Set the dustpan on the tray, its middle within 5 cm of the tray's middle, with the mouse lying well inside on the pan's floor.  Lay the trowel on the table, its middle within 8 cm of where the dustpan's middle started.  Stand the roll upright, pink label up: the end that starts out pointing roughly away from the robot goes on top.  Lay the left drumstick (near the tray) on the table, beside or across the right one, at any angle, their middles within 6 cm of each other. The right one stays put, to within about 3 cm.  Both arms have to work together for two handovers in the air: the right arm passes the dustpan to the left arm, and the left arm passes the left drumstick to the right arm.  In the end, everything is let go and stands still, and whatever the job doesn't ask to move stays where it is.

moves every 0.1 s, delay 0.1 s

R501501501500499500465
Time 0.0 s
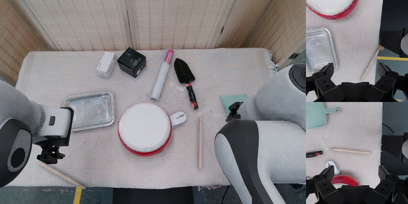C566 R553644282500600500500500400085e552560164 L424648278500600498502498400085e428559162

R503503502500497500465
R506507505499494501466
R510511508499490501481
R516518513498485502500
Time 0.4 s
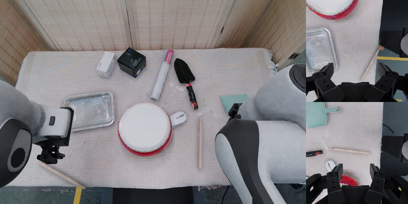C566 R553644282500600500503500400051e553560164 L424648278500600498502498400085e428559162

R521525516497481502500
R525531520495478502500
R527535522494475502500
R527535525494474502500
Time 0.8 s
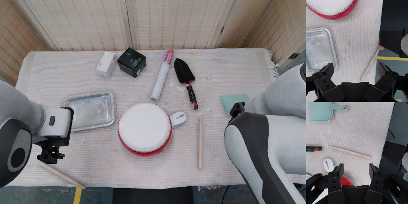C566 R559649285497600499521500402050e554557169 L424648278500600498502498400085e428559162

R528534527494473501500
R528533527495473501500
R529533527495473501500
R529533526495473501500
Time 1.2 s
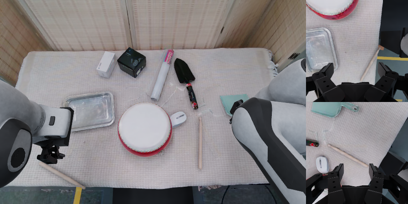C566 R566659292493600494549498413050e557553184 L424648278500600498502498400085e428559162

R530533526495473501500
R530534526495473500500
R530534526495473500500
R529534526494472501500
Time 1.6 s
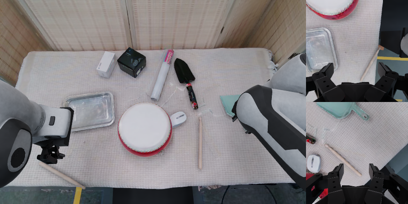C566 R574667297493599489570497429050e559552199 L424648278500600498502498400085e428559162

R529534526494472501500
R529535527495473502500
R528535527495474503500
R527535527495474503500
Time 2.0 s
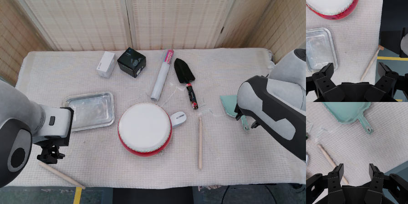C566 R582674302496599484586495449050e558553212 L424648278500600498502498400085e428559162

R526535527495474503500
R527535528496474504500
R526534526496476504500
R521528520497483503500
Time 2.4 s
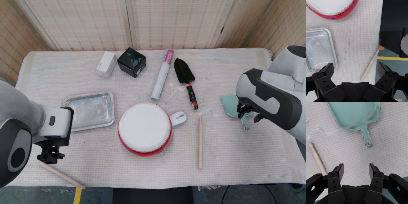C566 R590683309499598479597496478050e557557227 L424648278500600498502498400085e428559162

R519525518497485503500
R515521516498487503500
R513519515498488503500
R510516513499491502500
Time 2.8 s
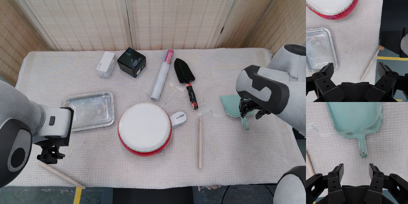C566 R595689313501597476600497492050e557560236 L424648278500600498502498400085e428559162

R508516511499492502500
R507515510499493502500
R507514510499493503500
R507514510499493503500
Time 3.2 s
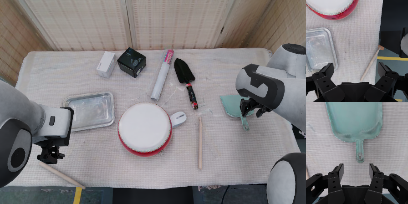C566 R597691315502597475600498500050e558562239 L424648278500600498502498400085e428559162

R506513509499495502500
R505512508499496502500
R504512507499496502500
R503511506499497502500
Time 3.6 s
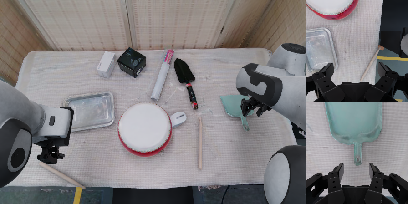C566 R598692316503597474600499505050e558564241 L424648278500600498502498400085e428559162

R502509505
R501508505
R501507504
R500507504
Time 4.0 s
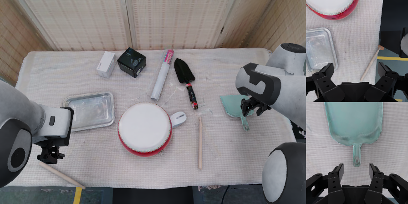C566 R599693316503596474600499506050e558564243 L424648278500600498502498400085e428559162

R500507503
R500507503
R501505502
R501503501
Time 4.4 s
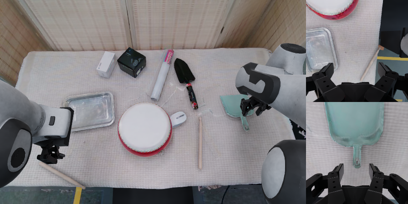C566 R599695317502596473600500507050e558565244 L424648278500600498502498400085e428559162

hold
hold
R499498500
R499498499
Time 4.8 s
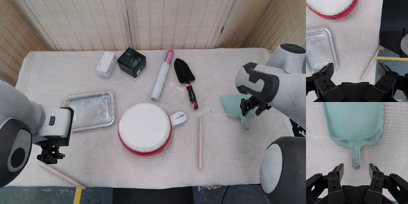C566 R599695317501596473600500507050e558566245 L424648278500600498502498400085e428559162

R499498499
R499498499
R499498499
R499498499
R499498499
R499498499
R499498499
R499498499
R499498499
R499498499
R499498499
R499498499
R499503499
R499508499
R500520499
R501531499
R503532500
R505537500
R505537500501500499500
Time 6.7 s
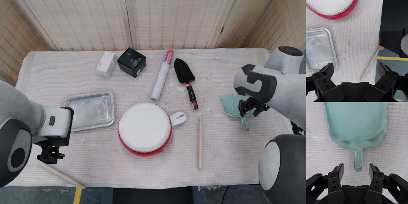C566 R598700317501596473600501506050e559567247 L424648278500600498502498400085e428559162

R505535500
R505532499
R504528498
R504524498
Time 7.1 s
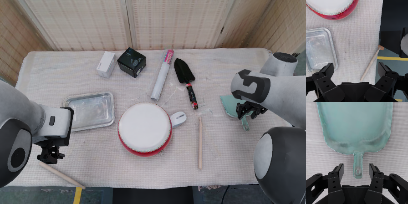C566 R598706316501596473600501506050e559569250 L424648278500600498502498400085e428559162

R503522498
R503521498
R503519499
R503519499
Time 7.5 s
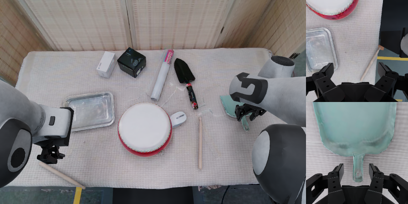C566 R598709316501596473600501506050e559571251 L424648278500600498502498400085e428559162

R503519499
R503517499
R503516499
R504514500
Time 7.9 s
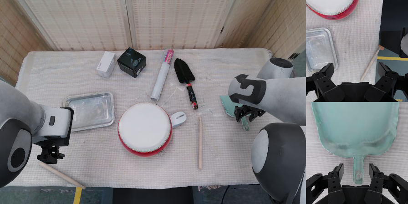C566 R598711315501596473600501506050e559571252 L424648278500600498502498400085e428559162

R504513500
R504512501
R504512501
R503511500
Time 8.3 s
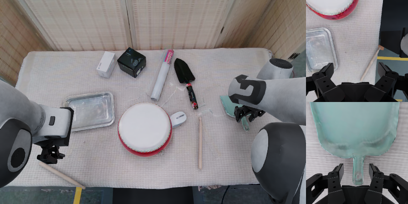C566 R599712315501597474600501506050e559572252 L424648278500600498502498400085e428559162

R502509500
R501505500
hold
R500498501
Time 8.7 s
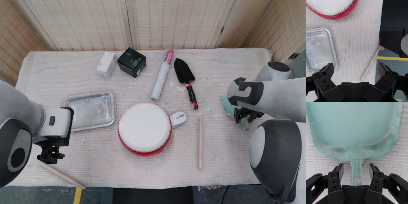C566 R599714315501596474600500506050e560573254 L424648278500600498502498400085e428559162

R500496501
R500496501
R500496501
R500497501
R500497501
R499497501
R499497500
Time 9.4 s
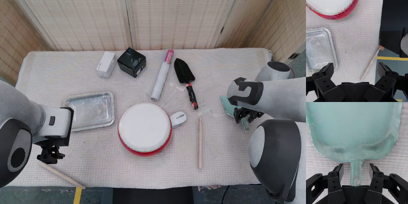C566 R599714315502597474600500506050e560573254 L424648278500600498502498400085e428559162

R499497499
R499498499
R499498498
R499498498
R499498498
R499499498
R499499498
R499500498
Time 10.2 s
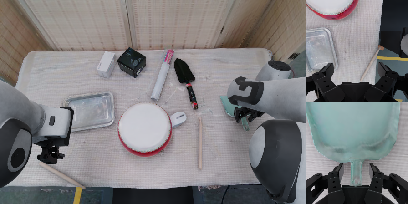C566 R599714316501597474600500506050e560573254 L424648278500600498502498400085e428559162

hold
hold
hold
R500500499500501500460
R500500499500501500460
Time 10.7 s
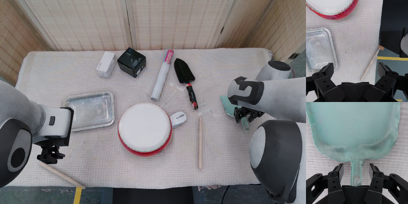C566 R599714315501597474600500506049e560573253 L424648278500600498502498400085e428559162

R500500499500501500460
R500500499500501500467
R499500499500500500475
R499500500500500500475
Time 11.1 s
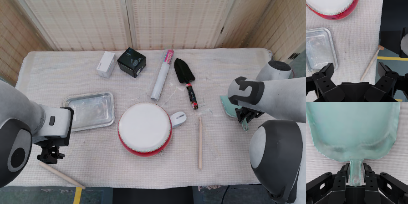C566 R599714315501597474600500506025e560573253 L424648278500600498502498400085e428559162

R499500500500500500475
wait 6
R500498500 L502500500500500499465
R500496500 L503500501500499499465
R500488500500502500490 L508500503501498497468
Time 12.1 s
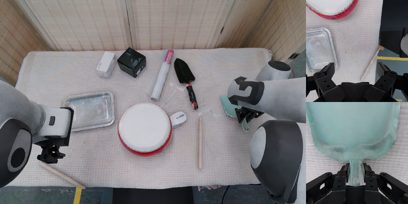C566 R599714315501597474600501506025e560572253 L424648278500600498502498400066e428559162

R499480500 L512501504501497495483
R492470499500506500490 L520501506502495493500
R486463499500509499490 L525501508502493491500
R477460497500511499490 L528502509503492490500
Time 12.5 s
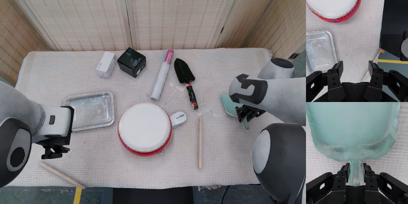C566 R597708315499596474600502501025e559569249 L427647279505600500505499400050e427559162

R470460496500512499490 L529503509502491490500
R471467495500511498490 L526505508502492492500
R467472494500511498490 L524506507501492492500
R465476493500512498490 L524508507501492492500
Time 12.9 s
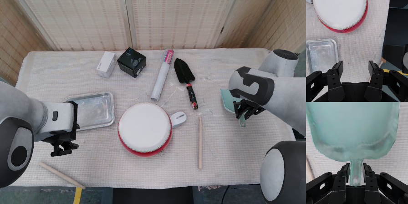C566 R588697315496596474599502490025e557564242 L434646282513599503511502401050e427559162

R462478493500513499490 L524509507501492492500
R459478494500513499490 L525509507501492491500
R457477494500514499490 L525509507501493491500
R456477494500514499490 L525509507501493491500
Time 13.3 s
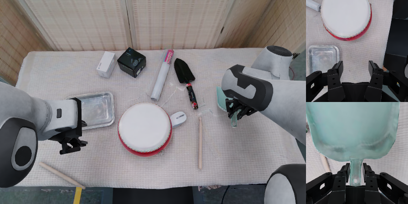C566 R576690313493596474597501477025e555560235 L440646284520598507517503402050e426559162

R456478494500514499490 L525509507501492491500
R456479494501514500490 L524509507500492491500
R456480494501514500490 L524509506500492492500
R456481494500514499490 L524508506500492492500
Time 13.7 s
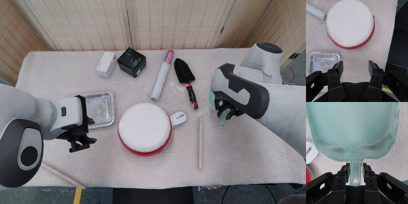C566 R562684311490596476593501464025e553557228 L447647286528596510523504403050e425559163

R455482494500514499490 L524508507501492491500
R454483495500514499490 L524508507501492491500
R454485495500515500490 L524509506501492491500
R454486495500515500490 L524509506500492492500
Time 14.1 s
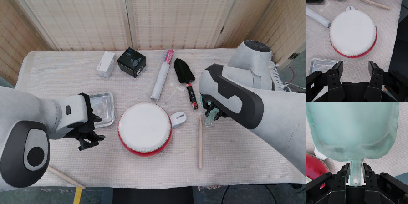C566 R548679310487596477588500452025e552555223 L453647288535593514529504404050e423559164

R455487495500515500490 L524509506500492492500
R469490496501510499490 L518508504499494494500
R469490497501510499490 L517508505500494494500
R466490497501511500490 L518508505500493493500
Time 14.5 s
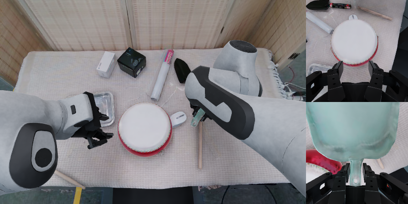C566 R536676308484596478581500442025e551554219 L458647290540590517533503406050e422558165

R459489498501513500490 L521508506500492492500
R454488498501514500490 L522509505500493492500
R452488498501515499490 L522509505500493493500
R452488498502515499490 L520509505500493493500
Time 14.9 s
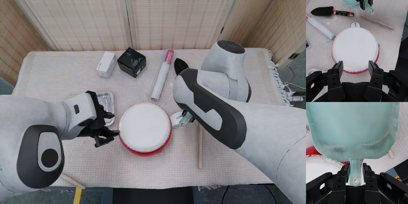C566 R523673306482596479573499432025e550553216 L464647292546586522539503408050e421558166

R453488498502515499490 L518509505499493494500
R454488498502514500490 L515509504499494495500
R454488499502514500490 L513508503499495495500
R456488499502514500490 L511508502499495496500
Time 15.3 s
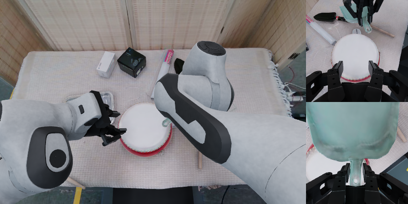C566 R508669304480596482563499423025e548553213 L468647293549583525543502410050e420557168

R459489500502513500490 L509508501499496497500e503497506
R464491501502512500490 L506508501499497498500e504498505
R472493503502510500490 L505508501
R477494504502508500490 L502508501
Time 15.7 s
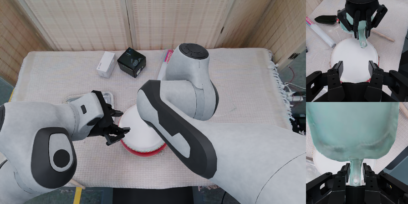C566 R498667302478596485555499417025e547553211 L470647294551582526544500410050e420557168

R481494505501507500490 L500508501
R483494505501506501490 L500508501
R484494506501506501490 L500508501
R485494507502505501490 L499508501
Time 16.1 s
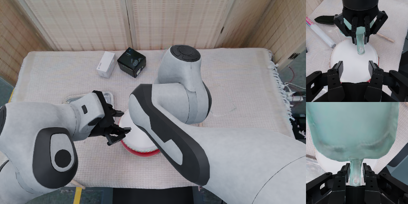C566 R493666301478596486551499414025e547553211 L471647294551582526545500411050e420557169

R486495507502504500490 L499506500
R486495507502504500490 L499503500
R486495507501504500490
R487495507501504501490
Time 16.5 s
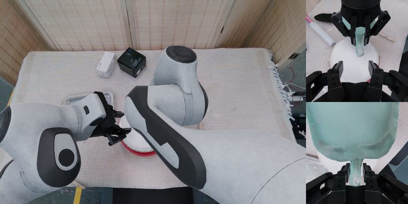C566 R490665301477597487548499412025e546553210 L471650294551582526546499411050e421556170

R490495508501503501490
R492496508
R494497508
R494497508
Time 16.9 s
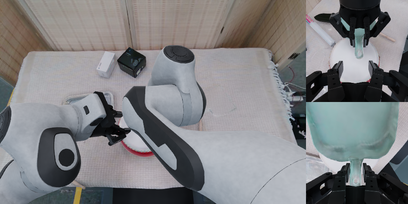C566 R489664301477596487547499412025e546553210 L471650294551582526546500411050e421556170

R494497508
R495498507
R496500505
R498502504
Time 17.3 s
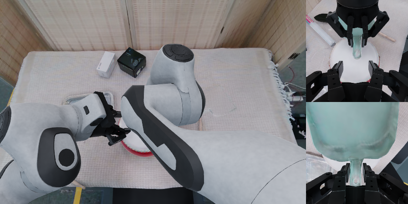C566 R488663302476596488545500411025e546553210 L471650294551582526546500411050e421556170

R500503503
R501503502
R500503502
R500503502
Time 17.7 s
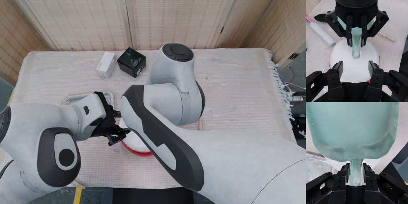C566 R488663302476596489545501411025e546553210 L471650294551582526546500411050e421556170

R499503501
R499502501
R499501501
hold
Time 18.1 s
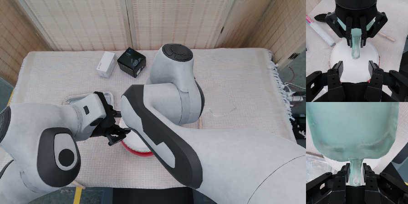C566 R488664303476596488545500411025e546553211 L471649294551582526546500411050e421556170

hold
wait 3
L501503501
L503505501
L507512504
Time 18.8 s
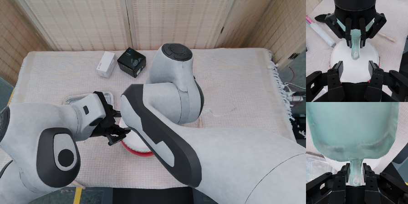C566 R487664303476596488545500411025e546553211 L471649294551582526546500411050e421556170

L511519507
L516526510
L518531511
L517529511498501502500
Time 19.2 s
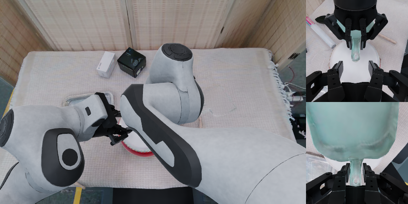C566 R487664303476596488545500411025e546553211 L472651295552581527546500411050e421556172

L515527511497501502500
L514522511
L514517513
L513513512
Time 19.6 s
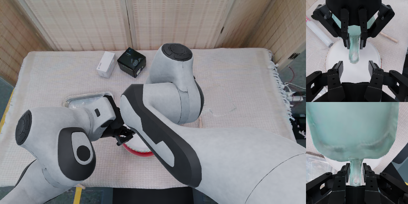C566 R487664303476596488545500411025e546553211 L475658295551582526546499411050e422554179

L513512512
L513512511
L513513511
L512512511
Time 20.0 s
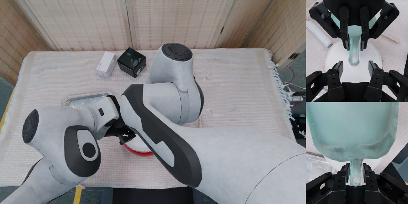C566 R487664303476596488545500411025e546553211 L477660297551582526546499411050e423553182

L511511510
L510510510
L509508510
L508507509
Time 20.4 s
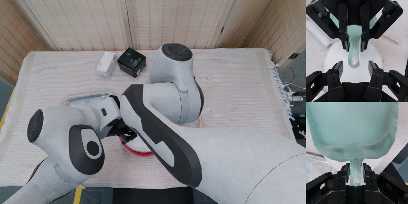C566 R487664303476596488545500411025e546553211 L478662297551582525546499411050e423553185

L508506509
L508506508
L508506508
L507506507
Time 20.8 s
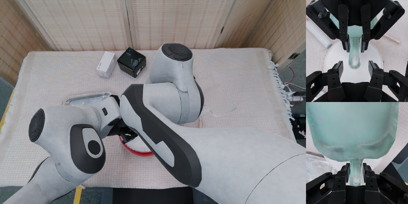C566 R487664303476596488545500411025e546553211 L478662298551582526546499411050e424552186

L504505506500500501460
L502503504500500501460
L500501502500500500460
L499498500500500500469
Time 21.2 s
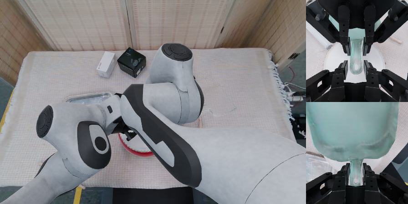C566 R487664303476596489545501411025e546553211 L480664299550583525545499411024e425552190

L498498499500500500476
L497498499500500500476
L497498499500500500476
L498498499
L498498499
L498498499
L498498499
L498498499
L498498499
L498498499
L498498499
L498498499
L498498500
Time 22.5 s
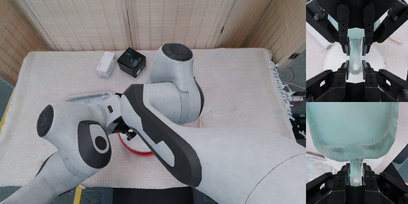C566 R487664303476596488545500411025e546553211 L480664299550583524545499411024e425552190

L498498500
L498498500
L498498500
R501501499 L499499500
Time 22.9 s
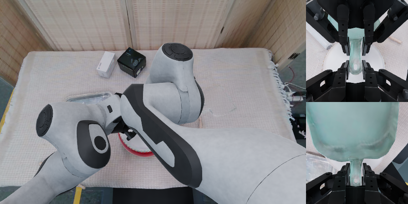C566 R487663303476596489545501411025e546553211 L480664299551583524545499411024e425552189

R501502499
R502502499
R502502499500500499525
R502502499500500499525
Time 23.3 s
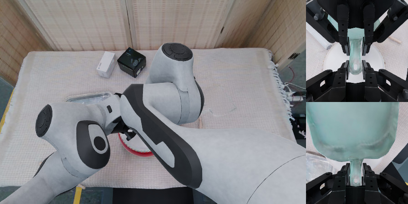C566 R487663303476596488545501411025e546553211 L480664299551583524545499411024e424552189

R502502499500500499525
R502501502501500499517
R501500505502501500505 L503502498
R501499506 L505503496
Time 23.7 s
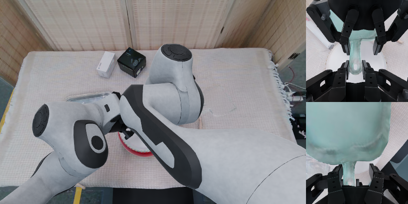C566 R487664301476596486546499411050e546553211 L479663300550583526546500411024e424552189

R501500506 L505503496
R501500506 L505503496
R501500505 L504503497
R501500503 L503503497
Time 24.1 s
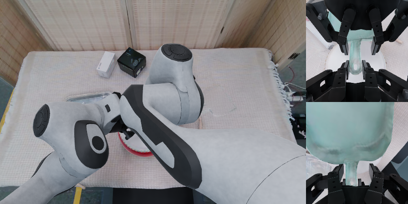C566 R487664302476596488545500411050e546553211 L479663300550583525546500411024e424552188

R501501501 L502503498
R501501500 L501503499
R502495501 L500502500
R504489501500501498500
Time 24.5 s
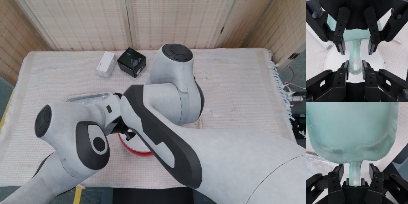C566 R487664303476596489545501411050e546553210 L480663299550583525545499411024e424552188

R511477502501502497500
R518465503501503496500
R530463500500505495500 L497501502
R539465499500505495500 L494502503
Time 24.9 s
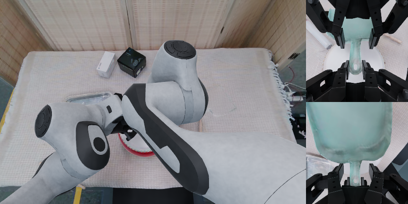C566 R490659304478597491544501410050e547552208 L480663299550583525545499411024e424552188

R541472498500505495500 L492502504
R543482495500505495500 L486503505500501500490
R545491492500505495500 L481503507
R547496489500505495500 L477504508501503500490
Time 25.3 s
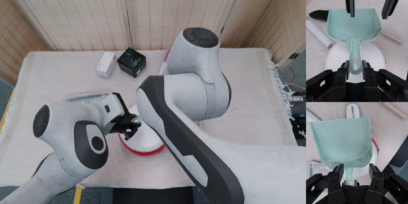C566 R504651305482598494539501408050e551552201 L478663300550583525547498412024e424552189

R536498489499504496500 L480503507501504500490
R537496489499503496500 L474504509501505500490
R539495489500503496500 L468504511501506501490
R545494490500503496500 L462505514501507501490
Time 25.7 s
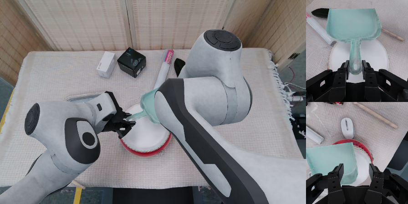C566 R514651303485599495536501407050e553552196 L472664301551582525546498411024e423552189

R536495491500503497500 L469503514501506501490
R538495490500502497500 L467502517501506500490
R540495489500502497500 L464502519501506500490
R546495489500502496500 L458502521501507500490
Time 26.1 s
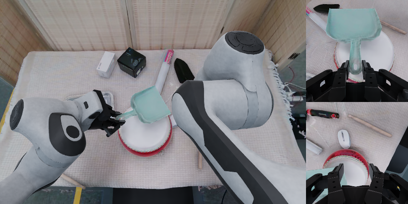C566 R527650302488599497531501405050e555552191 L462666303552583523543498410024e422552191

R536495490500501497500 L465502519501506500490
R537494490500501497500 L464502520501506500490
R539494490500501497500 L462502520501507501490
R545494490500502496500 L457502521501508501490
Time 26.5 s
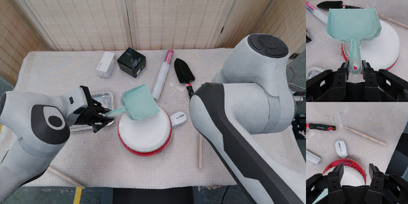C566 R538649300491600498528501404050e556553187 L451666307552583521540498408024e422552195

R536495491500501497500 L465501519501507500490
R538495490500501497500 L462501520501506500490
R540494490500501497500 L461501520501507500490
R545494489500502496500 L456501521501508500490
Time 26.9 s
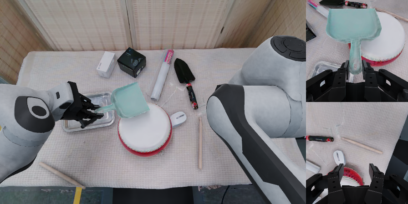C566 R550649299494600499525501403050e557553184 L441667310553583519537498407024e422552200

R536495491 L464501518501507500490
R534495491500501498500 L461505518501507501490
R534495491500501497500 L460509519501507501490
R535495491500501497500 L458510519501508500490
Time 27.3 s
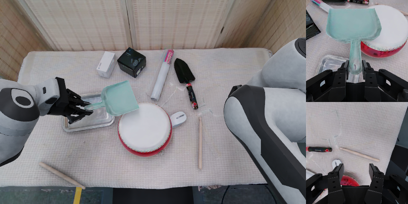C566 R561648298497600501522501402050e557554182 L430668314554583517534498406024e421552206

R530495491 L455516520501508500490
R524495492499500498500 L453521520501508500490
R518496493 L455524520501508500490
R511497494 L459528520501508500490
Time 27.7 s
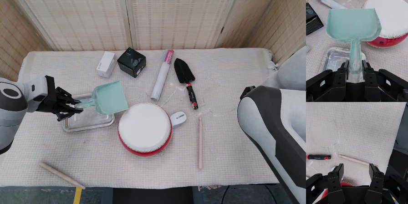C566 R568647297499600501520501402050e557554181 L419672317554583515530498405024e421554215

R507497495 L461531520501508499490
R504497496 L463533521502507499490
R504497496 L464534522502507498490
R503497497 L464535522503507498490
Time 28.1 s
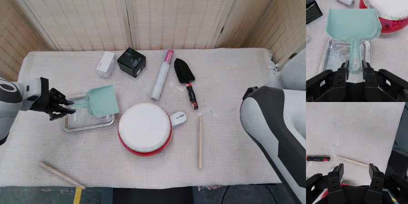C566 R570647296500600500521500402050e557554180 L407683320553584511524497403024e420559229

R502497498 L464535522503507497490
R501497500 L473524519503505497490
R500498501 L474526517503505497490
R499498501 L475528517503505497490
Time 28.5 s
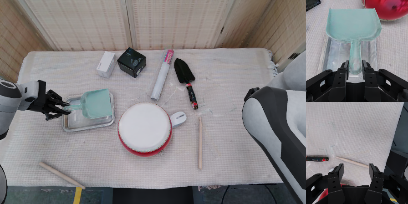C566 R571647295500600500521500402050e557554180 L399693322554584508521496402024e418565241

R499499502 L476527516504506497490
L477530515504506497490
L480530514504505497490
L484527513504505497490
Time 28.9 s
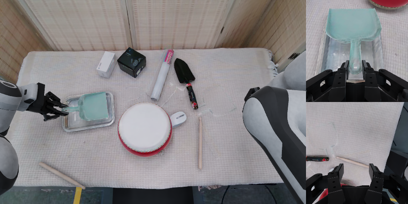C566 R571646295500600500521500402050e557554179 L392702324554584505517496402024e415571248

L489518512504504497490
L492514511504503496490
L495511510504503496490
L495510509505503496490
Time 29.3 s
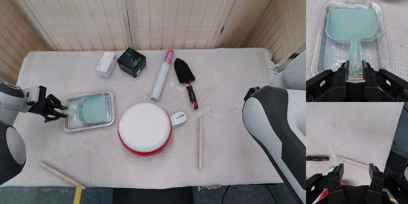C566 R571646296500600500522500402050e557554180 L390708324554584504515495401024e414575253

L495509508505503497490
L496507508505502497490
L496507508504502497490
L497507508505502497490
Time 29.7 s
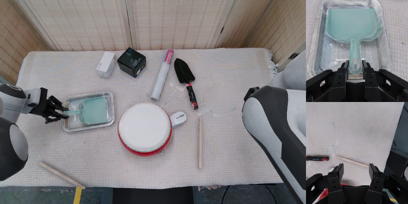C566 R571646296500600500522500402050e557554180 L390711323554584503514495401024e413577254

L497507508505501497490
L496506508505501497490
L496506508505501498490
L496504509505501498490
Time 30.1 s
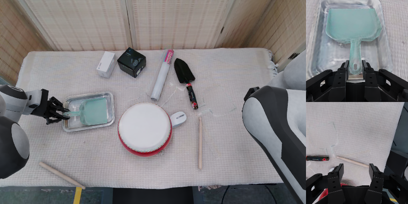C566 R571646296500600500522500402050e557554180 L390712323555583503513494401024e413578255

L496502510505501498490
L496502510505501498490
L495502510505501498490
L495502510505501498490
L495502510505501498490
L495502508504501499490
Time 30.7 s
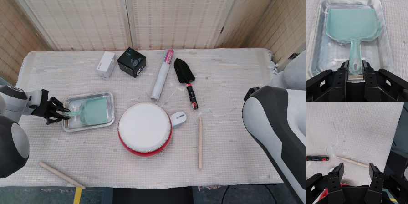C566 R571646296500600500522500402050e557554180 L390713324556583504513496401024e412579256

L497501505
L499500503
L501498501
L502498500
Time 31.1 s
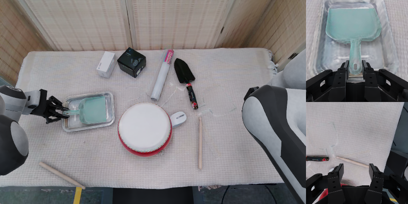C566 R571646296500600500521500402050e557554180 L389714325556583506512499401024e411580256

L502498499
L501498499
L501498499
L501498499
L501498499
L501498499
L501498499
L501498499
L501498499
L501498499
L501498499
L501498499
L501499499
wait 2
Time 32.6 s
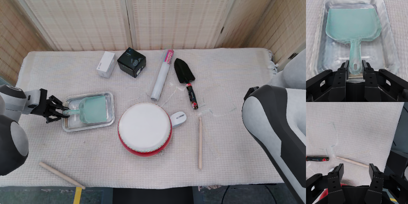C566 R571646296500600500521500402050e557554180 L389713326556582506512499401024e411580256

hold
L500500498499500500521
L500500498499500500521
L500500498499500500521
L499500498499500500512
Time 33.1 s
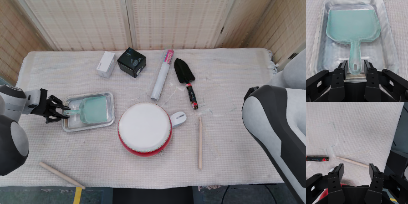C566 R571646296500600500521500402050e557554180 L389713326557582506512499401038e411580256

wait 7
L499498499
L498496499
L496488499
L494480499500500501500
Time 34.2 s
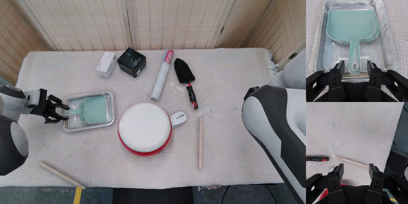C566 R571646296500600500521500402050e557554180 L389713325557582505512498401044e411579255

L494467499500499503500
L495457499499499504500
L503446497499498505531
L510439496499497506531
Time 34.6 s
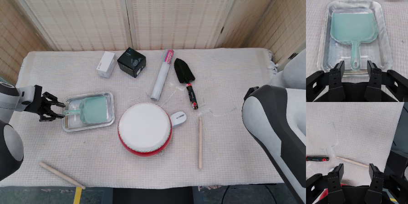C566 R571646296500600500521500402050e557554180 L387702326554584505513497401047e413574250

L522434494498496508529
L531433493498496510516
L541437493498495511500
L548442493499495511500
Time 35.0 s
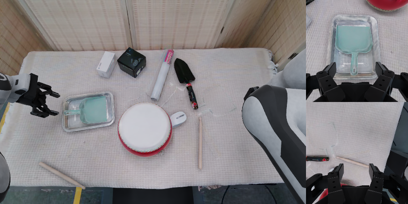C566 R571646296500600500521500402050e557554180 L394683326546589503518494402076e418564238

L549456493499496510500
L547468493500496509500
L541478494500496508500
L540488495500496508500
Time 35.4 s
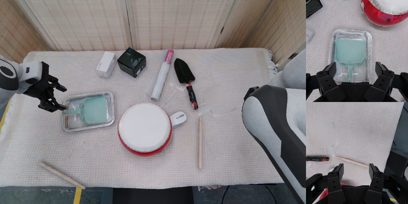C566 R571646296500600500521500402050e557554180 L409669324538593502522494403076e422556224

L541493496500497508500
L544495497500497509500
L532497498500498507500
L533497498501498506500
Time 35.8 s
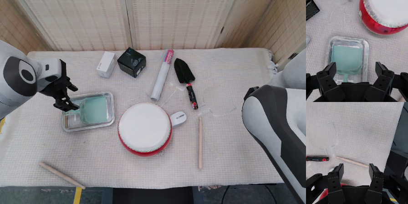C566 R571646296500600500521500402050e557554180 L422668323531595501525493404076e424555218

L533498498501498506500
L538499498501497507500
L533499499501498506500
L536499499501498506500
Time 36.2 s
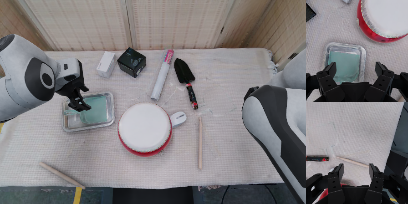C566 R571646296500600500521500402050e557554180 L433667323526597500528493404076e425554216

L537499499500497506500
L540499499500497507500
L533499500501498506500
L535499501501498506500
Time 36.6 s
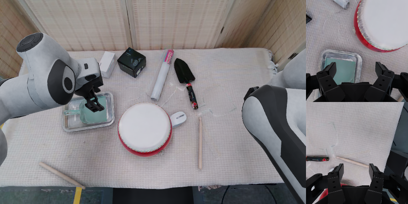C566 R571646296500600500521500402050e557554180 L445667322520598498531492405076e428554215

L536499501501498506500
L541499502501497507500
L534499504501498506500
L537499505501498506500
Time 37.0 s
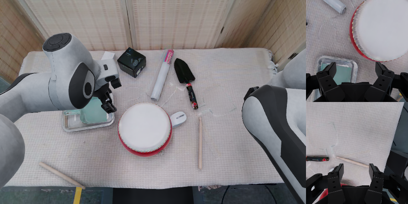C566 R571646296500600500521500402050e557554180 L457667320514599498533493406076e430554215

L538499507500498506500
L542500509500497507500
L536501510500498505500
L538503510499498506500
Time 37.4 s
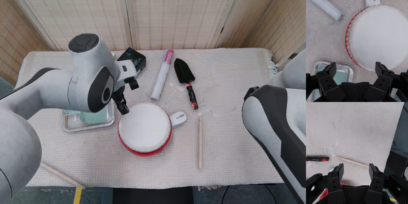C566 R571646296500600500521500402050e557554180 L468666318509600498536495407076e432554215

L540504510498498507500
L544504510497498508500
L538504511498498506500
L541506512498498506500
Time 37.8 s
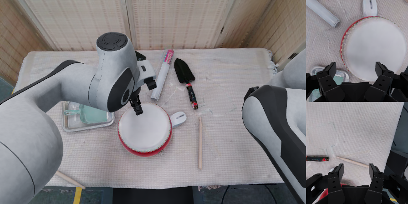C566 R571646296500600500521500402050e557554180 L480666318503600497539496408076e436555218

L541508512498498506500
L545509511497498507500
L536508511498498506500
L538513511498498507500
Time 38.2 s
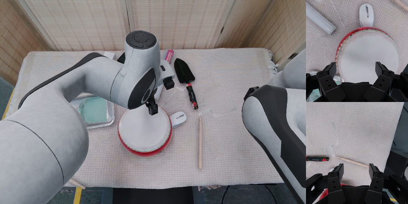C566 R571646296500600500521500402050e557554180 L489667317499600495541496409076e440557222

L539518511498498507500
L541521510498498507500
L544528510498498508500
L543534510497497508500
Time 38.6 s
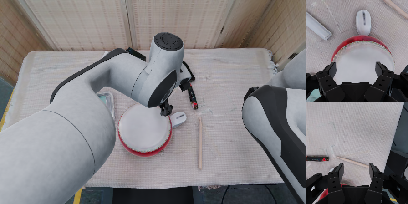C566 R571646296500600500521500402050e557554180 L501671317492599493544497410076e448561228

L542538510497497508500
L531530512498498506500
L528531512498498505500
L525530512498498505500
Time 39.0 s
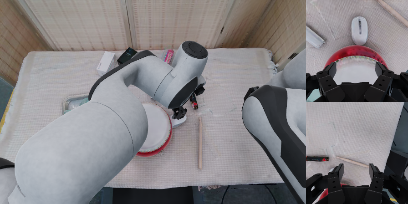C566 R571646296500600500521500402050e557554180 L511680317485598490546498411076e456567235

L524529511498498505500
L523526510499499505500
L522524509499499504500
L519521509499499503500
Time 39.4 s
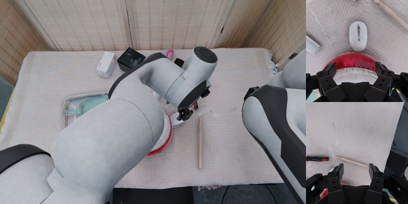C566 R571646296500600500521500402050e557554180 L516687317481598488548499412076e461572239

L516518509499499503500
L514516509
L513514509
L512513508
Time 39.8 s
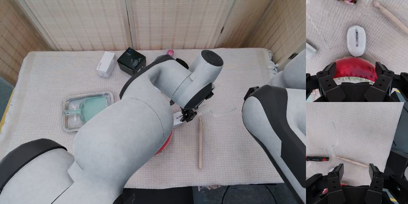C566 R571646296500600500521500402050e557554180 L519691317479597487549499413076e464576241

L511512507500500502500
L511513507
L511512507499500502500
L510511507
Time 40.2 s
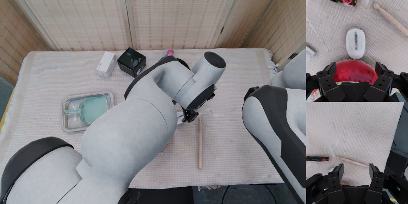C566 R571646296500600500521500402050e557554180 L520693317478597487549500413076e466578242

L508509508
L506507508
L506506507
L505505507
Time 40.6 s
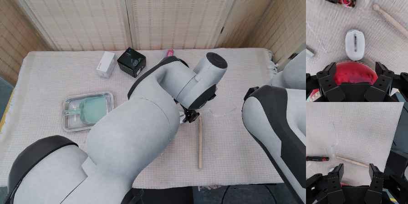C566 R571646296500600500521500402050e557554180 L521694318478597487549499413076e467579243

L505505507
L505505506
L504505504
L502503502
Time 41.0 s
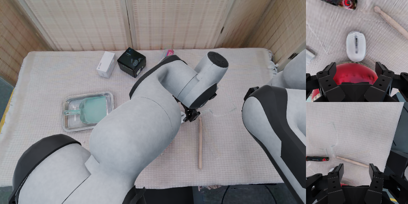C566 R571646296500600500521500402050e557554180 L522695319477596487549500413076e467580244

hold
hold
L498498500
L498498500
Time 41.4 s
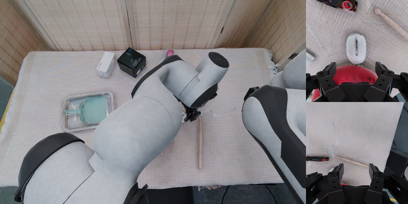C566 R571646296500600500521500402050e557554180 L523696319477596487549500413076e468582245

L499498499
L499498498
L500498498
L500498498
L499498498
L499498499
L499498499
L499499499
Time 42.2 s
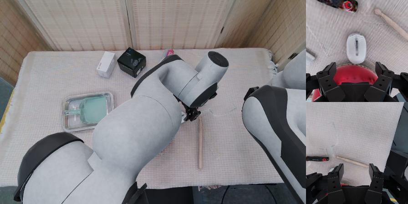C566 R571646296500600500521500402050e557554180 L523695320477596486549499413076e467581245

L499500499
L499500499
L499501499
L499501499
L498504498
L498508498500499500500
L498519498
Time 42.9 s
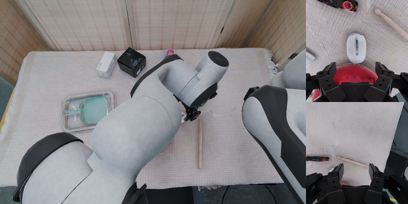C566 R571646296500600500521500402050e557554180 L522695319477596486549499413076e468582245

L498529499501498500500
L499539500501497500500
L500544501501496500500
L501540503501497500500
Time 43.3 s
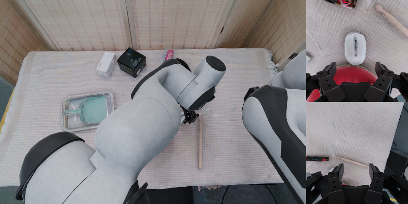C566 R571646296500600500521500402050e557554180 L521701318477596486550499414076e468583246

L501535503501497499500
L501529504
L501523503
L501519503
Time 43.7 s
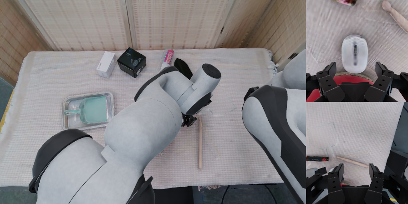C566 R571646296500600500521500402050e557554180 L521711317476596485552499414076e470586248

L500517502
L500516502
L500516502
L500516502
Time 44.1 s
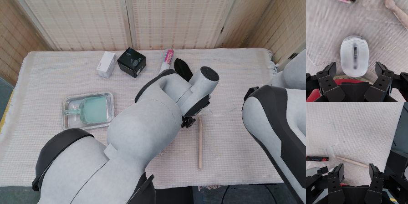C566 R571646296500600500521500402050e557554180 L520713317477596485552499414076e470587248

L500516502
L501515502
L501513502
L502510503
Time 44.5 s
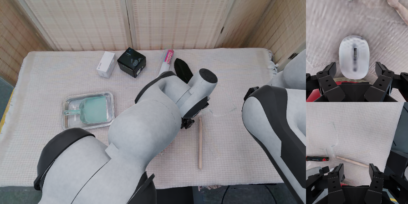C566 R571646296500600500521500402050e557554180 L519715316477596485552499414076e471588249

L502509503
L502508504
L502508504
L502507503
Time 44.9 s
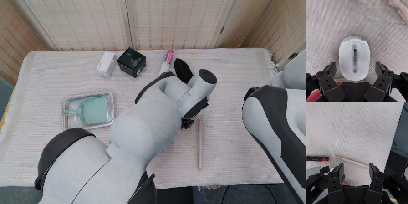C566 R571646296500600500521500402050e557554180 L519716317477596486552500415076e471588249

L502505501
L503503500
L503500499
L503499500
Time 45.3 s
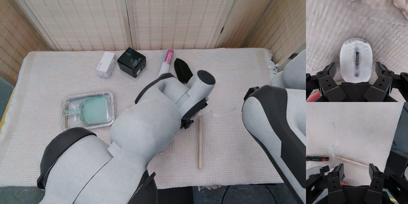C566 R571646296500600500521500402050e557554180 L519718317478596486553500415076e471589249

L502498500
L501498500
L501498501
L501498501
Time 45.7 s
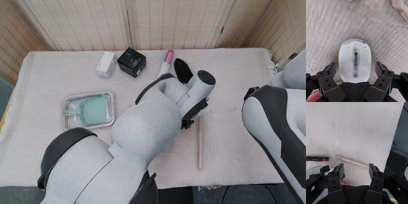C566 R571646296500600500521500402050e557554180 L520718317478596486553500415076e471589249

L501498501
hold
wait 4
L499500499500500501460
L499500499500500501460
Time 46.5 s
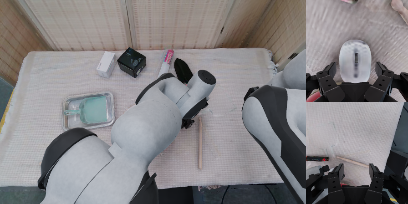C566 R571646296500600500521500402050e557554180 L520718317478597486553500415073e471589249

L499500499500500501460
L499500499500500500460
L499500500500500500460
L499500500500500500460
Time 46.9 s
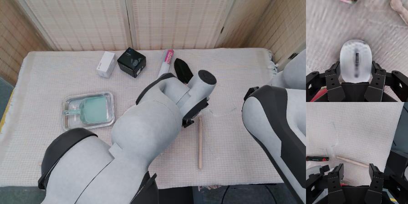C566 R571646296500600500521500402050e557554180 L520717317478596486553500415056e471589249

L499500500500500500460
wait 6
L500500500
L501500500
L504500501
L508499501
L513497502
L518495504
L522488505
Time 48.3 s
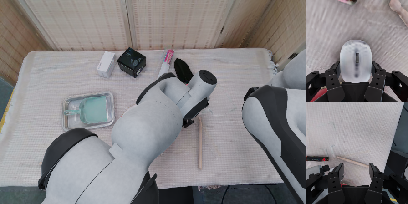C566 R571646296500600500521500402050e557554180 L521717317478596486552500415056e472589249

L523483507
L522474507
L521466507
L518455507
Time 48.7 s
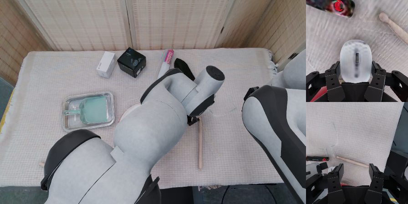C566 R571646296500600500521500402050e557554180 L526710319477596486552500415056e472589248

L516445506
L511437505
L508434504500497499490
L497440504500495499490
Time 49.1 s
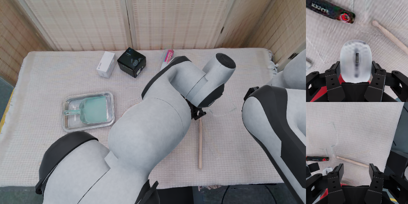C566 R571646296500600500521500402050e557554180 L529694321477596486552500415056e471586246

L487447505500493499490
L473461506500490500490
L463471506500489500490
L465481504499490499490
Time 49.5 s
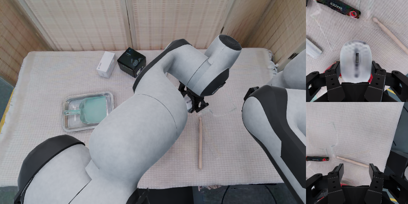C566 R571646296500600500521500402050e557554180 L526681323478596486557501418056e468581244

L460489500499490499490
L457492498499490499490
L453494497500490499490
L464495496500492498490
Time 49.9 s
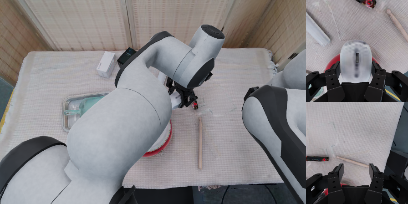C566 R571646296500600500521500402050e557554180 L514677325478596483564501424056e463576243

L464495496501492498490
L462495497501492498490
L457496498501491498490
L466497498501492498490
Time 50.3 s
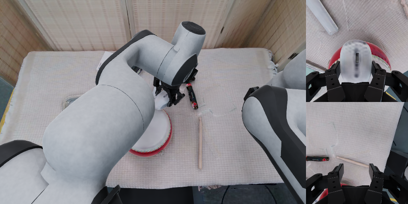C566 R571646296500600500521500402050e557554180 L500676326479596480571501429056e458572241

L464497499501492498490
L463497499501492498490
L458497499502491498490
L467498499502493497490
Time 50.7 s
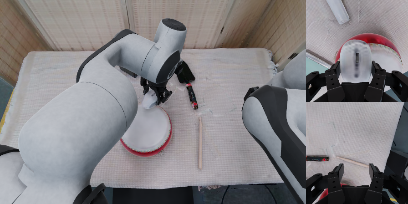C566 R571646296500600500521500402050e557554180 L489675327480596479576501435056e453569240

L465498499502492497490
L463498498501492497490
L458498499501491498490
L467499499501493498490
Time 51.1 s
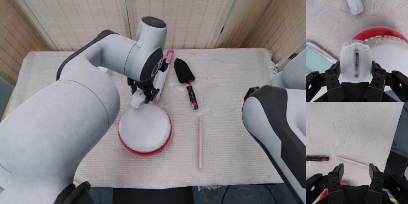C566 R571646296500600500521500402050e557554180 L477675328482596477581501442056e449567239

L466502500502493498490
L465504500502493497490
L460507500502492497490
L470505499501494497490
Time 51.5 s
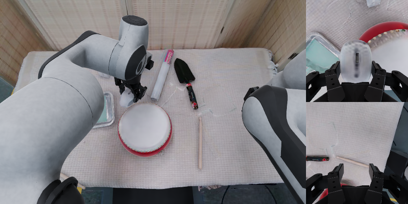C566 R571646296500600500521500402050e557554180 L467676329484596477585501447056e446566239

L469508499501494497490
L468512500501494497490
L464516501502494498490
L460521502502493498490
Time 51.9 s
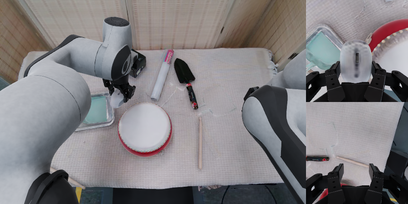C566 R571646296500600500521500402050e557554180 L455679330486596475590501456056e443566240

L460525503501493498490
L461529504501492497490
L473524504501495498490
L473527505501496498490
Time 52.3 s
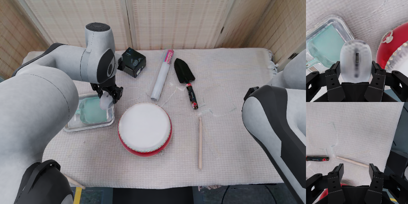C566 R571646296500600500521500402050e557554180 L442686330489596474594501465056e441566242

L473528505501495498490
L469531506501494498490
L474526506501496498490
L472529505501496498490
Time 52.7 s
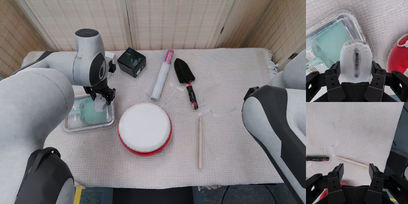C566 R571646296500600500521500402050e557554180 L434693331491596474596501472056e439569245

L473531505501495498490
L473532505501494498490
L474535503501494499490
L477534503501495499490
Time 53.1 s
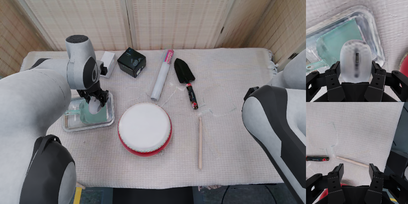C566 R571646296500600500521500402050e557554180 L425701331494596473598501479056e438572250

L481532503501496499490e491513516
L488523503e492509511
L494520502502499498490
L498517502502499498490
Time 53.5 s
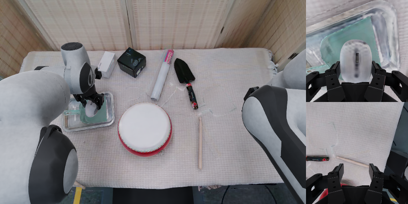C566 R571646296500600500521500402050e557554180 L420708331494596472599501484056e437575253

L500516502
L500516501502499499490
L500514500
L501514500
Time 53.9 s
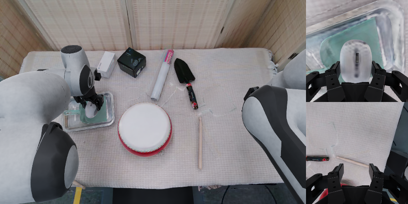C566 R571646296500600500521500402050e557554180 L419711331495596473599501485056e436577255

L502513499
L502513499
L502512499
L502511500
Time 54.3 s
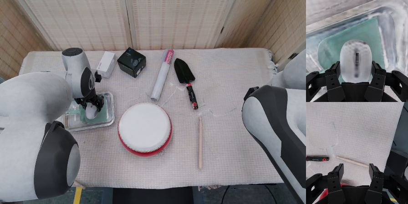C566 R571646296500600500521500402050e557554180 L419713330495596473599501485056e436577256

L502509501
L502507501
L502506501
L502505501
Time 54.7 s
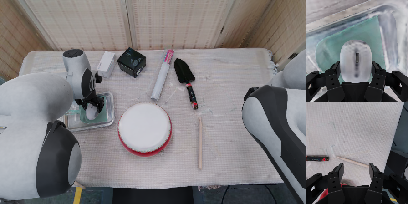C566 R571646296500600500521500402050e557554180 L419715330495596473599501485056e436578256

L502504501
L501503500
hold
hold
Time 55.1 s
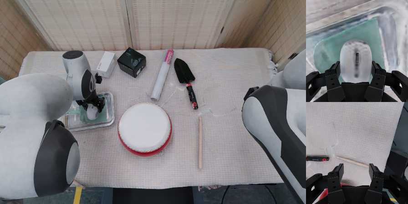C566 R571646296500600500521500402050e557554180 L420716330496597474599501486056e436578256

hold
hold
L500500500500500499523
L500500500500500499523
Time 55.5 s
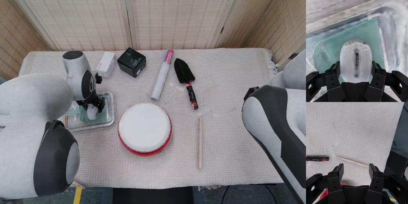C566 R571646296500600500521500402050e557554180 L420716330496597474599500486056e436578256

L499500500500500500523
L499500500500500500515
hold
hold
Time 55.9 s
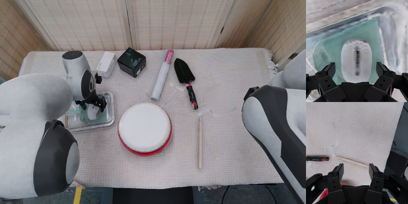C566 R571646296500600500521500402050e557554180 L420716330496597474599500486079e436578256

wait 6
L500497501
L500495501
L500487502500501500500
L500480503500502500500
L500469503500506499500
L500461503499509499500
L496457498499514499471
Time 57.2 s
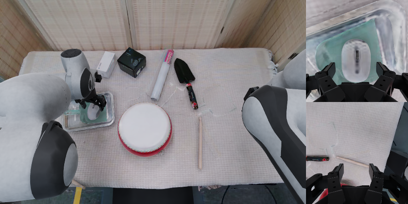C566 R571646296500600500521500402050e557554180 L420713331497597475599499483079e435577255

L492457493499518499471
L487464484500522499474
L484472474500525498490
L479482462500526498500
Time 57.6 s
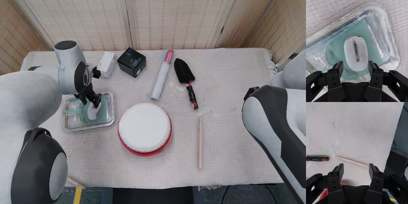C566 R571646296500600500521500402050e557554180 L418702331496597477593495463050e433571249

L477488456500527498500
L475492452501528497500
L476494451501528497500
L476494451502528497500
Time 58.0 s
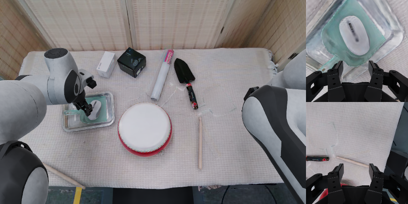C566 R571646296500600500521500402050e557554180 L412701320494598479578492439050e430565241

L476493451502528497500
L477493451502528497500
L477492452502529497500
L477493452502529497500
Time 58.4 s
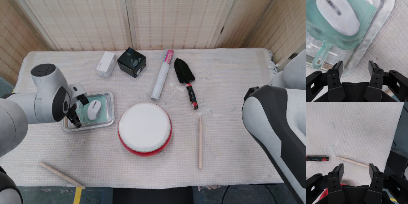C566 R571646296500600500521500402050e557554180 L405701309493598482561490421050e426561234

L478493453502528497500
L478493453503528497500
L478493453503528497500
L478493453503528496500
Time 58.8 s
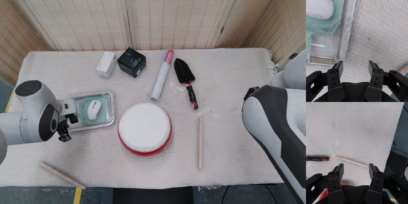C566 R571646296500600500521500402050e557554180 L397702295492599486532489406050e422557224

L479494453502528496500
L479494454502528496500
L479494455502528497500
L480494456503528496500
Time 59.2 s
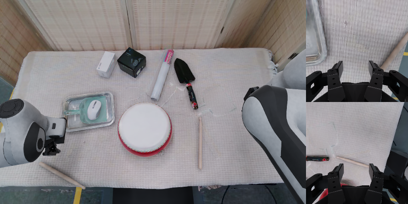C566 R571646296500600500521500402050e557554180 L390702282494599489503489401050e419554215

L482495458503527496500
L488495468503520497500
L491495473502517498500
L493495478502515499500
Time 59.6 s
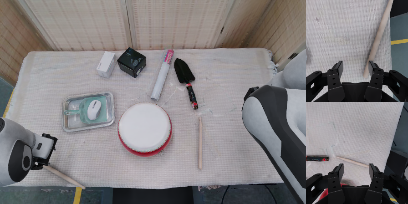C566 R571646296500600500521500402050e557554180 L384702272496600492480492402050e417553207

L493495480502515499500
L494496483502512499500
L495496484502510499500
L496496487501508499500
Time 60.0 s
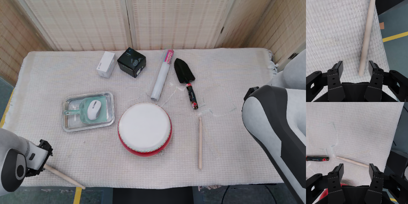C566 R571646296500600500521500402050e557554180 L381702267497600494468493405050e416553203

L497496488501508500500
L497496488501507500500
L497496490501506500500
L497496490501506499500
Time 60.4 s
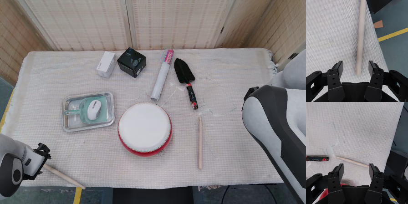C566 R571646296500600500521500402050e557554180 L380702265497600494462493408050e416552200

L497496490501506500500
L498496492501504500500
L500496494
L501496496
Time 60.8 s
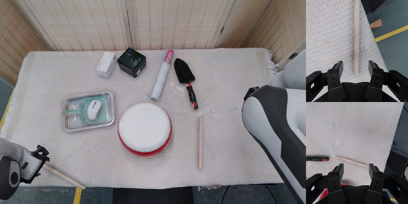C566 R571646296500600500521500402050e557554180 L379702263497600494459493409050e415552199

L501496496
L501497496
L501497496
L501497497
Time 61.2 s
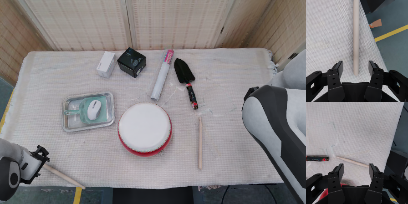C566 R571646296500600500521500402050e557554180 L379701263497600494458494410050e415552198

L501497498
L501498499
hold
hold
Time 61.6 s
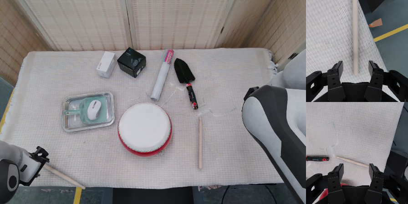C566 R571646296500600500521500402050e557554180 L380700262497600496457495410050e415552196

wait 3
L498505500
L496508502
L493519504
L491528505
L492528506
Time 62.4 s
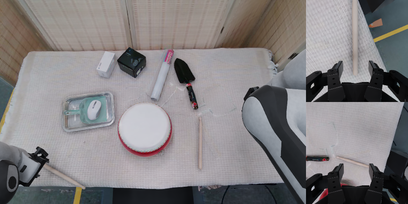C566 R571646296500600500521500402050e557554180 L379702262498600497459496409050e415553199

L492532505
L492530505498502501500
L491528506498503502500
L489524506498503502500
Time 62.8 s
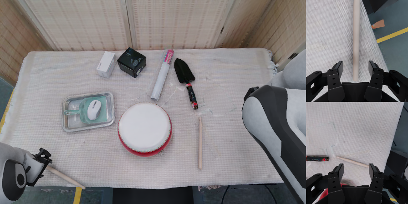C566 R571646296500600500521500402050e557554180 L379708262499600496460496409050e414553208

L490520506498503502500
L491518507499502502500
L493517507499502502500
L493516506499502502500
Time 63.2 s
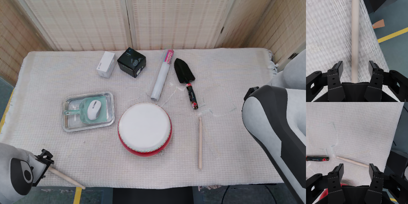C566 R571646296500600500521500402050e557554180 L379712262499600496459496409050e415555216

L492514504499502502500
L491513504499502502500
L490512504499502502500
L491511504499502502500
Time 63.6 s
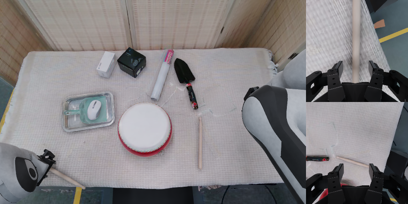C566 R571646296500600500521500402050e557554180 L380715262499600496459496409050e415556220

L491509505499502502500
L491508505499502502500
L491507505
L491507505
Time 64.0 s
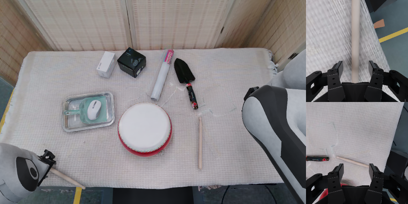C566 R571646296500600500521500402050e557554180 L379716262499600495459495409050e415557222

L493507504
L495506502
L497504501
L499502500
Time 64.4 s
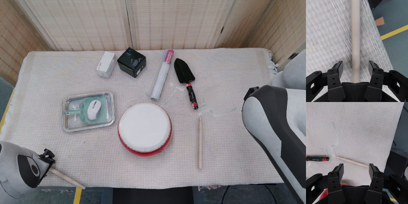C566 R571646296500600500521500402050e557554180 L377718263497600494458494410050e415558225

L500499500
L501498500
L501497500
L501497500
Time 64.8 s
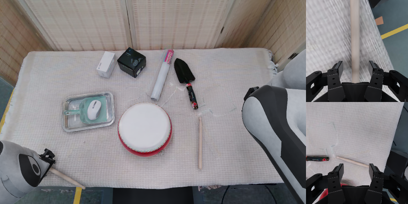C566 R571646296500600500521500402050e557554180 L377718263497600494458493410050e415558226

L501497500
L502497501
L502497501
L502497501
L502497501
L502498500
L502498499
L502499498
L502500497
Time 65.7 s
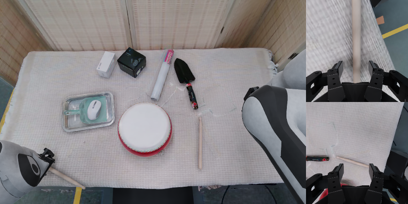C566 R571646296500600500521500402050e557554180 L377717264497600495458494410050e415558226

L502500497
L502501496
L502500497
L501500498
hold
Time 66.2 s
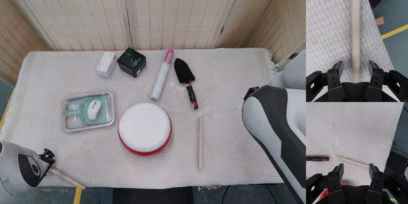C566 R571646296500600500521500402050e557554180 L377717263497600495458494410050e415558226

hold
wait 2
L500500500500500500460
L500500500500500500460
L500500500500500500460
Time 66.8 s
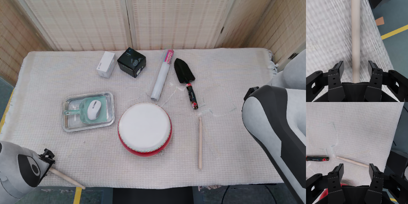C566 R571646296500600500521500402050e557554180 L377717263497600495458494410032e415558225

L500500500500500500468
L500500500500500500484
L500500500500500500486
L500500500500500500486
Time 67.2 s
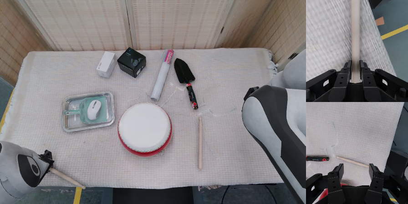C566 R571646296500600500521500402050e557554180 L377717263497600495458494409014e415558225

L499500500500500500486
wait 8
R497500500 L500498500
R494500500 L500495500
R486500501500500501500 L502487501
R478500502500500502500 L504478502500498500490
R466500503500499504500 L513468505501494500490
R457500504499499504500 L522460509502491499490
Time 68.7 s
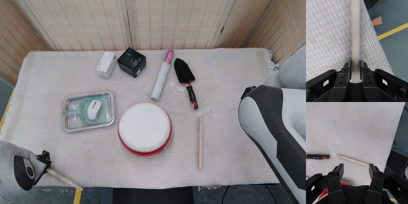C566 R566646296499600500523500403050e556554180 L376713262497600493457492410014e415556218

R464500503499500503500 L523467508503492498490
R463501503498500503500 L529467509503491498490
R463501503498500504500 L532468508503490498490
R461501503498500504500 L534468508502489499490
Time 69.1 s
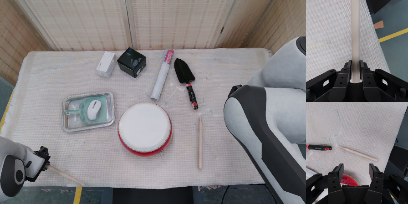C566 R556646297496600500526501403050e556554180 L382703265499600494464495407014e415553201

R460501504497500504500 L538468510502488499490
R460501505497501503500 L540469511501488499490
R460501506497501503500 L542470511501488499490
R468501506497501502500 L534478509501490499490
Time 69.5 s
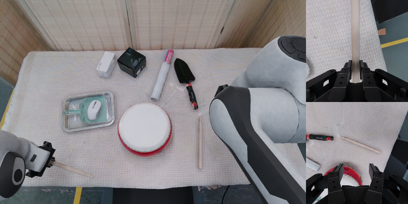C566 R545646297493600500527502404050e556554181 L392694268501600495473496404014e416553188

R468501508497500503500 L537480510501489499490
R466500509497500503500 L541481511501488498490
R463500510497500503500 L546479512501487498490
R468500509497501503500 L539483511501489498490
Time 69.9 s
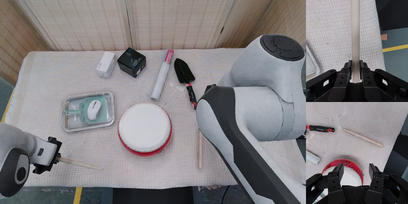C566 R536645298490599499529502404050e556553183 L402687271503600496481497402014e417554181

R467501509497501503500 L541483511501489498490
R465501509497501503500 L542483512501489498490
R462500510497500503500 L547482513500488498490
R467500509498501502500 L539485512500489498490
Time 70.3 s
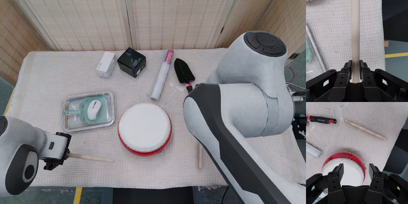C566 R528645299487599497531501405050e556553186 L413683274505600498489498401014e417555177

R466500510498501502500 L540485513500489498490
R464501510498501503500 L541484515500488498490
R461501510498500503500 L546483517500487498490
R467501509498500502500 L540486515500489499490
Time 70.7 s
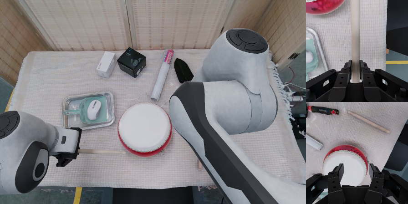C566 R519645300485599497532502405050e555552189 L423679277507600499498499400014e417555176

R467501509497500502500 L542486516500489498490
R467501509497501503500 L544486516499489498490
R465500509497501503500 L548485517499488498490
R471500509498501502500 L541488515499490499490
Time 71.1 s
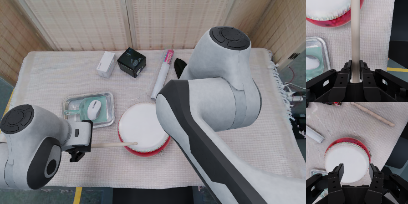C566 R511645300483598495534502406050e554552192 L435675280509600501506501400014e417555176

R473501508 L542489516499489499490
R475501508498501502500 L544490516498488498490
R475501507498501502500 L548490518498487498490
R479501507498501502500 L542493516498489499490
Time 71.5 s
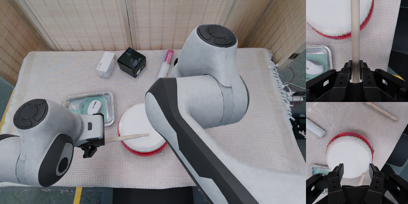C566 R506645301482598495535502406050e553552194 L444670283510599503514502401014e418555177

R482501507 L544494517497489499490
R484501506 L543495517497489499490
R485500505498502501500 L542496518497490498490
R486500505498502501500 L537497516497491499490
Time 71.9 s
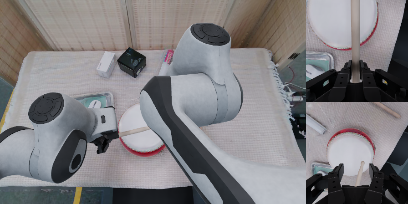C566 R503645302481598495536502407050e552552196 L455666286511599505523502403014e419554179

R488500505 L533499514497492499490
R490501504 L530500513497492499490
R491501504 L528501511497493499490
R491501504 L525501510497494499490
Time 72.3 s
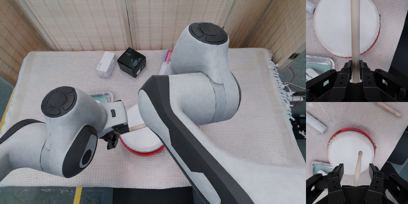C566 R502645302480598494535502406050e552552197 L462665289512599505527502404014e421553182

R492501504 L523502509497494499490
R495501503 L522502508497494499490
R498500502 L521502508498495499490
L522502508498495499490
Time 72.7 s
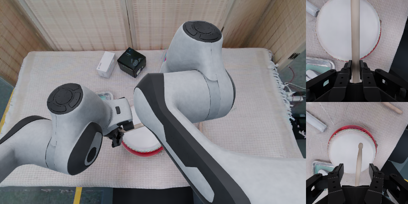C566 R499645303480598493534501406050e551552198 L464664290512599506530502405014e421553184

R502499499 L521502508498495499490
R502499498 L519503507497495499490
R502499497 L517505507497496500490
R501499497 L515505506497496500490
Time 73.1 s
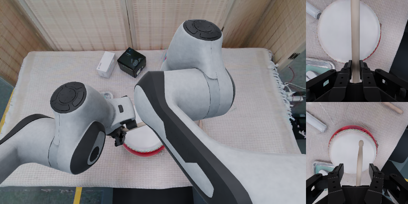C566 R499645304480598493534500406050e551552199 L466663290513599506531502405014e422553184

R501499497 L514506505497496500490
R501499497 L513505505497497500490
R501499497 L513505505498497500490
R501499498 L512505505498497500490
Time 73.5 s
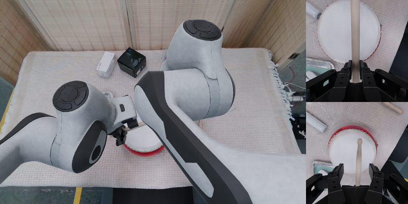C566 R499645303480598493534500406050e551552199 L468663291512599505532501405014e422552186

R501499498 L509504504
R501498498 L504503503
R501498498
R501498498
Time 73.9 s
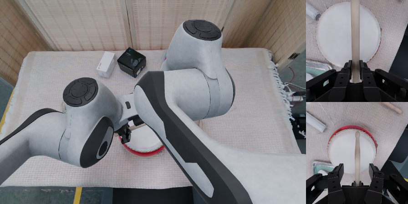C566 R499646303480598493534500406050e551552199 L470665292512599503534499406014e424552189

R501498499 L498498499
R501499499 L498498499
L498498499
L498498499
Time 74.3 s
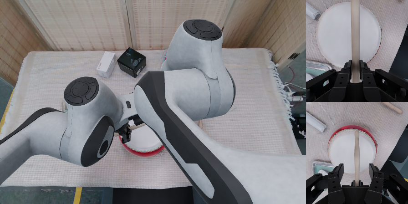C566 R499645303480598493534500406050e551552199 L470665292512599503534499406014e424552190

L498498499
L498498499
L497498498
L497498498
L497499498
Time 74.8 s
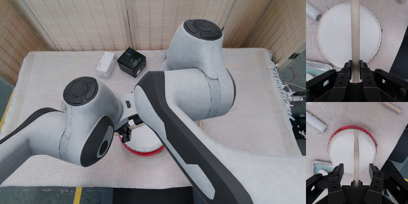C566 R499645303480598493534500406050e551552199 L470664293512599504534500406014e424552189

L498501497
L498502497
L498502497
L499501498
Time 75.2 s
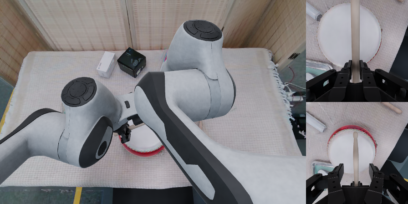C566 R499645303480598493534500406050e551552199 L470664292512599504534500406014e423552189

hold
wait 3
R499503500
R499506500
R497515500
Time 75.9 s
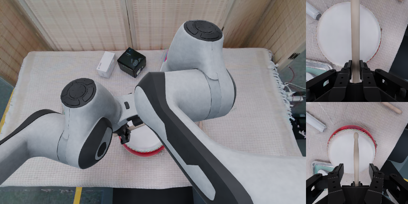C566 R500645303480598493534500406050e552552198 L470664292512599504535500406014e423552188

R494523500
R494521500
R492523500
R490522502
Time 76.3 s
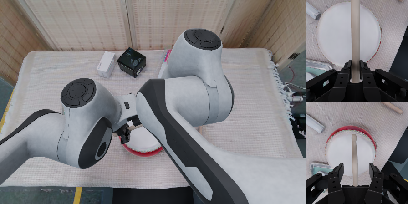C566 R500650301480598493534500406050e551552198 L470664292512599504535500406014e423552188

R489522503
R489520504
R489519505
R490518506
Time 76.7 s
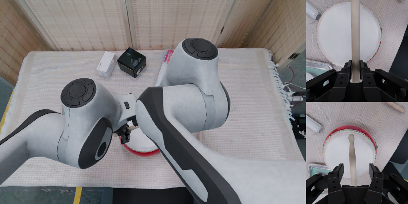C566 R499654300480598494534501406050e551552199 L470664292512599504535500406014e423552188

R490518507
R490518507
R489517506
R489516506
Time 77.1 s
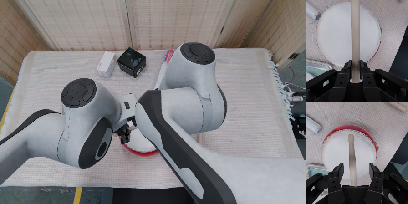C566 R499657300480598494534501406050e551552200 L470664292512599504534500406014e423552188

R490513506
R491510506
R491508507
R491508507
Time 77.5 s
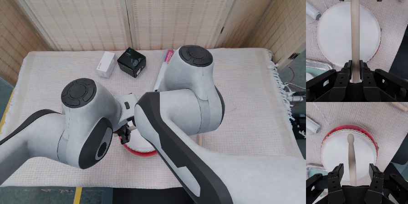C566 R498658300480598494534501406050e550552201 L470664292512599504534500406014e423552188

R492507506
R494505506
R496502505499499500460
R498499504500499500460
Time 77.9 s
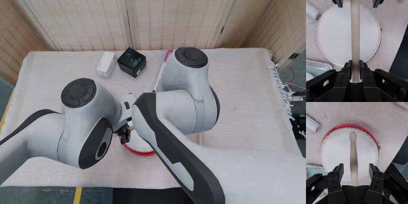C566 R497661301480598493534500406049e549552203 L470664292512599504534500406014e423552188

R499497502500499500460
R500497500500500500467
R501497499500500500482
R501498499500500500485
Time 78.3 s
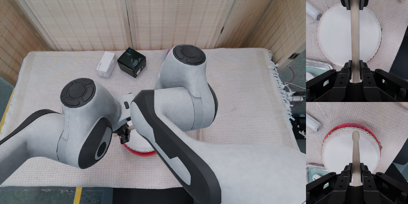C566 R496661302480598493535500406015e549552205 L470664292512599504535500406014e423552188

R501498499500500500485
R501498499500500500485
R501498499
R501498499
R501498499
R501498499
R501498499
R501498499
R501498499
R501498499
R501498499
R501498499
R501498499
R501498499
R501498499
R501498499
R501498499
R501498499 L500501500500500500536
L500501500500500500536
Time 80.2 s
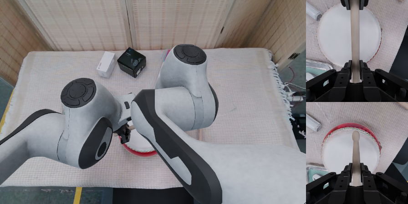C566 R496661302480598493535500406015e549552204 L470664292512599505534500406014e423552188

L500502500499500500536
L499501500499500500524
R501505499 L498501501500500500511
R501507499 L498501502
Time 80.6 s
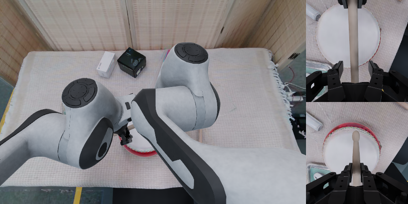C566 R496659302480598494535501406015e549552203 L470664291512599504533500406050e423552188

R501507499 L498501502
R501507500 L498501502
R500506500 L498501502
R500504502 L498501502
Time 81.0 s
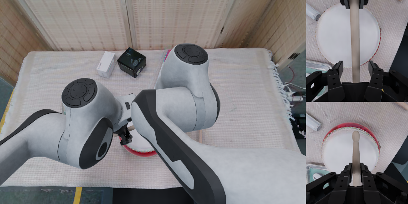C566 R497659301480598493535500406015e549552203 L470664291512599504533500406050e423552188

R499503503
R499502503
R499502504 L500498501
R499502504 L499495501
R502503503500499500490 L496490501500501501500
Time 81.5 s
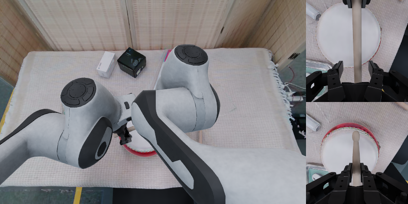C566 R497660301480598493535500406015e549552203 L470664292512599504534499406050e423552189

R505504503500497500490 L493484501
R513506503499494500490 L484478502500503502500
R521508504499491501490 L477473502499504502500
R533510505499487501490 L465471502499505503500
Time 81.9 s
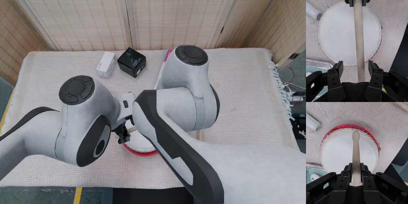C566 R499662302480598492540501408015e549552205 L467662293511599503531500405050e422552188

R542512505498484501490 L457472503499505503500
R547513503497481501490 L452477503500505503500
R548513502497479500490 L450482503500504503500
R538510501497483500490 L460487501500503502500
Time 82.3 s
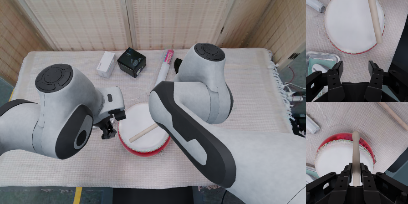C566 R511666304479597488555501417015e550552208 L454657295508600502526500403050e420553185

R535513501497483499490 L461489501499503502500
R534515502497481498490 L460489502499504503500
R529514502497483498490 L465489501499504502500
R528520503497482498490 L462488502499504502500
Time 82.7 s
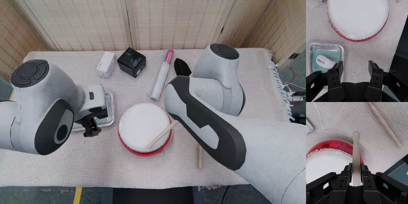C566 R519670304480597484567501426015e550552211 L443657296507600502523500403050e419553184

R527526504497481499490 L459488503499504503500
R522524504497484499490 L464489502499503503500
R522530505497483499490 L462489503499503503500
R521535507498482498490 L460490504499504503500
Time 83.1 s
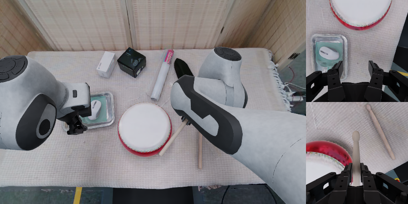C566 R526679304483596478580501440015e549554218 L431656298504600501519501402050e418553184

R518533507499483498490 L464490504499503502500
R519536507498482498490 L463491504498503502500
R520539507498481499490 L463492505498503503500
R518533507498483499490 L468493505498503503500
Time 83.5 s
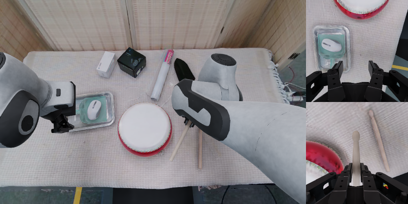C566 R530688304486596475589501454015e548556225 L421654298503600502516501401050e418553184

R519536507498482499490 L471494505498502503500
R518537506498481499490 L473494505498502502500
R515530506499484499490 L479495504498502502500
R513529505499486499490 L483495503498501502500
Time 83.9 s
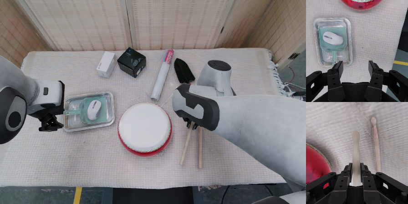C566 R535701304490595471596501472015e546560235 L412654300501600502513501401050e418553185

R510525504499488498490 L488495502
R509522503499489499490 L491495502
R506514504500492499490 L493495501
R505512503500493499490 L494495501
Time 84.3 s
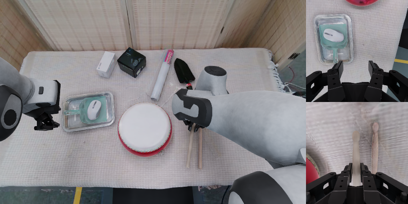C566 R537709304493595469598501482015e545563241 L410654300500600501512501401050e417553186

R504510503500494499490 L495495500
R504509503500494499490 L495495500
R503509502500495499490 L496495500
R503507503500496498490 L496495500
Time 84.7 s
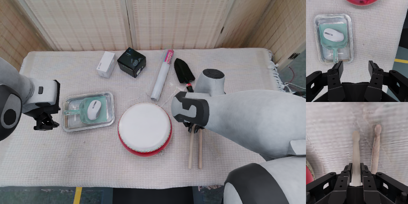C566 R538712303494595469599502486015e544565243 L409654300500600501512501401050e418553186

R503507502500497498490 L496495501
R503507502 L498497501
R503506502
R503505502
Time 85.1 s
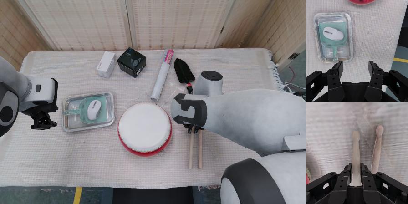C566 R538714303495595469599501488015e544566244 L408652300500600500512500401050e418553187

R503504502
R503502502
R502501503
R502500503
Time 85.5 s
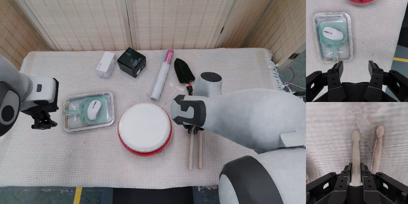C566 R538716303495595469599501488015e544566245 L409653301499600500512500401050e418553187

R502499503
R502499503
R502499503
R502499503
R501499503
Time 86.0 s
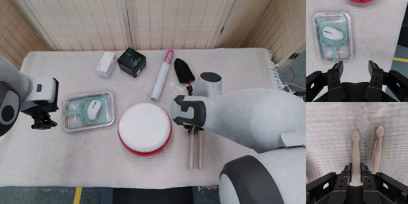C566 R538716303496595469599501489015e544566245 L408653301499600500512500401050e418553187

R501499502
hold
hold
hold
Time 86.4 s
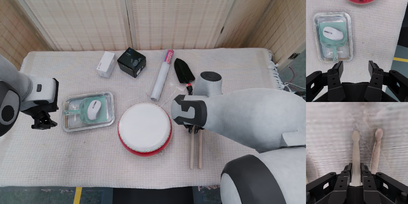C566 R539716304496595469599500490015e544566246 L408653301499600500512500401050e418553187

hold
R499500499499501500515
R500500499499500500515
R500500499499500500515
R500500500499500500508
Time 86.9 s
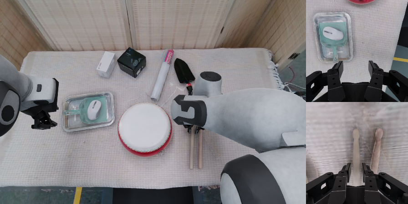C566 R538716303496595469599500489030e544566246 L408653301499600500512500401050e418553187

hold
hold
hold
hold
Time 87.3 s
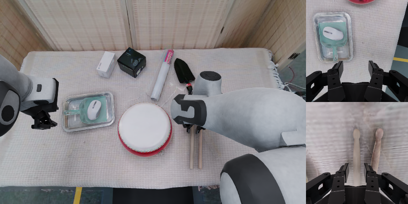C566 R538716304496595468599500489030e544567246 L408653301499600500512500401050e418553187

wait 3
R500497500
R500495500
R500486502
R501478503501499500500
R501468509503498500500
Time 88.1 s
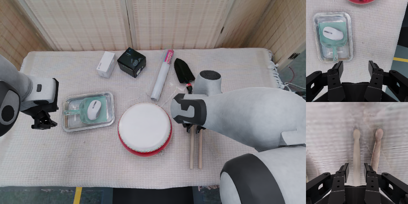C566 R538715304497595468599500490030e544566245 L408653301499600500512500401050e418553187

R501458513505497501500
R501454524508495501525
R502453532510493501525
R502461539510492501524
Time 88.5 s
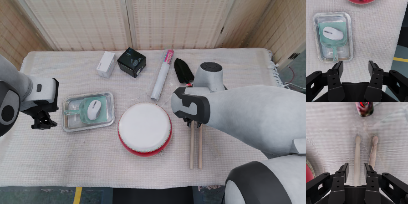C566 R539705312498596473600500493044e545564243 L408653301499600500512500401050e418553187

R502471542509491502511
R503480542509491502500
R503488543508490502500
R503494546508490501500
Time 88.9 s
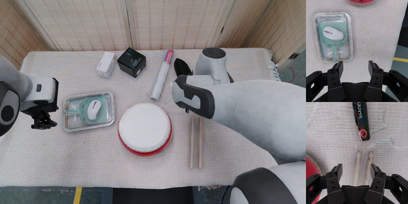C566 R540697325499598482600501500055e546564242 L408652301499600500512500401050e418553187

R502500550508490501500
R500503541507492501500
R499504543507492501500
R499503541507492501500
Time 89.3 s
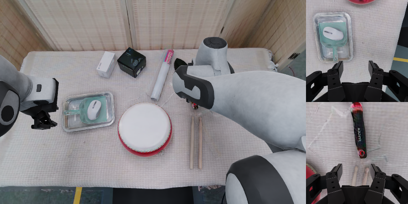C566 R540696336500599488600501506055e546567246 L408653300499600500512500401050e418553187

R499501541507492501500
R499500535506493501500
R499500531505493501500
R499500526505494501500
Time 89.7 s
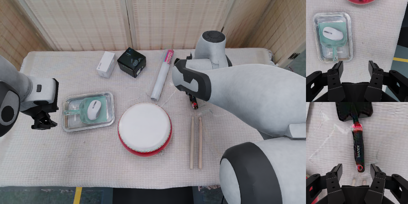C566 R541697346500600493599501511055e546570250 L409653300499600500512500401050e418553187

R499500523505494501500
R499500520505495501500
R499499518504495501500
R498499515504496501500
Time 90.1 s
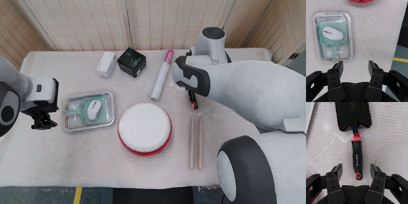C566 R541697351500600495599500513055e546572253 L409653300499600500512500401050e418553187

R498499515504496501500
R498499515504496501500
R498499514503495501500
R498499511503496500500
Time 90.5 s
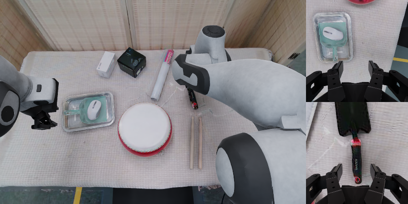C566 R541697354500600497599500515055e546573254 L409653300499600500512500401050e418553187

R498499509503496500500
R498499506502497501500
R498499505502497501500
R498499505502497501500
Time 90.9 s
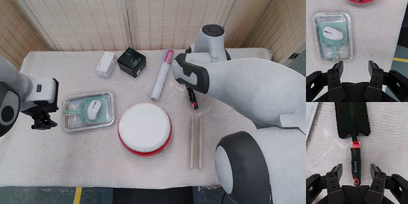C566 R541697355500600497599500515055e546573255 L409653300499600500512500401050e418553187

R498498505502497501500
R498499504502498501500
R498499503
hold
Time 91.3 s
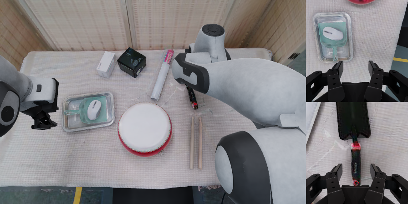C566 R541696356500600499598500518055e546574255 L409653300499600500512500401050e418553187

hold
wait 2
R499505500
R499510500
R498522502
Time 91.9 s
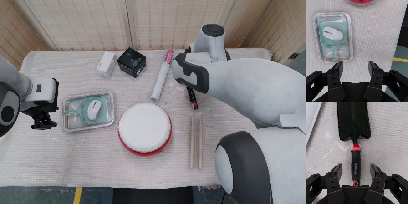C566 R541697356500600499598500518055e546574255 L409653300499600500512500401050e418553187

R498531503
R498528503
R498528503
R498524503500500501500
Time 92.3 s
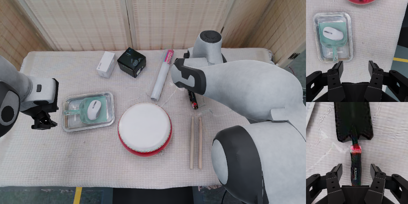C566 R541706356500600499598500518055e546577259 L409653300499600500512500401050e418553187

R498520503
R499517502
R499514502
R499511501
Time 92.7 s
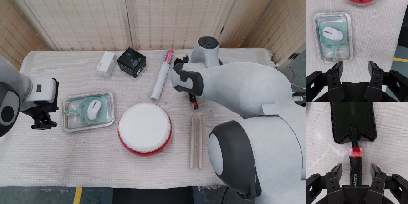C566 R541712357500600499598500519055e545581261 L409653300499600500512500401050e418553187

R498509501
R498509500
R498507500
R499507500
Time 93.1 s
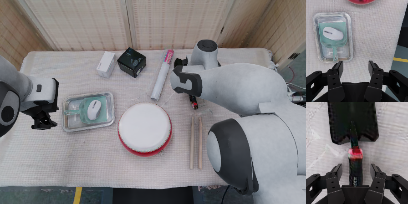C566 R540715356500600499598500519055e545582263 L409653300499600500512500401050e418553187

R499507500
R499504500
R499502500
hold
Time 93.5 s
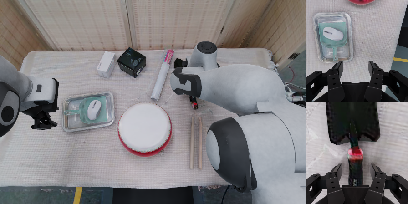C566 R541717356500600499598500519055e545583263 L409653300499600500512500401050e418553187

hold
R498499501
R498499501
hold
hold
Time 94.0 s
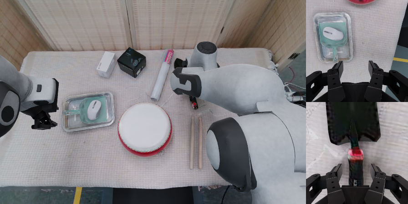C566 R540717356500600499598501518055e545583263 L409653300499600500512500401050e418553187

hold
hold
hold
R500500499500500500460
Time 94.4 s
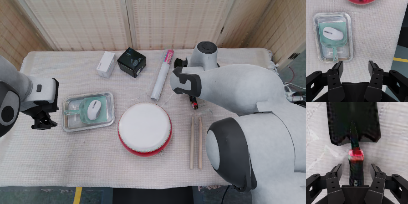C566 R540716356499600500598501518055e545583263 L409653300499600500512500401050e418553187

R500500499500499500460
R500500499500499500460
R500500499500500500462
R500500499500500500471
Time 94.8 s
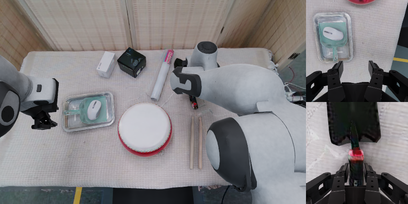C566 R540716356499600500598501519029e546583263 L409653300499600500512500401050e418553187

R500500499500500500471
R500500499500500500471
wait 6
R500498499
R500496499
R501488499
R502481498
R509473494
R515465489
R526462480
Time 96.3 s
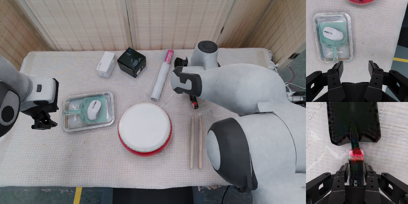C566 R541714357499600500598501519029e546581262 L409653300499600500512500401050e418553187

R534463471
R530470471
R533477468
R534483466
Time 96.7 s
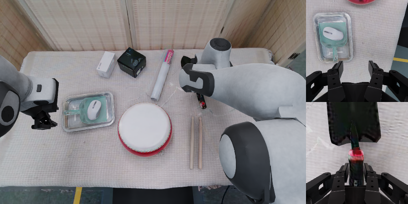C566 R549708353499600500598501518029e550577258 L409653300499600500512500401050e418553187

R536487465
R540489465
R542489465
R542489466
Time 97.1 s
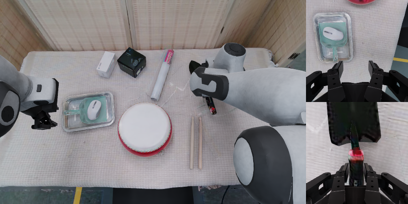C566 R562708344499600499598502519029e554572254 L409653300499600500512500401050e418553187

R529488474
R528487474
R529487473
R535488470
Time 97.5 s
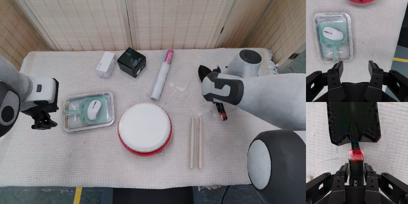C566 R572708338499600499598501519029e558570250 L409653300499600500512500401050e418553187

R528488475
R530488474
R531488474
R535489471
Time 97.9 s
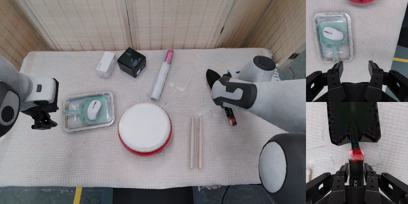C566 R582708331499600498598501519029e561568248 L409653300499600500512500401050e418553187

R538492468
R539495466
R531495471
R524498474
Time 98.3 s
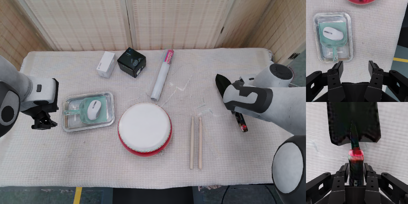C566 R592709324499600499598501519029e564567246 L409653300499600500512500401050e418553187

R518500478
R513501481
R509503485
R506504488
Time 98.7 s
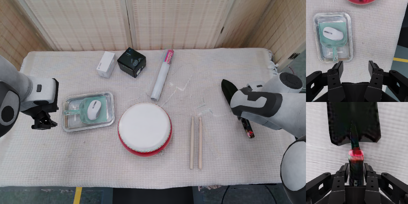C566 R599712318499600499598502519029e567567245 L409653300499600500512500401050e418553187

R504505491
R503505493
R502504496
R502505497
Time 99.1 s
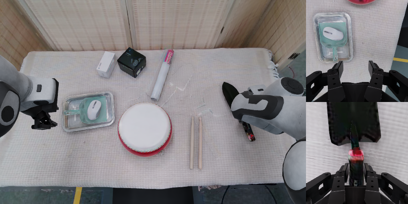C566 R599713316499600499598501519029e567567245 L409653300499600500512500401050e418553187

R502507498
R501507498
R501507499
R501506499
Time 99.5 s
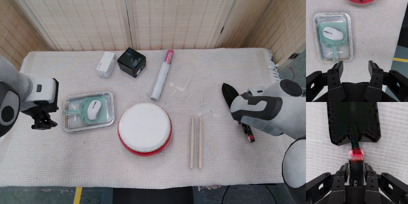C566 R599715315499600499598501519029e568568245 L409653300499600500512500401050e418553187

R501504500
R501502500
hold
hold
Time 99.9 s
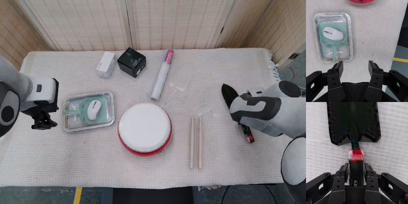C566 R599716315499600499598501519029e568568246 L409653300499600500512500401050e418553187

hold
R501500500500500499521
R501500500500500499521
R501500500500500499521
R501500500500500500514
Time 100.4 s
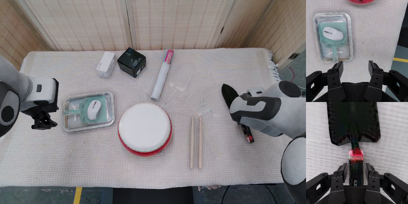C566 R600716315499600500598501519048e568568246 L409653300499600500512500401050e418553187

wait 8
R500498499
R500496499
R500488499
R499480499
R496468502500501500500
R492457504499502500500
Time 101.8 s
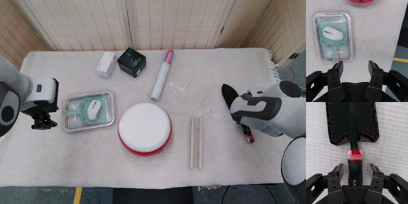C566 R600715315499600500598501518050e567567245 L409653300499600500512500401050e418553187

R483451511499504500520
R475450517499506500520
R467458523499507500519
R463468526499507499506
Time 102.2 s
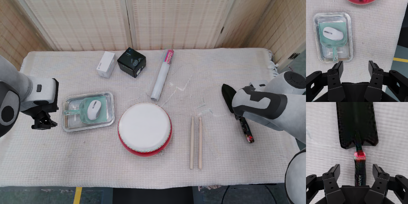C566 R594703320497600500599503514070e564564240 L409653300499600500512500401050e418553187

R466477524498507499500
R465485525498506499500
R465489526498506499500
R464491529498506499500
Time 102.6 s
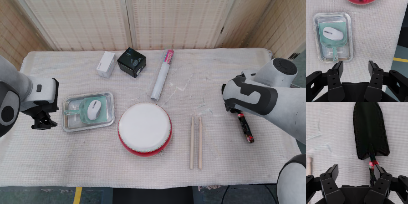C566 R583699327496600500600504509070e560563239 L409653300499600500512500401050e418553187

R474494523498505499500
R473497526498505499500
R472499528498506499500
R467499532498507499500
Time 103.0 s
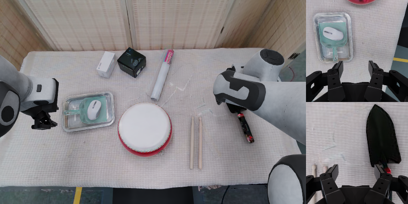C566 R575697332495600500600505505070e558563241 L409653300499600500512500401050e418553187

R473500527498505499500
R471500528498505499500
R470499529497506499500
R466498532497507499500
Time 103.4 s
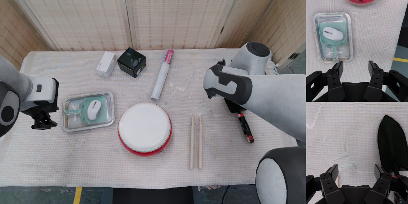C566 R565697340495600499600505500070e556566245 L409653300499600500512500401050e418553187

R473498527498506499500
R472498529498505499500
R470499530498506499500
R466498533498507499500
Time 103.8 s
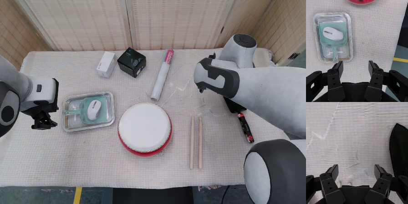C566 R556696347494600499600506496070e553569249 L409653300499600500512500401050e418553187

R472498528498506499500
R470498529498505499500
R469498530498506499500
R465497533499507499500
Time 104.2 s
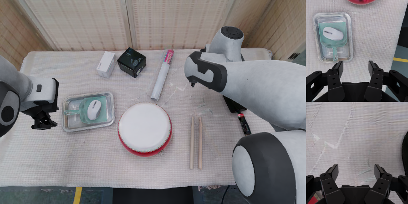C566 R548696353493600498599507492070e551572253 L409653300499600500512500401050e418553187

R472498528499506499500
R470498529499506499500
R469498530498506499500
R465497534498507499500
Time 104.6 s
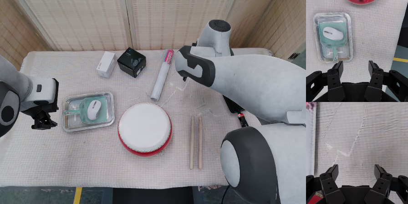C566 R538695361492600498599507487070e548576257 L409653300499600500512500401050e418553187

R472497528498506499500
R470498530499506499500
R468498531499506499500
R464497534499507499500
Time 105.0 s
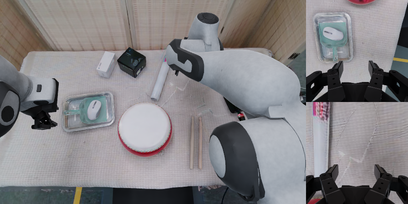C566 R529695368492600498598508483070e545581262 L409653300499600500512500401050e418553187

R471497529499506499500
R470497530499506499500
R472497529499506499500
R473496528499506499500
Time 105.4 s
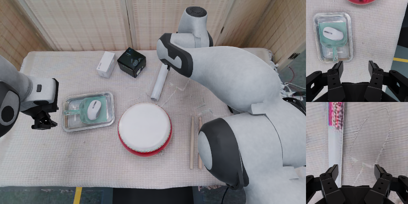C566 R520694374491600497597508479070e542587266 L409653300499600500512500401050e418553187

R476496525499506499500
R479497522499505498500
R482497520499505498500
R485497518499505498500
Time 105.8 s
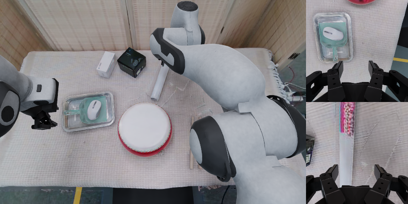C566 R513694379491599497597508476070e539593269 L409653300499600500512500401050e418553187

R488496516500504498500
R490496514500504498500
R492496512500504498500
R492495511500504498500
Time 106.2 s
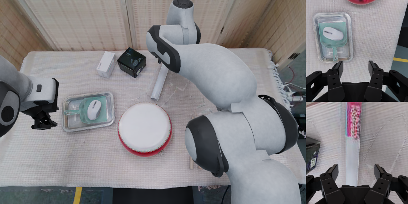C566 R510694382490599497596509474070e538597271 L409653300499600500512500401050e418553187

R491495511500504498500
R491495510500504498500
R493496508500503498500
R496496506500503498500
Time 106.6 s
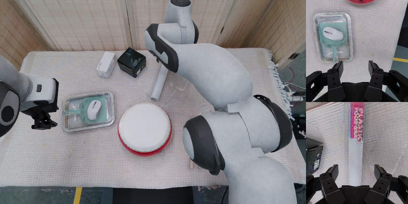C566 R508694384490599497596509473070e537599272 L409653300499600500512500401050e418553187

R498496505499503498500
R499496504499503498500
R499495504500503498500
R499496505
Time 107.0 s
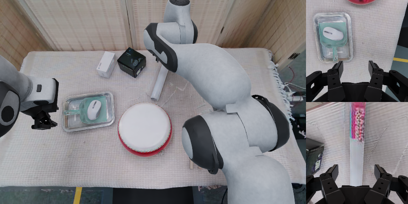C566 R508694384490599496596508472070e537601273 L409653300499600500512500401050e418553187

R499498503
hold
hold
hold
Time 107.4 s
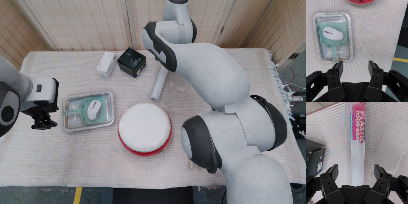C566 R507693385492600497595507471070e537601273 L409653300499600500512500401050e418553187

hold
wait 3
R500504500
R500509501
R499523502
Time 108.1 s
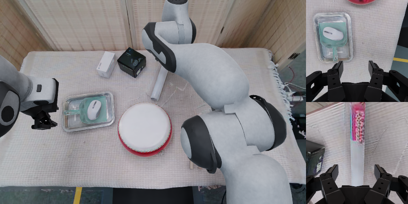C566 R507694385492600497595507471070e536602273 L409653300499600500512500401050e418553187

R498535504
R498532505
R497533507501499501500
R498529507
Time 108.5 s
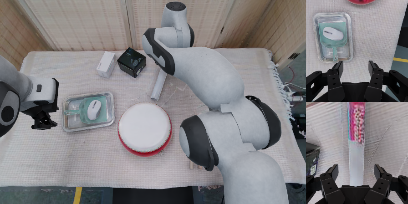C566 R507703384492600495595506471070e536606275 L409653300499600500512500401050e418553187

R498525507
R498521507
R499518505
R499514505
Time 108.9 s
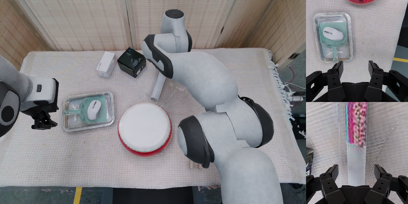C566 R507709385492600495595506471070e536610276 L409653300499600500512500401050e418553187

R499512504
R499510503
R500510503
R500509503
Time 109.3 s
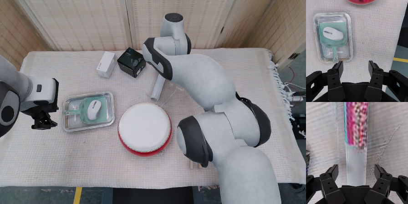C566 R506713385492600495595506471070e536613277 L409653300499600500512500401050e418553187

R500510502
R500507502
R500505502
R500502503
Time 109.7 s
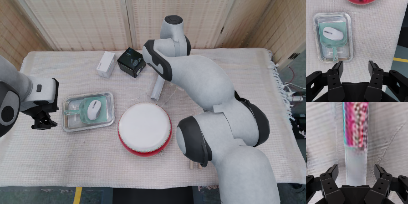C566 R506715385492600495595506471070e535613277 L409653300499600500512500401050e418553187

R500501503
R500501503
R501501502
hold
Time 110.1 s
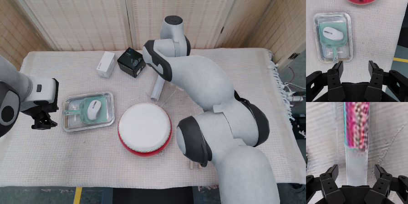C566 R506715385492600496595507471070e536614277 L409653300499600500512500401050e418553187

hold
hold
hold
hold
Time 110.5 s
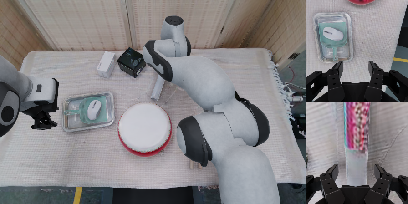C566 R507716386491600497596507471070e536614277 L409653300499600500512500401050e418553187

hold
hold
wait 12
R500499499500500500460
R500499499500500500460
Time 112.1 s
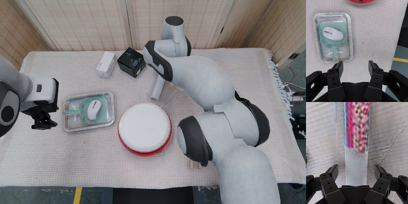C566 R506716385491600497596507472068e536614277 L409653300499600500512500401050e418553187

R500500499500500500460
R500500499500500500460
R500500500500500500461
R499501500500500500461
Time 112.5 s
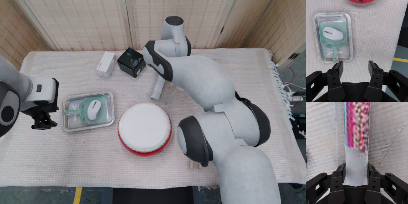C566 R507716385491600497596507472038e536613277 L409653300499600500512500401050e418553187

R499500500500500500461
R499500500
R499500500
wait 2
R500500500
R500500500
R500498500
R500496500
R500490500501499500490
R500483500503498501490
R501475498506495503490
R502469496508493505490
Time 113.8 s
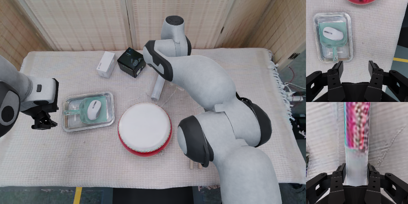C566 R506713386491600500596509474038e537609276 L409653300499600500512500401050e418553187

R503465491511490507490
R505463488513488509490
R506464485515486511490
R507465482515485512490
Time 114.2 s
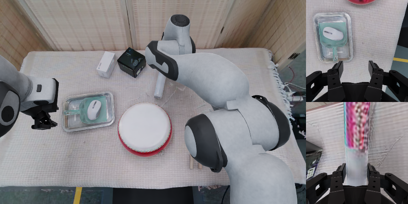C566 R506704387484598512598518488038e541598272 L409653300499600500512500401050e418553187

R507467481516485513490
R507468482517485513490
R507469484518485513490
R508470485518485512490
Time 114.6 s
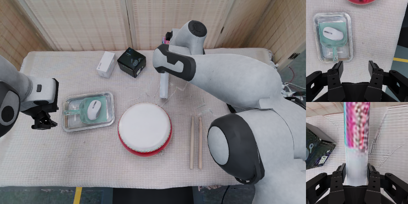C566 R507695383468591526595530510038e551587266 L409653300499600500512500401050e418553187

R508471487518485512490
R509471489518486512490
R509472491518486512490
R509472493518486513490
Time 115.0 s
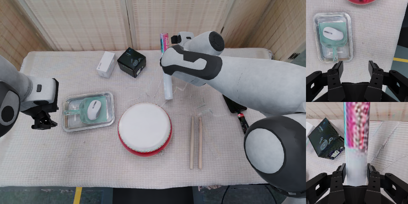C566 R508688378453581535587537533038e564582261 L409653300499600500512500401050e418553187

R508474495518486513490
R507476499519486515490
R507479503519487516490
R507481506520487517490
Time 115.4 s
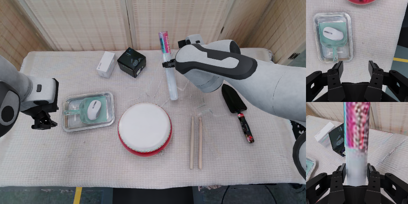C566 R510681373441571538577536553038e579582257 L409653300499600500512500401050e418553187

R507481508520487518490
R507481509520487519490
R507481508520487519490
R508481507520486519490
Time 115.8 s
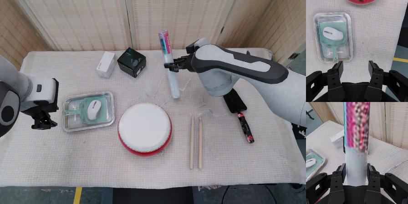C566 R511676371425554538560531573038e597593254 L409653300499600500512500401050e418553187

R509483506520486519490
R510484506520486519490
R511486507520486520490
R513488509520486520490
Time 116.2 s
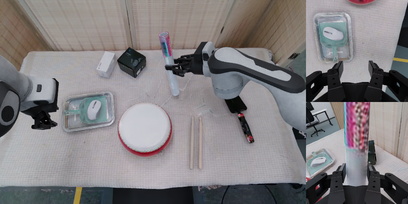C566 R510673367413538531542522588038e609607251 L409653300499600500512500401050e418553187

R514491511520486520490
R515493511519487520490
R515497512517489519490
R515499512515490517490
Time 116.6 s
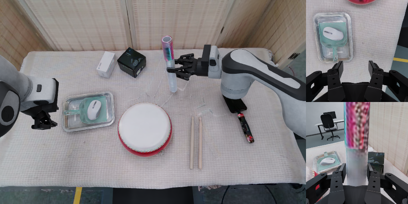C566 R511671364404521520522509597038e615621250 L409653300499600500512500401050e418553187

R515503513512493515490
R515506514509495513490
R514509515506498510490
R512510515503500508490
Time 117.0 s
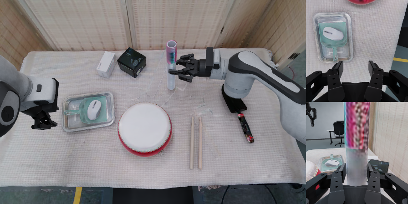C566 R512672364402512513514501599038e616630250 L409653300499600500512500401050e418553187

R510511515502501506490
R510511514501501505490
R510512514500501505490
R511512513500502504490
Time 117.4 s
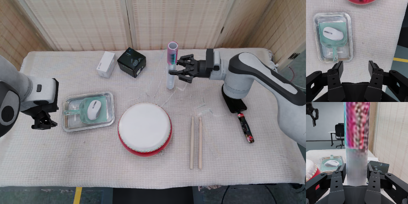C566 R512674364401509513512499599038e616633250 L409653300499600500512500401050e418553187

R512512513500502504490
R512511513500502504490
R512510513499502504490
R512509513499502504490
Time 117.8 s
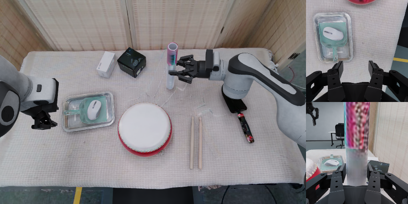C566 R512675364401509513513499599038e615634251 L409653300499600500512500401050e418553187

R511508513499502504490
R511508513499502504490
R510507512499502504490
R509506510499502503490
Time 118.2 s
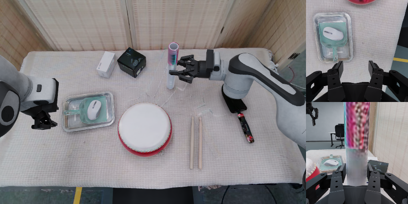C566 R513676365401508513513499599038e615636251 L409653300499600500512500401050e418553187

R506503507
R503500503
hold
hold
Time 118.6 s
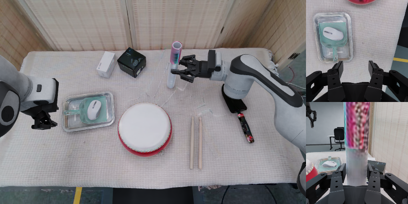C566 R515677367401504514514500599038e615639251 L409653300499600500512500401050e418553187

hold
R500500501500500499540
R500500501500500499540
R500500501500500499540
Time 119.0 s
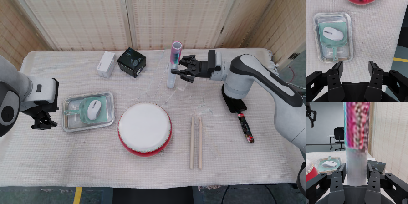C566 R515677367401505514514500599046e615639251 L409653300499600500512500401050e418553187

R500499500500500499539
R499499500500500499526
R499499499500500499514
hold
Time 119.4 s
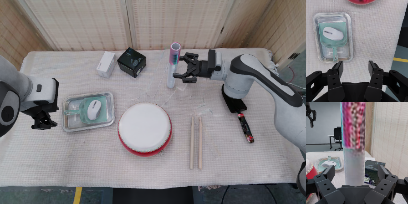C566 R515677368401505514514500599085e615639251 L409653300499600500512500401050e418553187

hold
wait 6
R503500498
R506500497
R514500496
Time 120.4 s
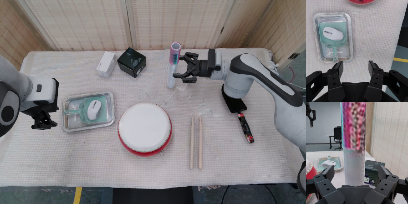C566 R515677368401505514514499599085e615639251 L409653300499600500512500401050e418553187

R522500495
R532501492499500498500
R540501489498499495500
R545500487497498489500
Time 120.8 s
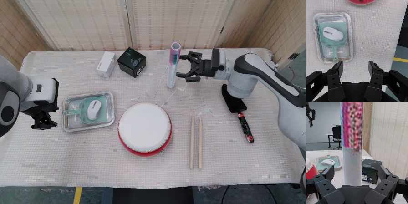C566 R520676368401507516516499599085e616637249 L409653300499600500512500401050e418553187

R548499485496498484500
R545493481495498479500
R540488477495498475500
R533480472494497473500
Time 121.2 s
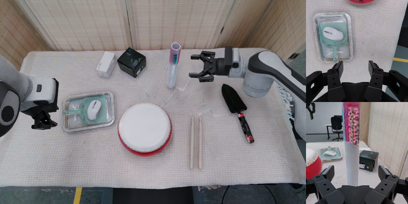C566 R534675367403520516517499599085e619628244 L409653300499600500512500401050e418553187

R529475467494497472500e496421473
R526470465494498472500e490420470
R525468463494498472500
R525468462494499473500
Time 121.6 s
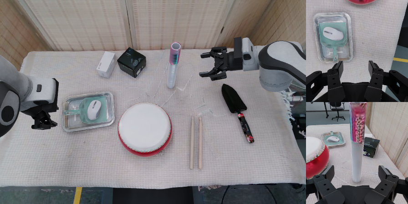C566 R543664360414549514515498599085e618605237 L409653300499600500512500401050e418553187

R526469462494499472500
R525471465494499474500
R524474467494499476500
R520481474495499481500
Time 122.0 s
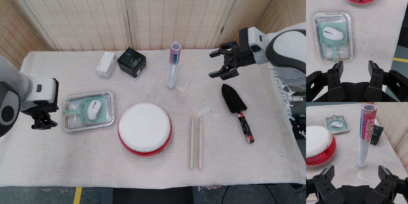C566 R549654352429570511515499599085e611586229 L409653300499600500512500401050e418553187

R516487480496499486500
R511494486497499492500
R507499490498499497500
R504500492
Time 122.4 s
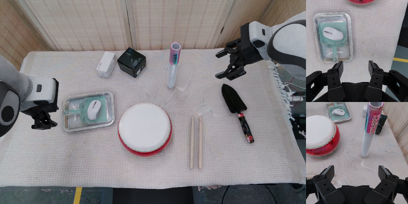C566 R553651349439578510515499599085e605577226 L409653300499600500512500401050e418553187

R503500493
R503499494
R503498495
R502498496
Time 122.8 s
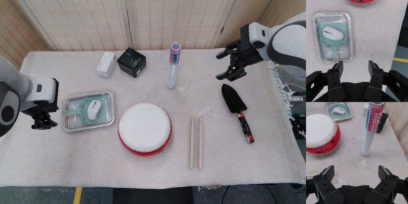C566 R553651348439579509515500599085e605577225 L409653300499600500512500401050e418553187

R501498497
R499498499
R498499500
R498499501
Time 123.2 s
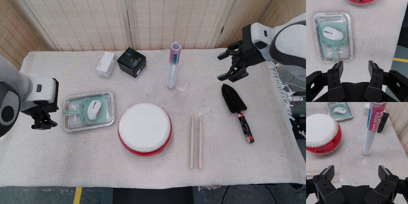C566 R554651347439579508514501599085e605577225 L409653300499600500512500401050e418553187

hold
hold
hold
hold
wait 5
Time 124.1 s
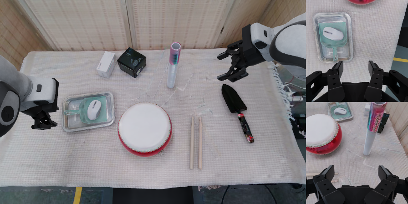C566 R554651347438578508514501599085e605577225 L409653300499600500512500401050e418553187

hold
hold
hold
hold
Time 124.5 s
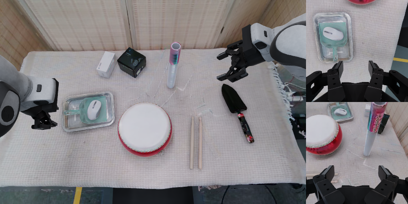C566 R553651347438578508514500599085e606578225 L409653300499600500512500401050e418553187

done
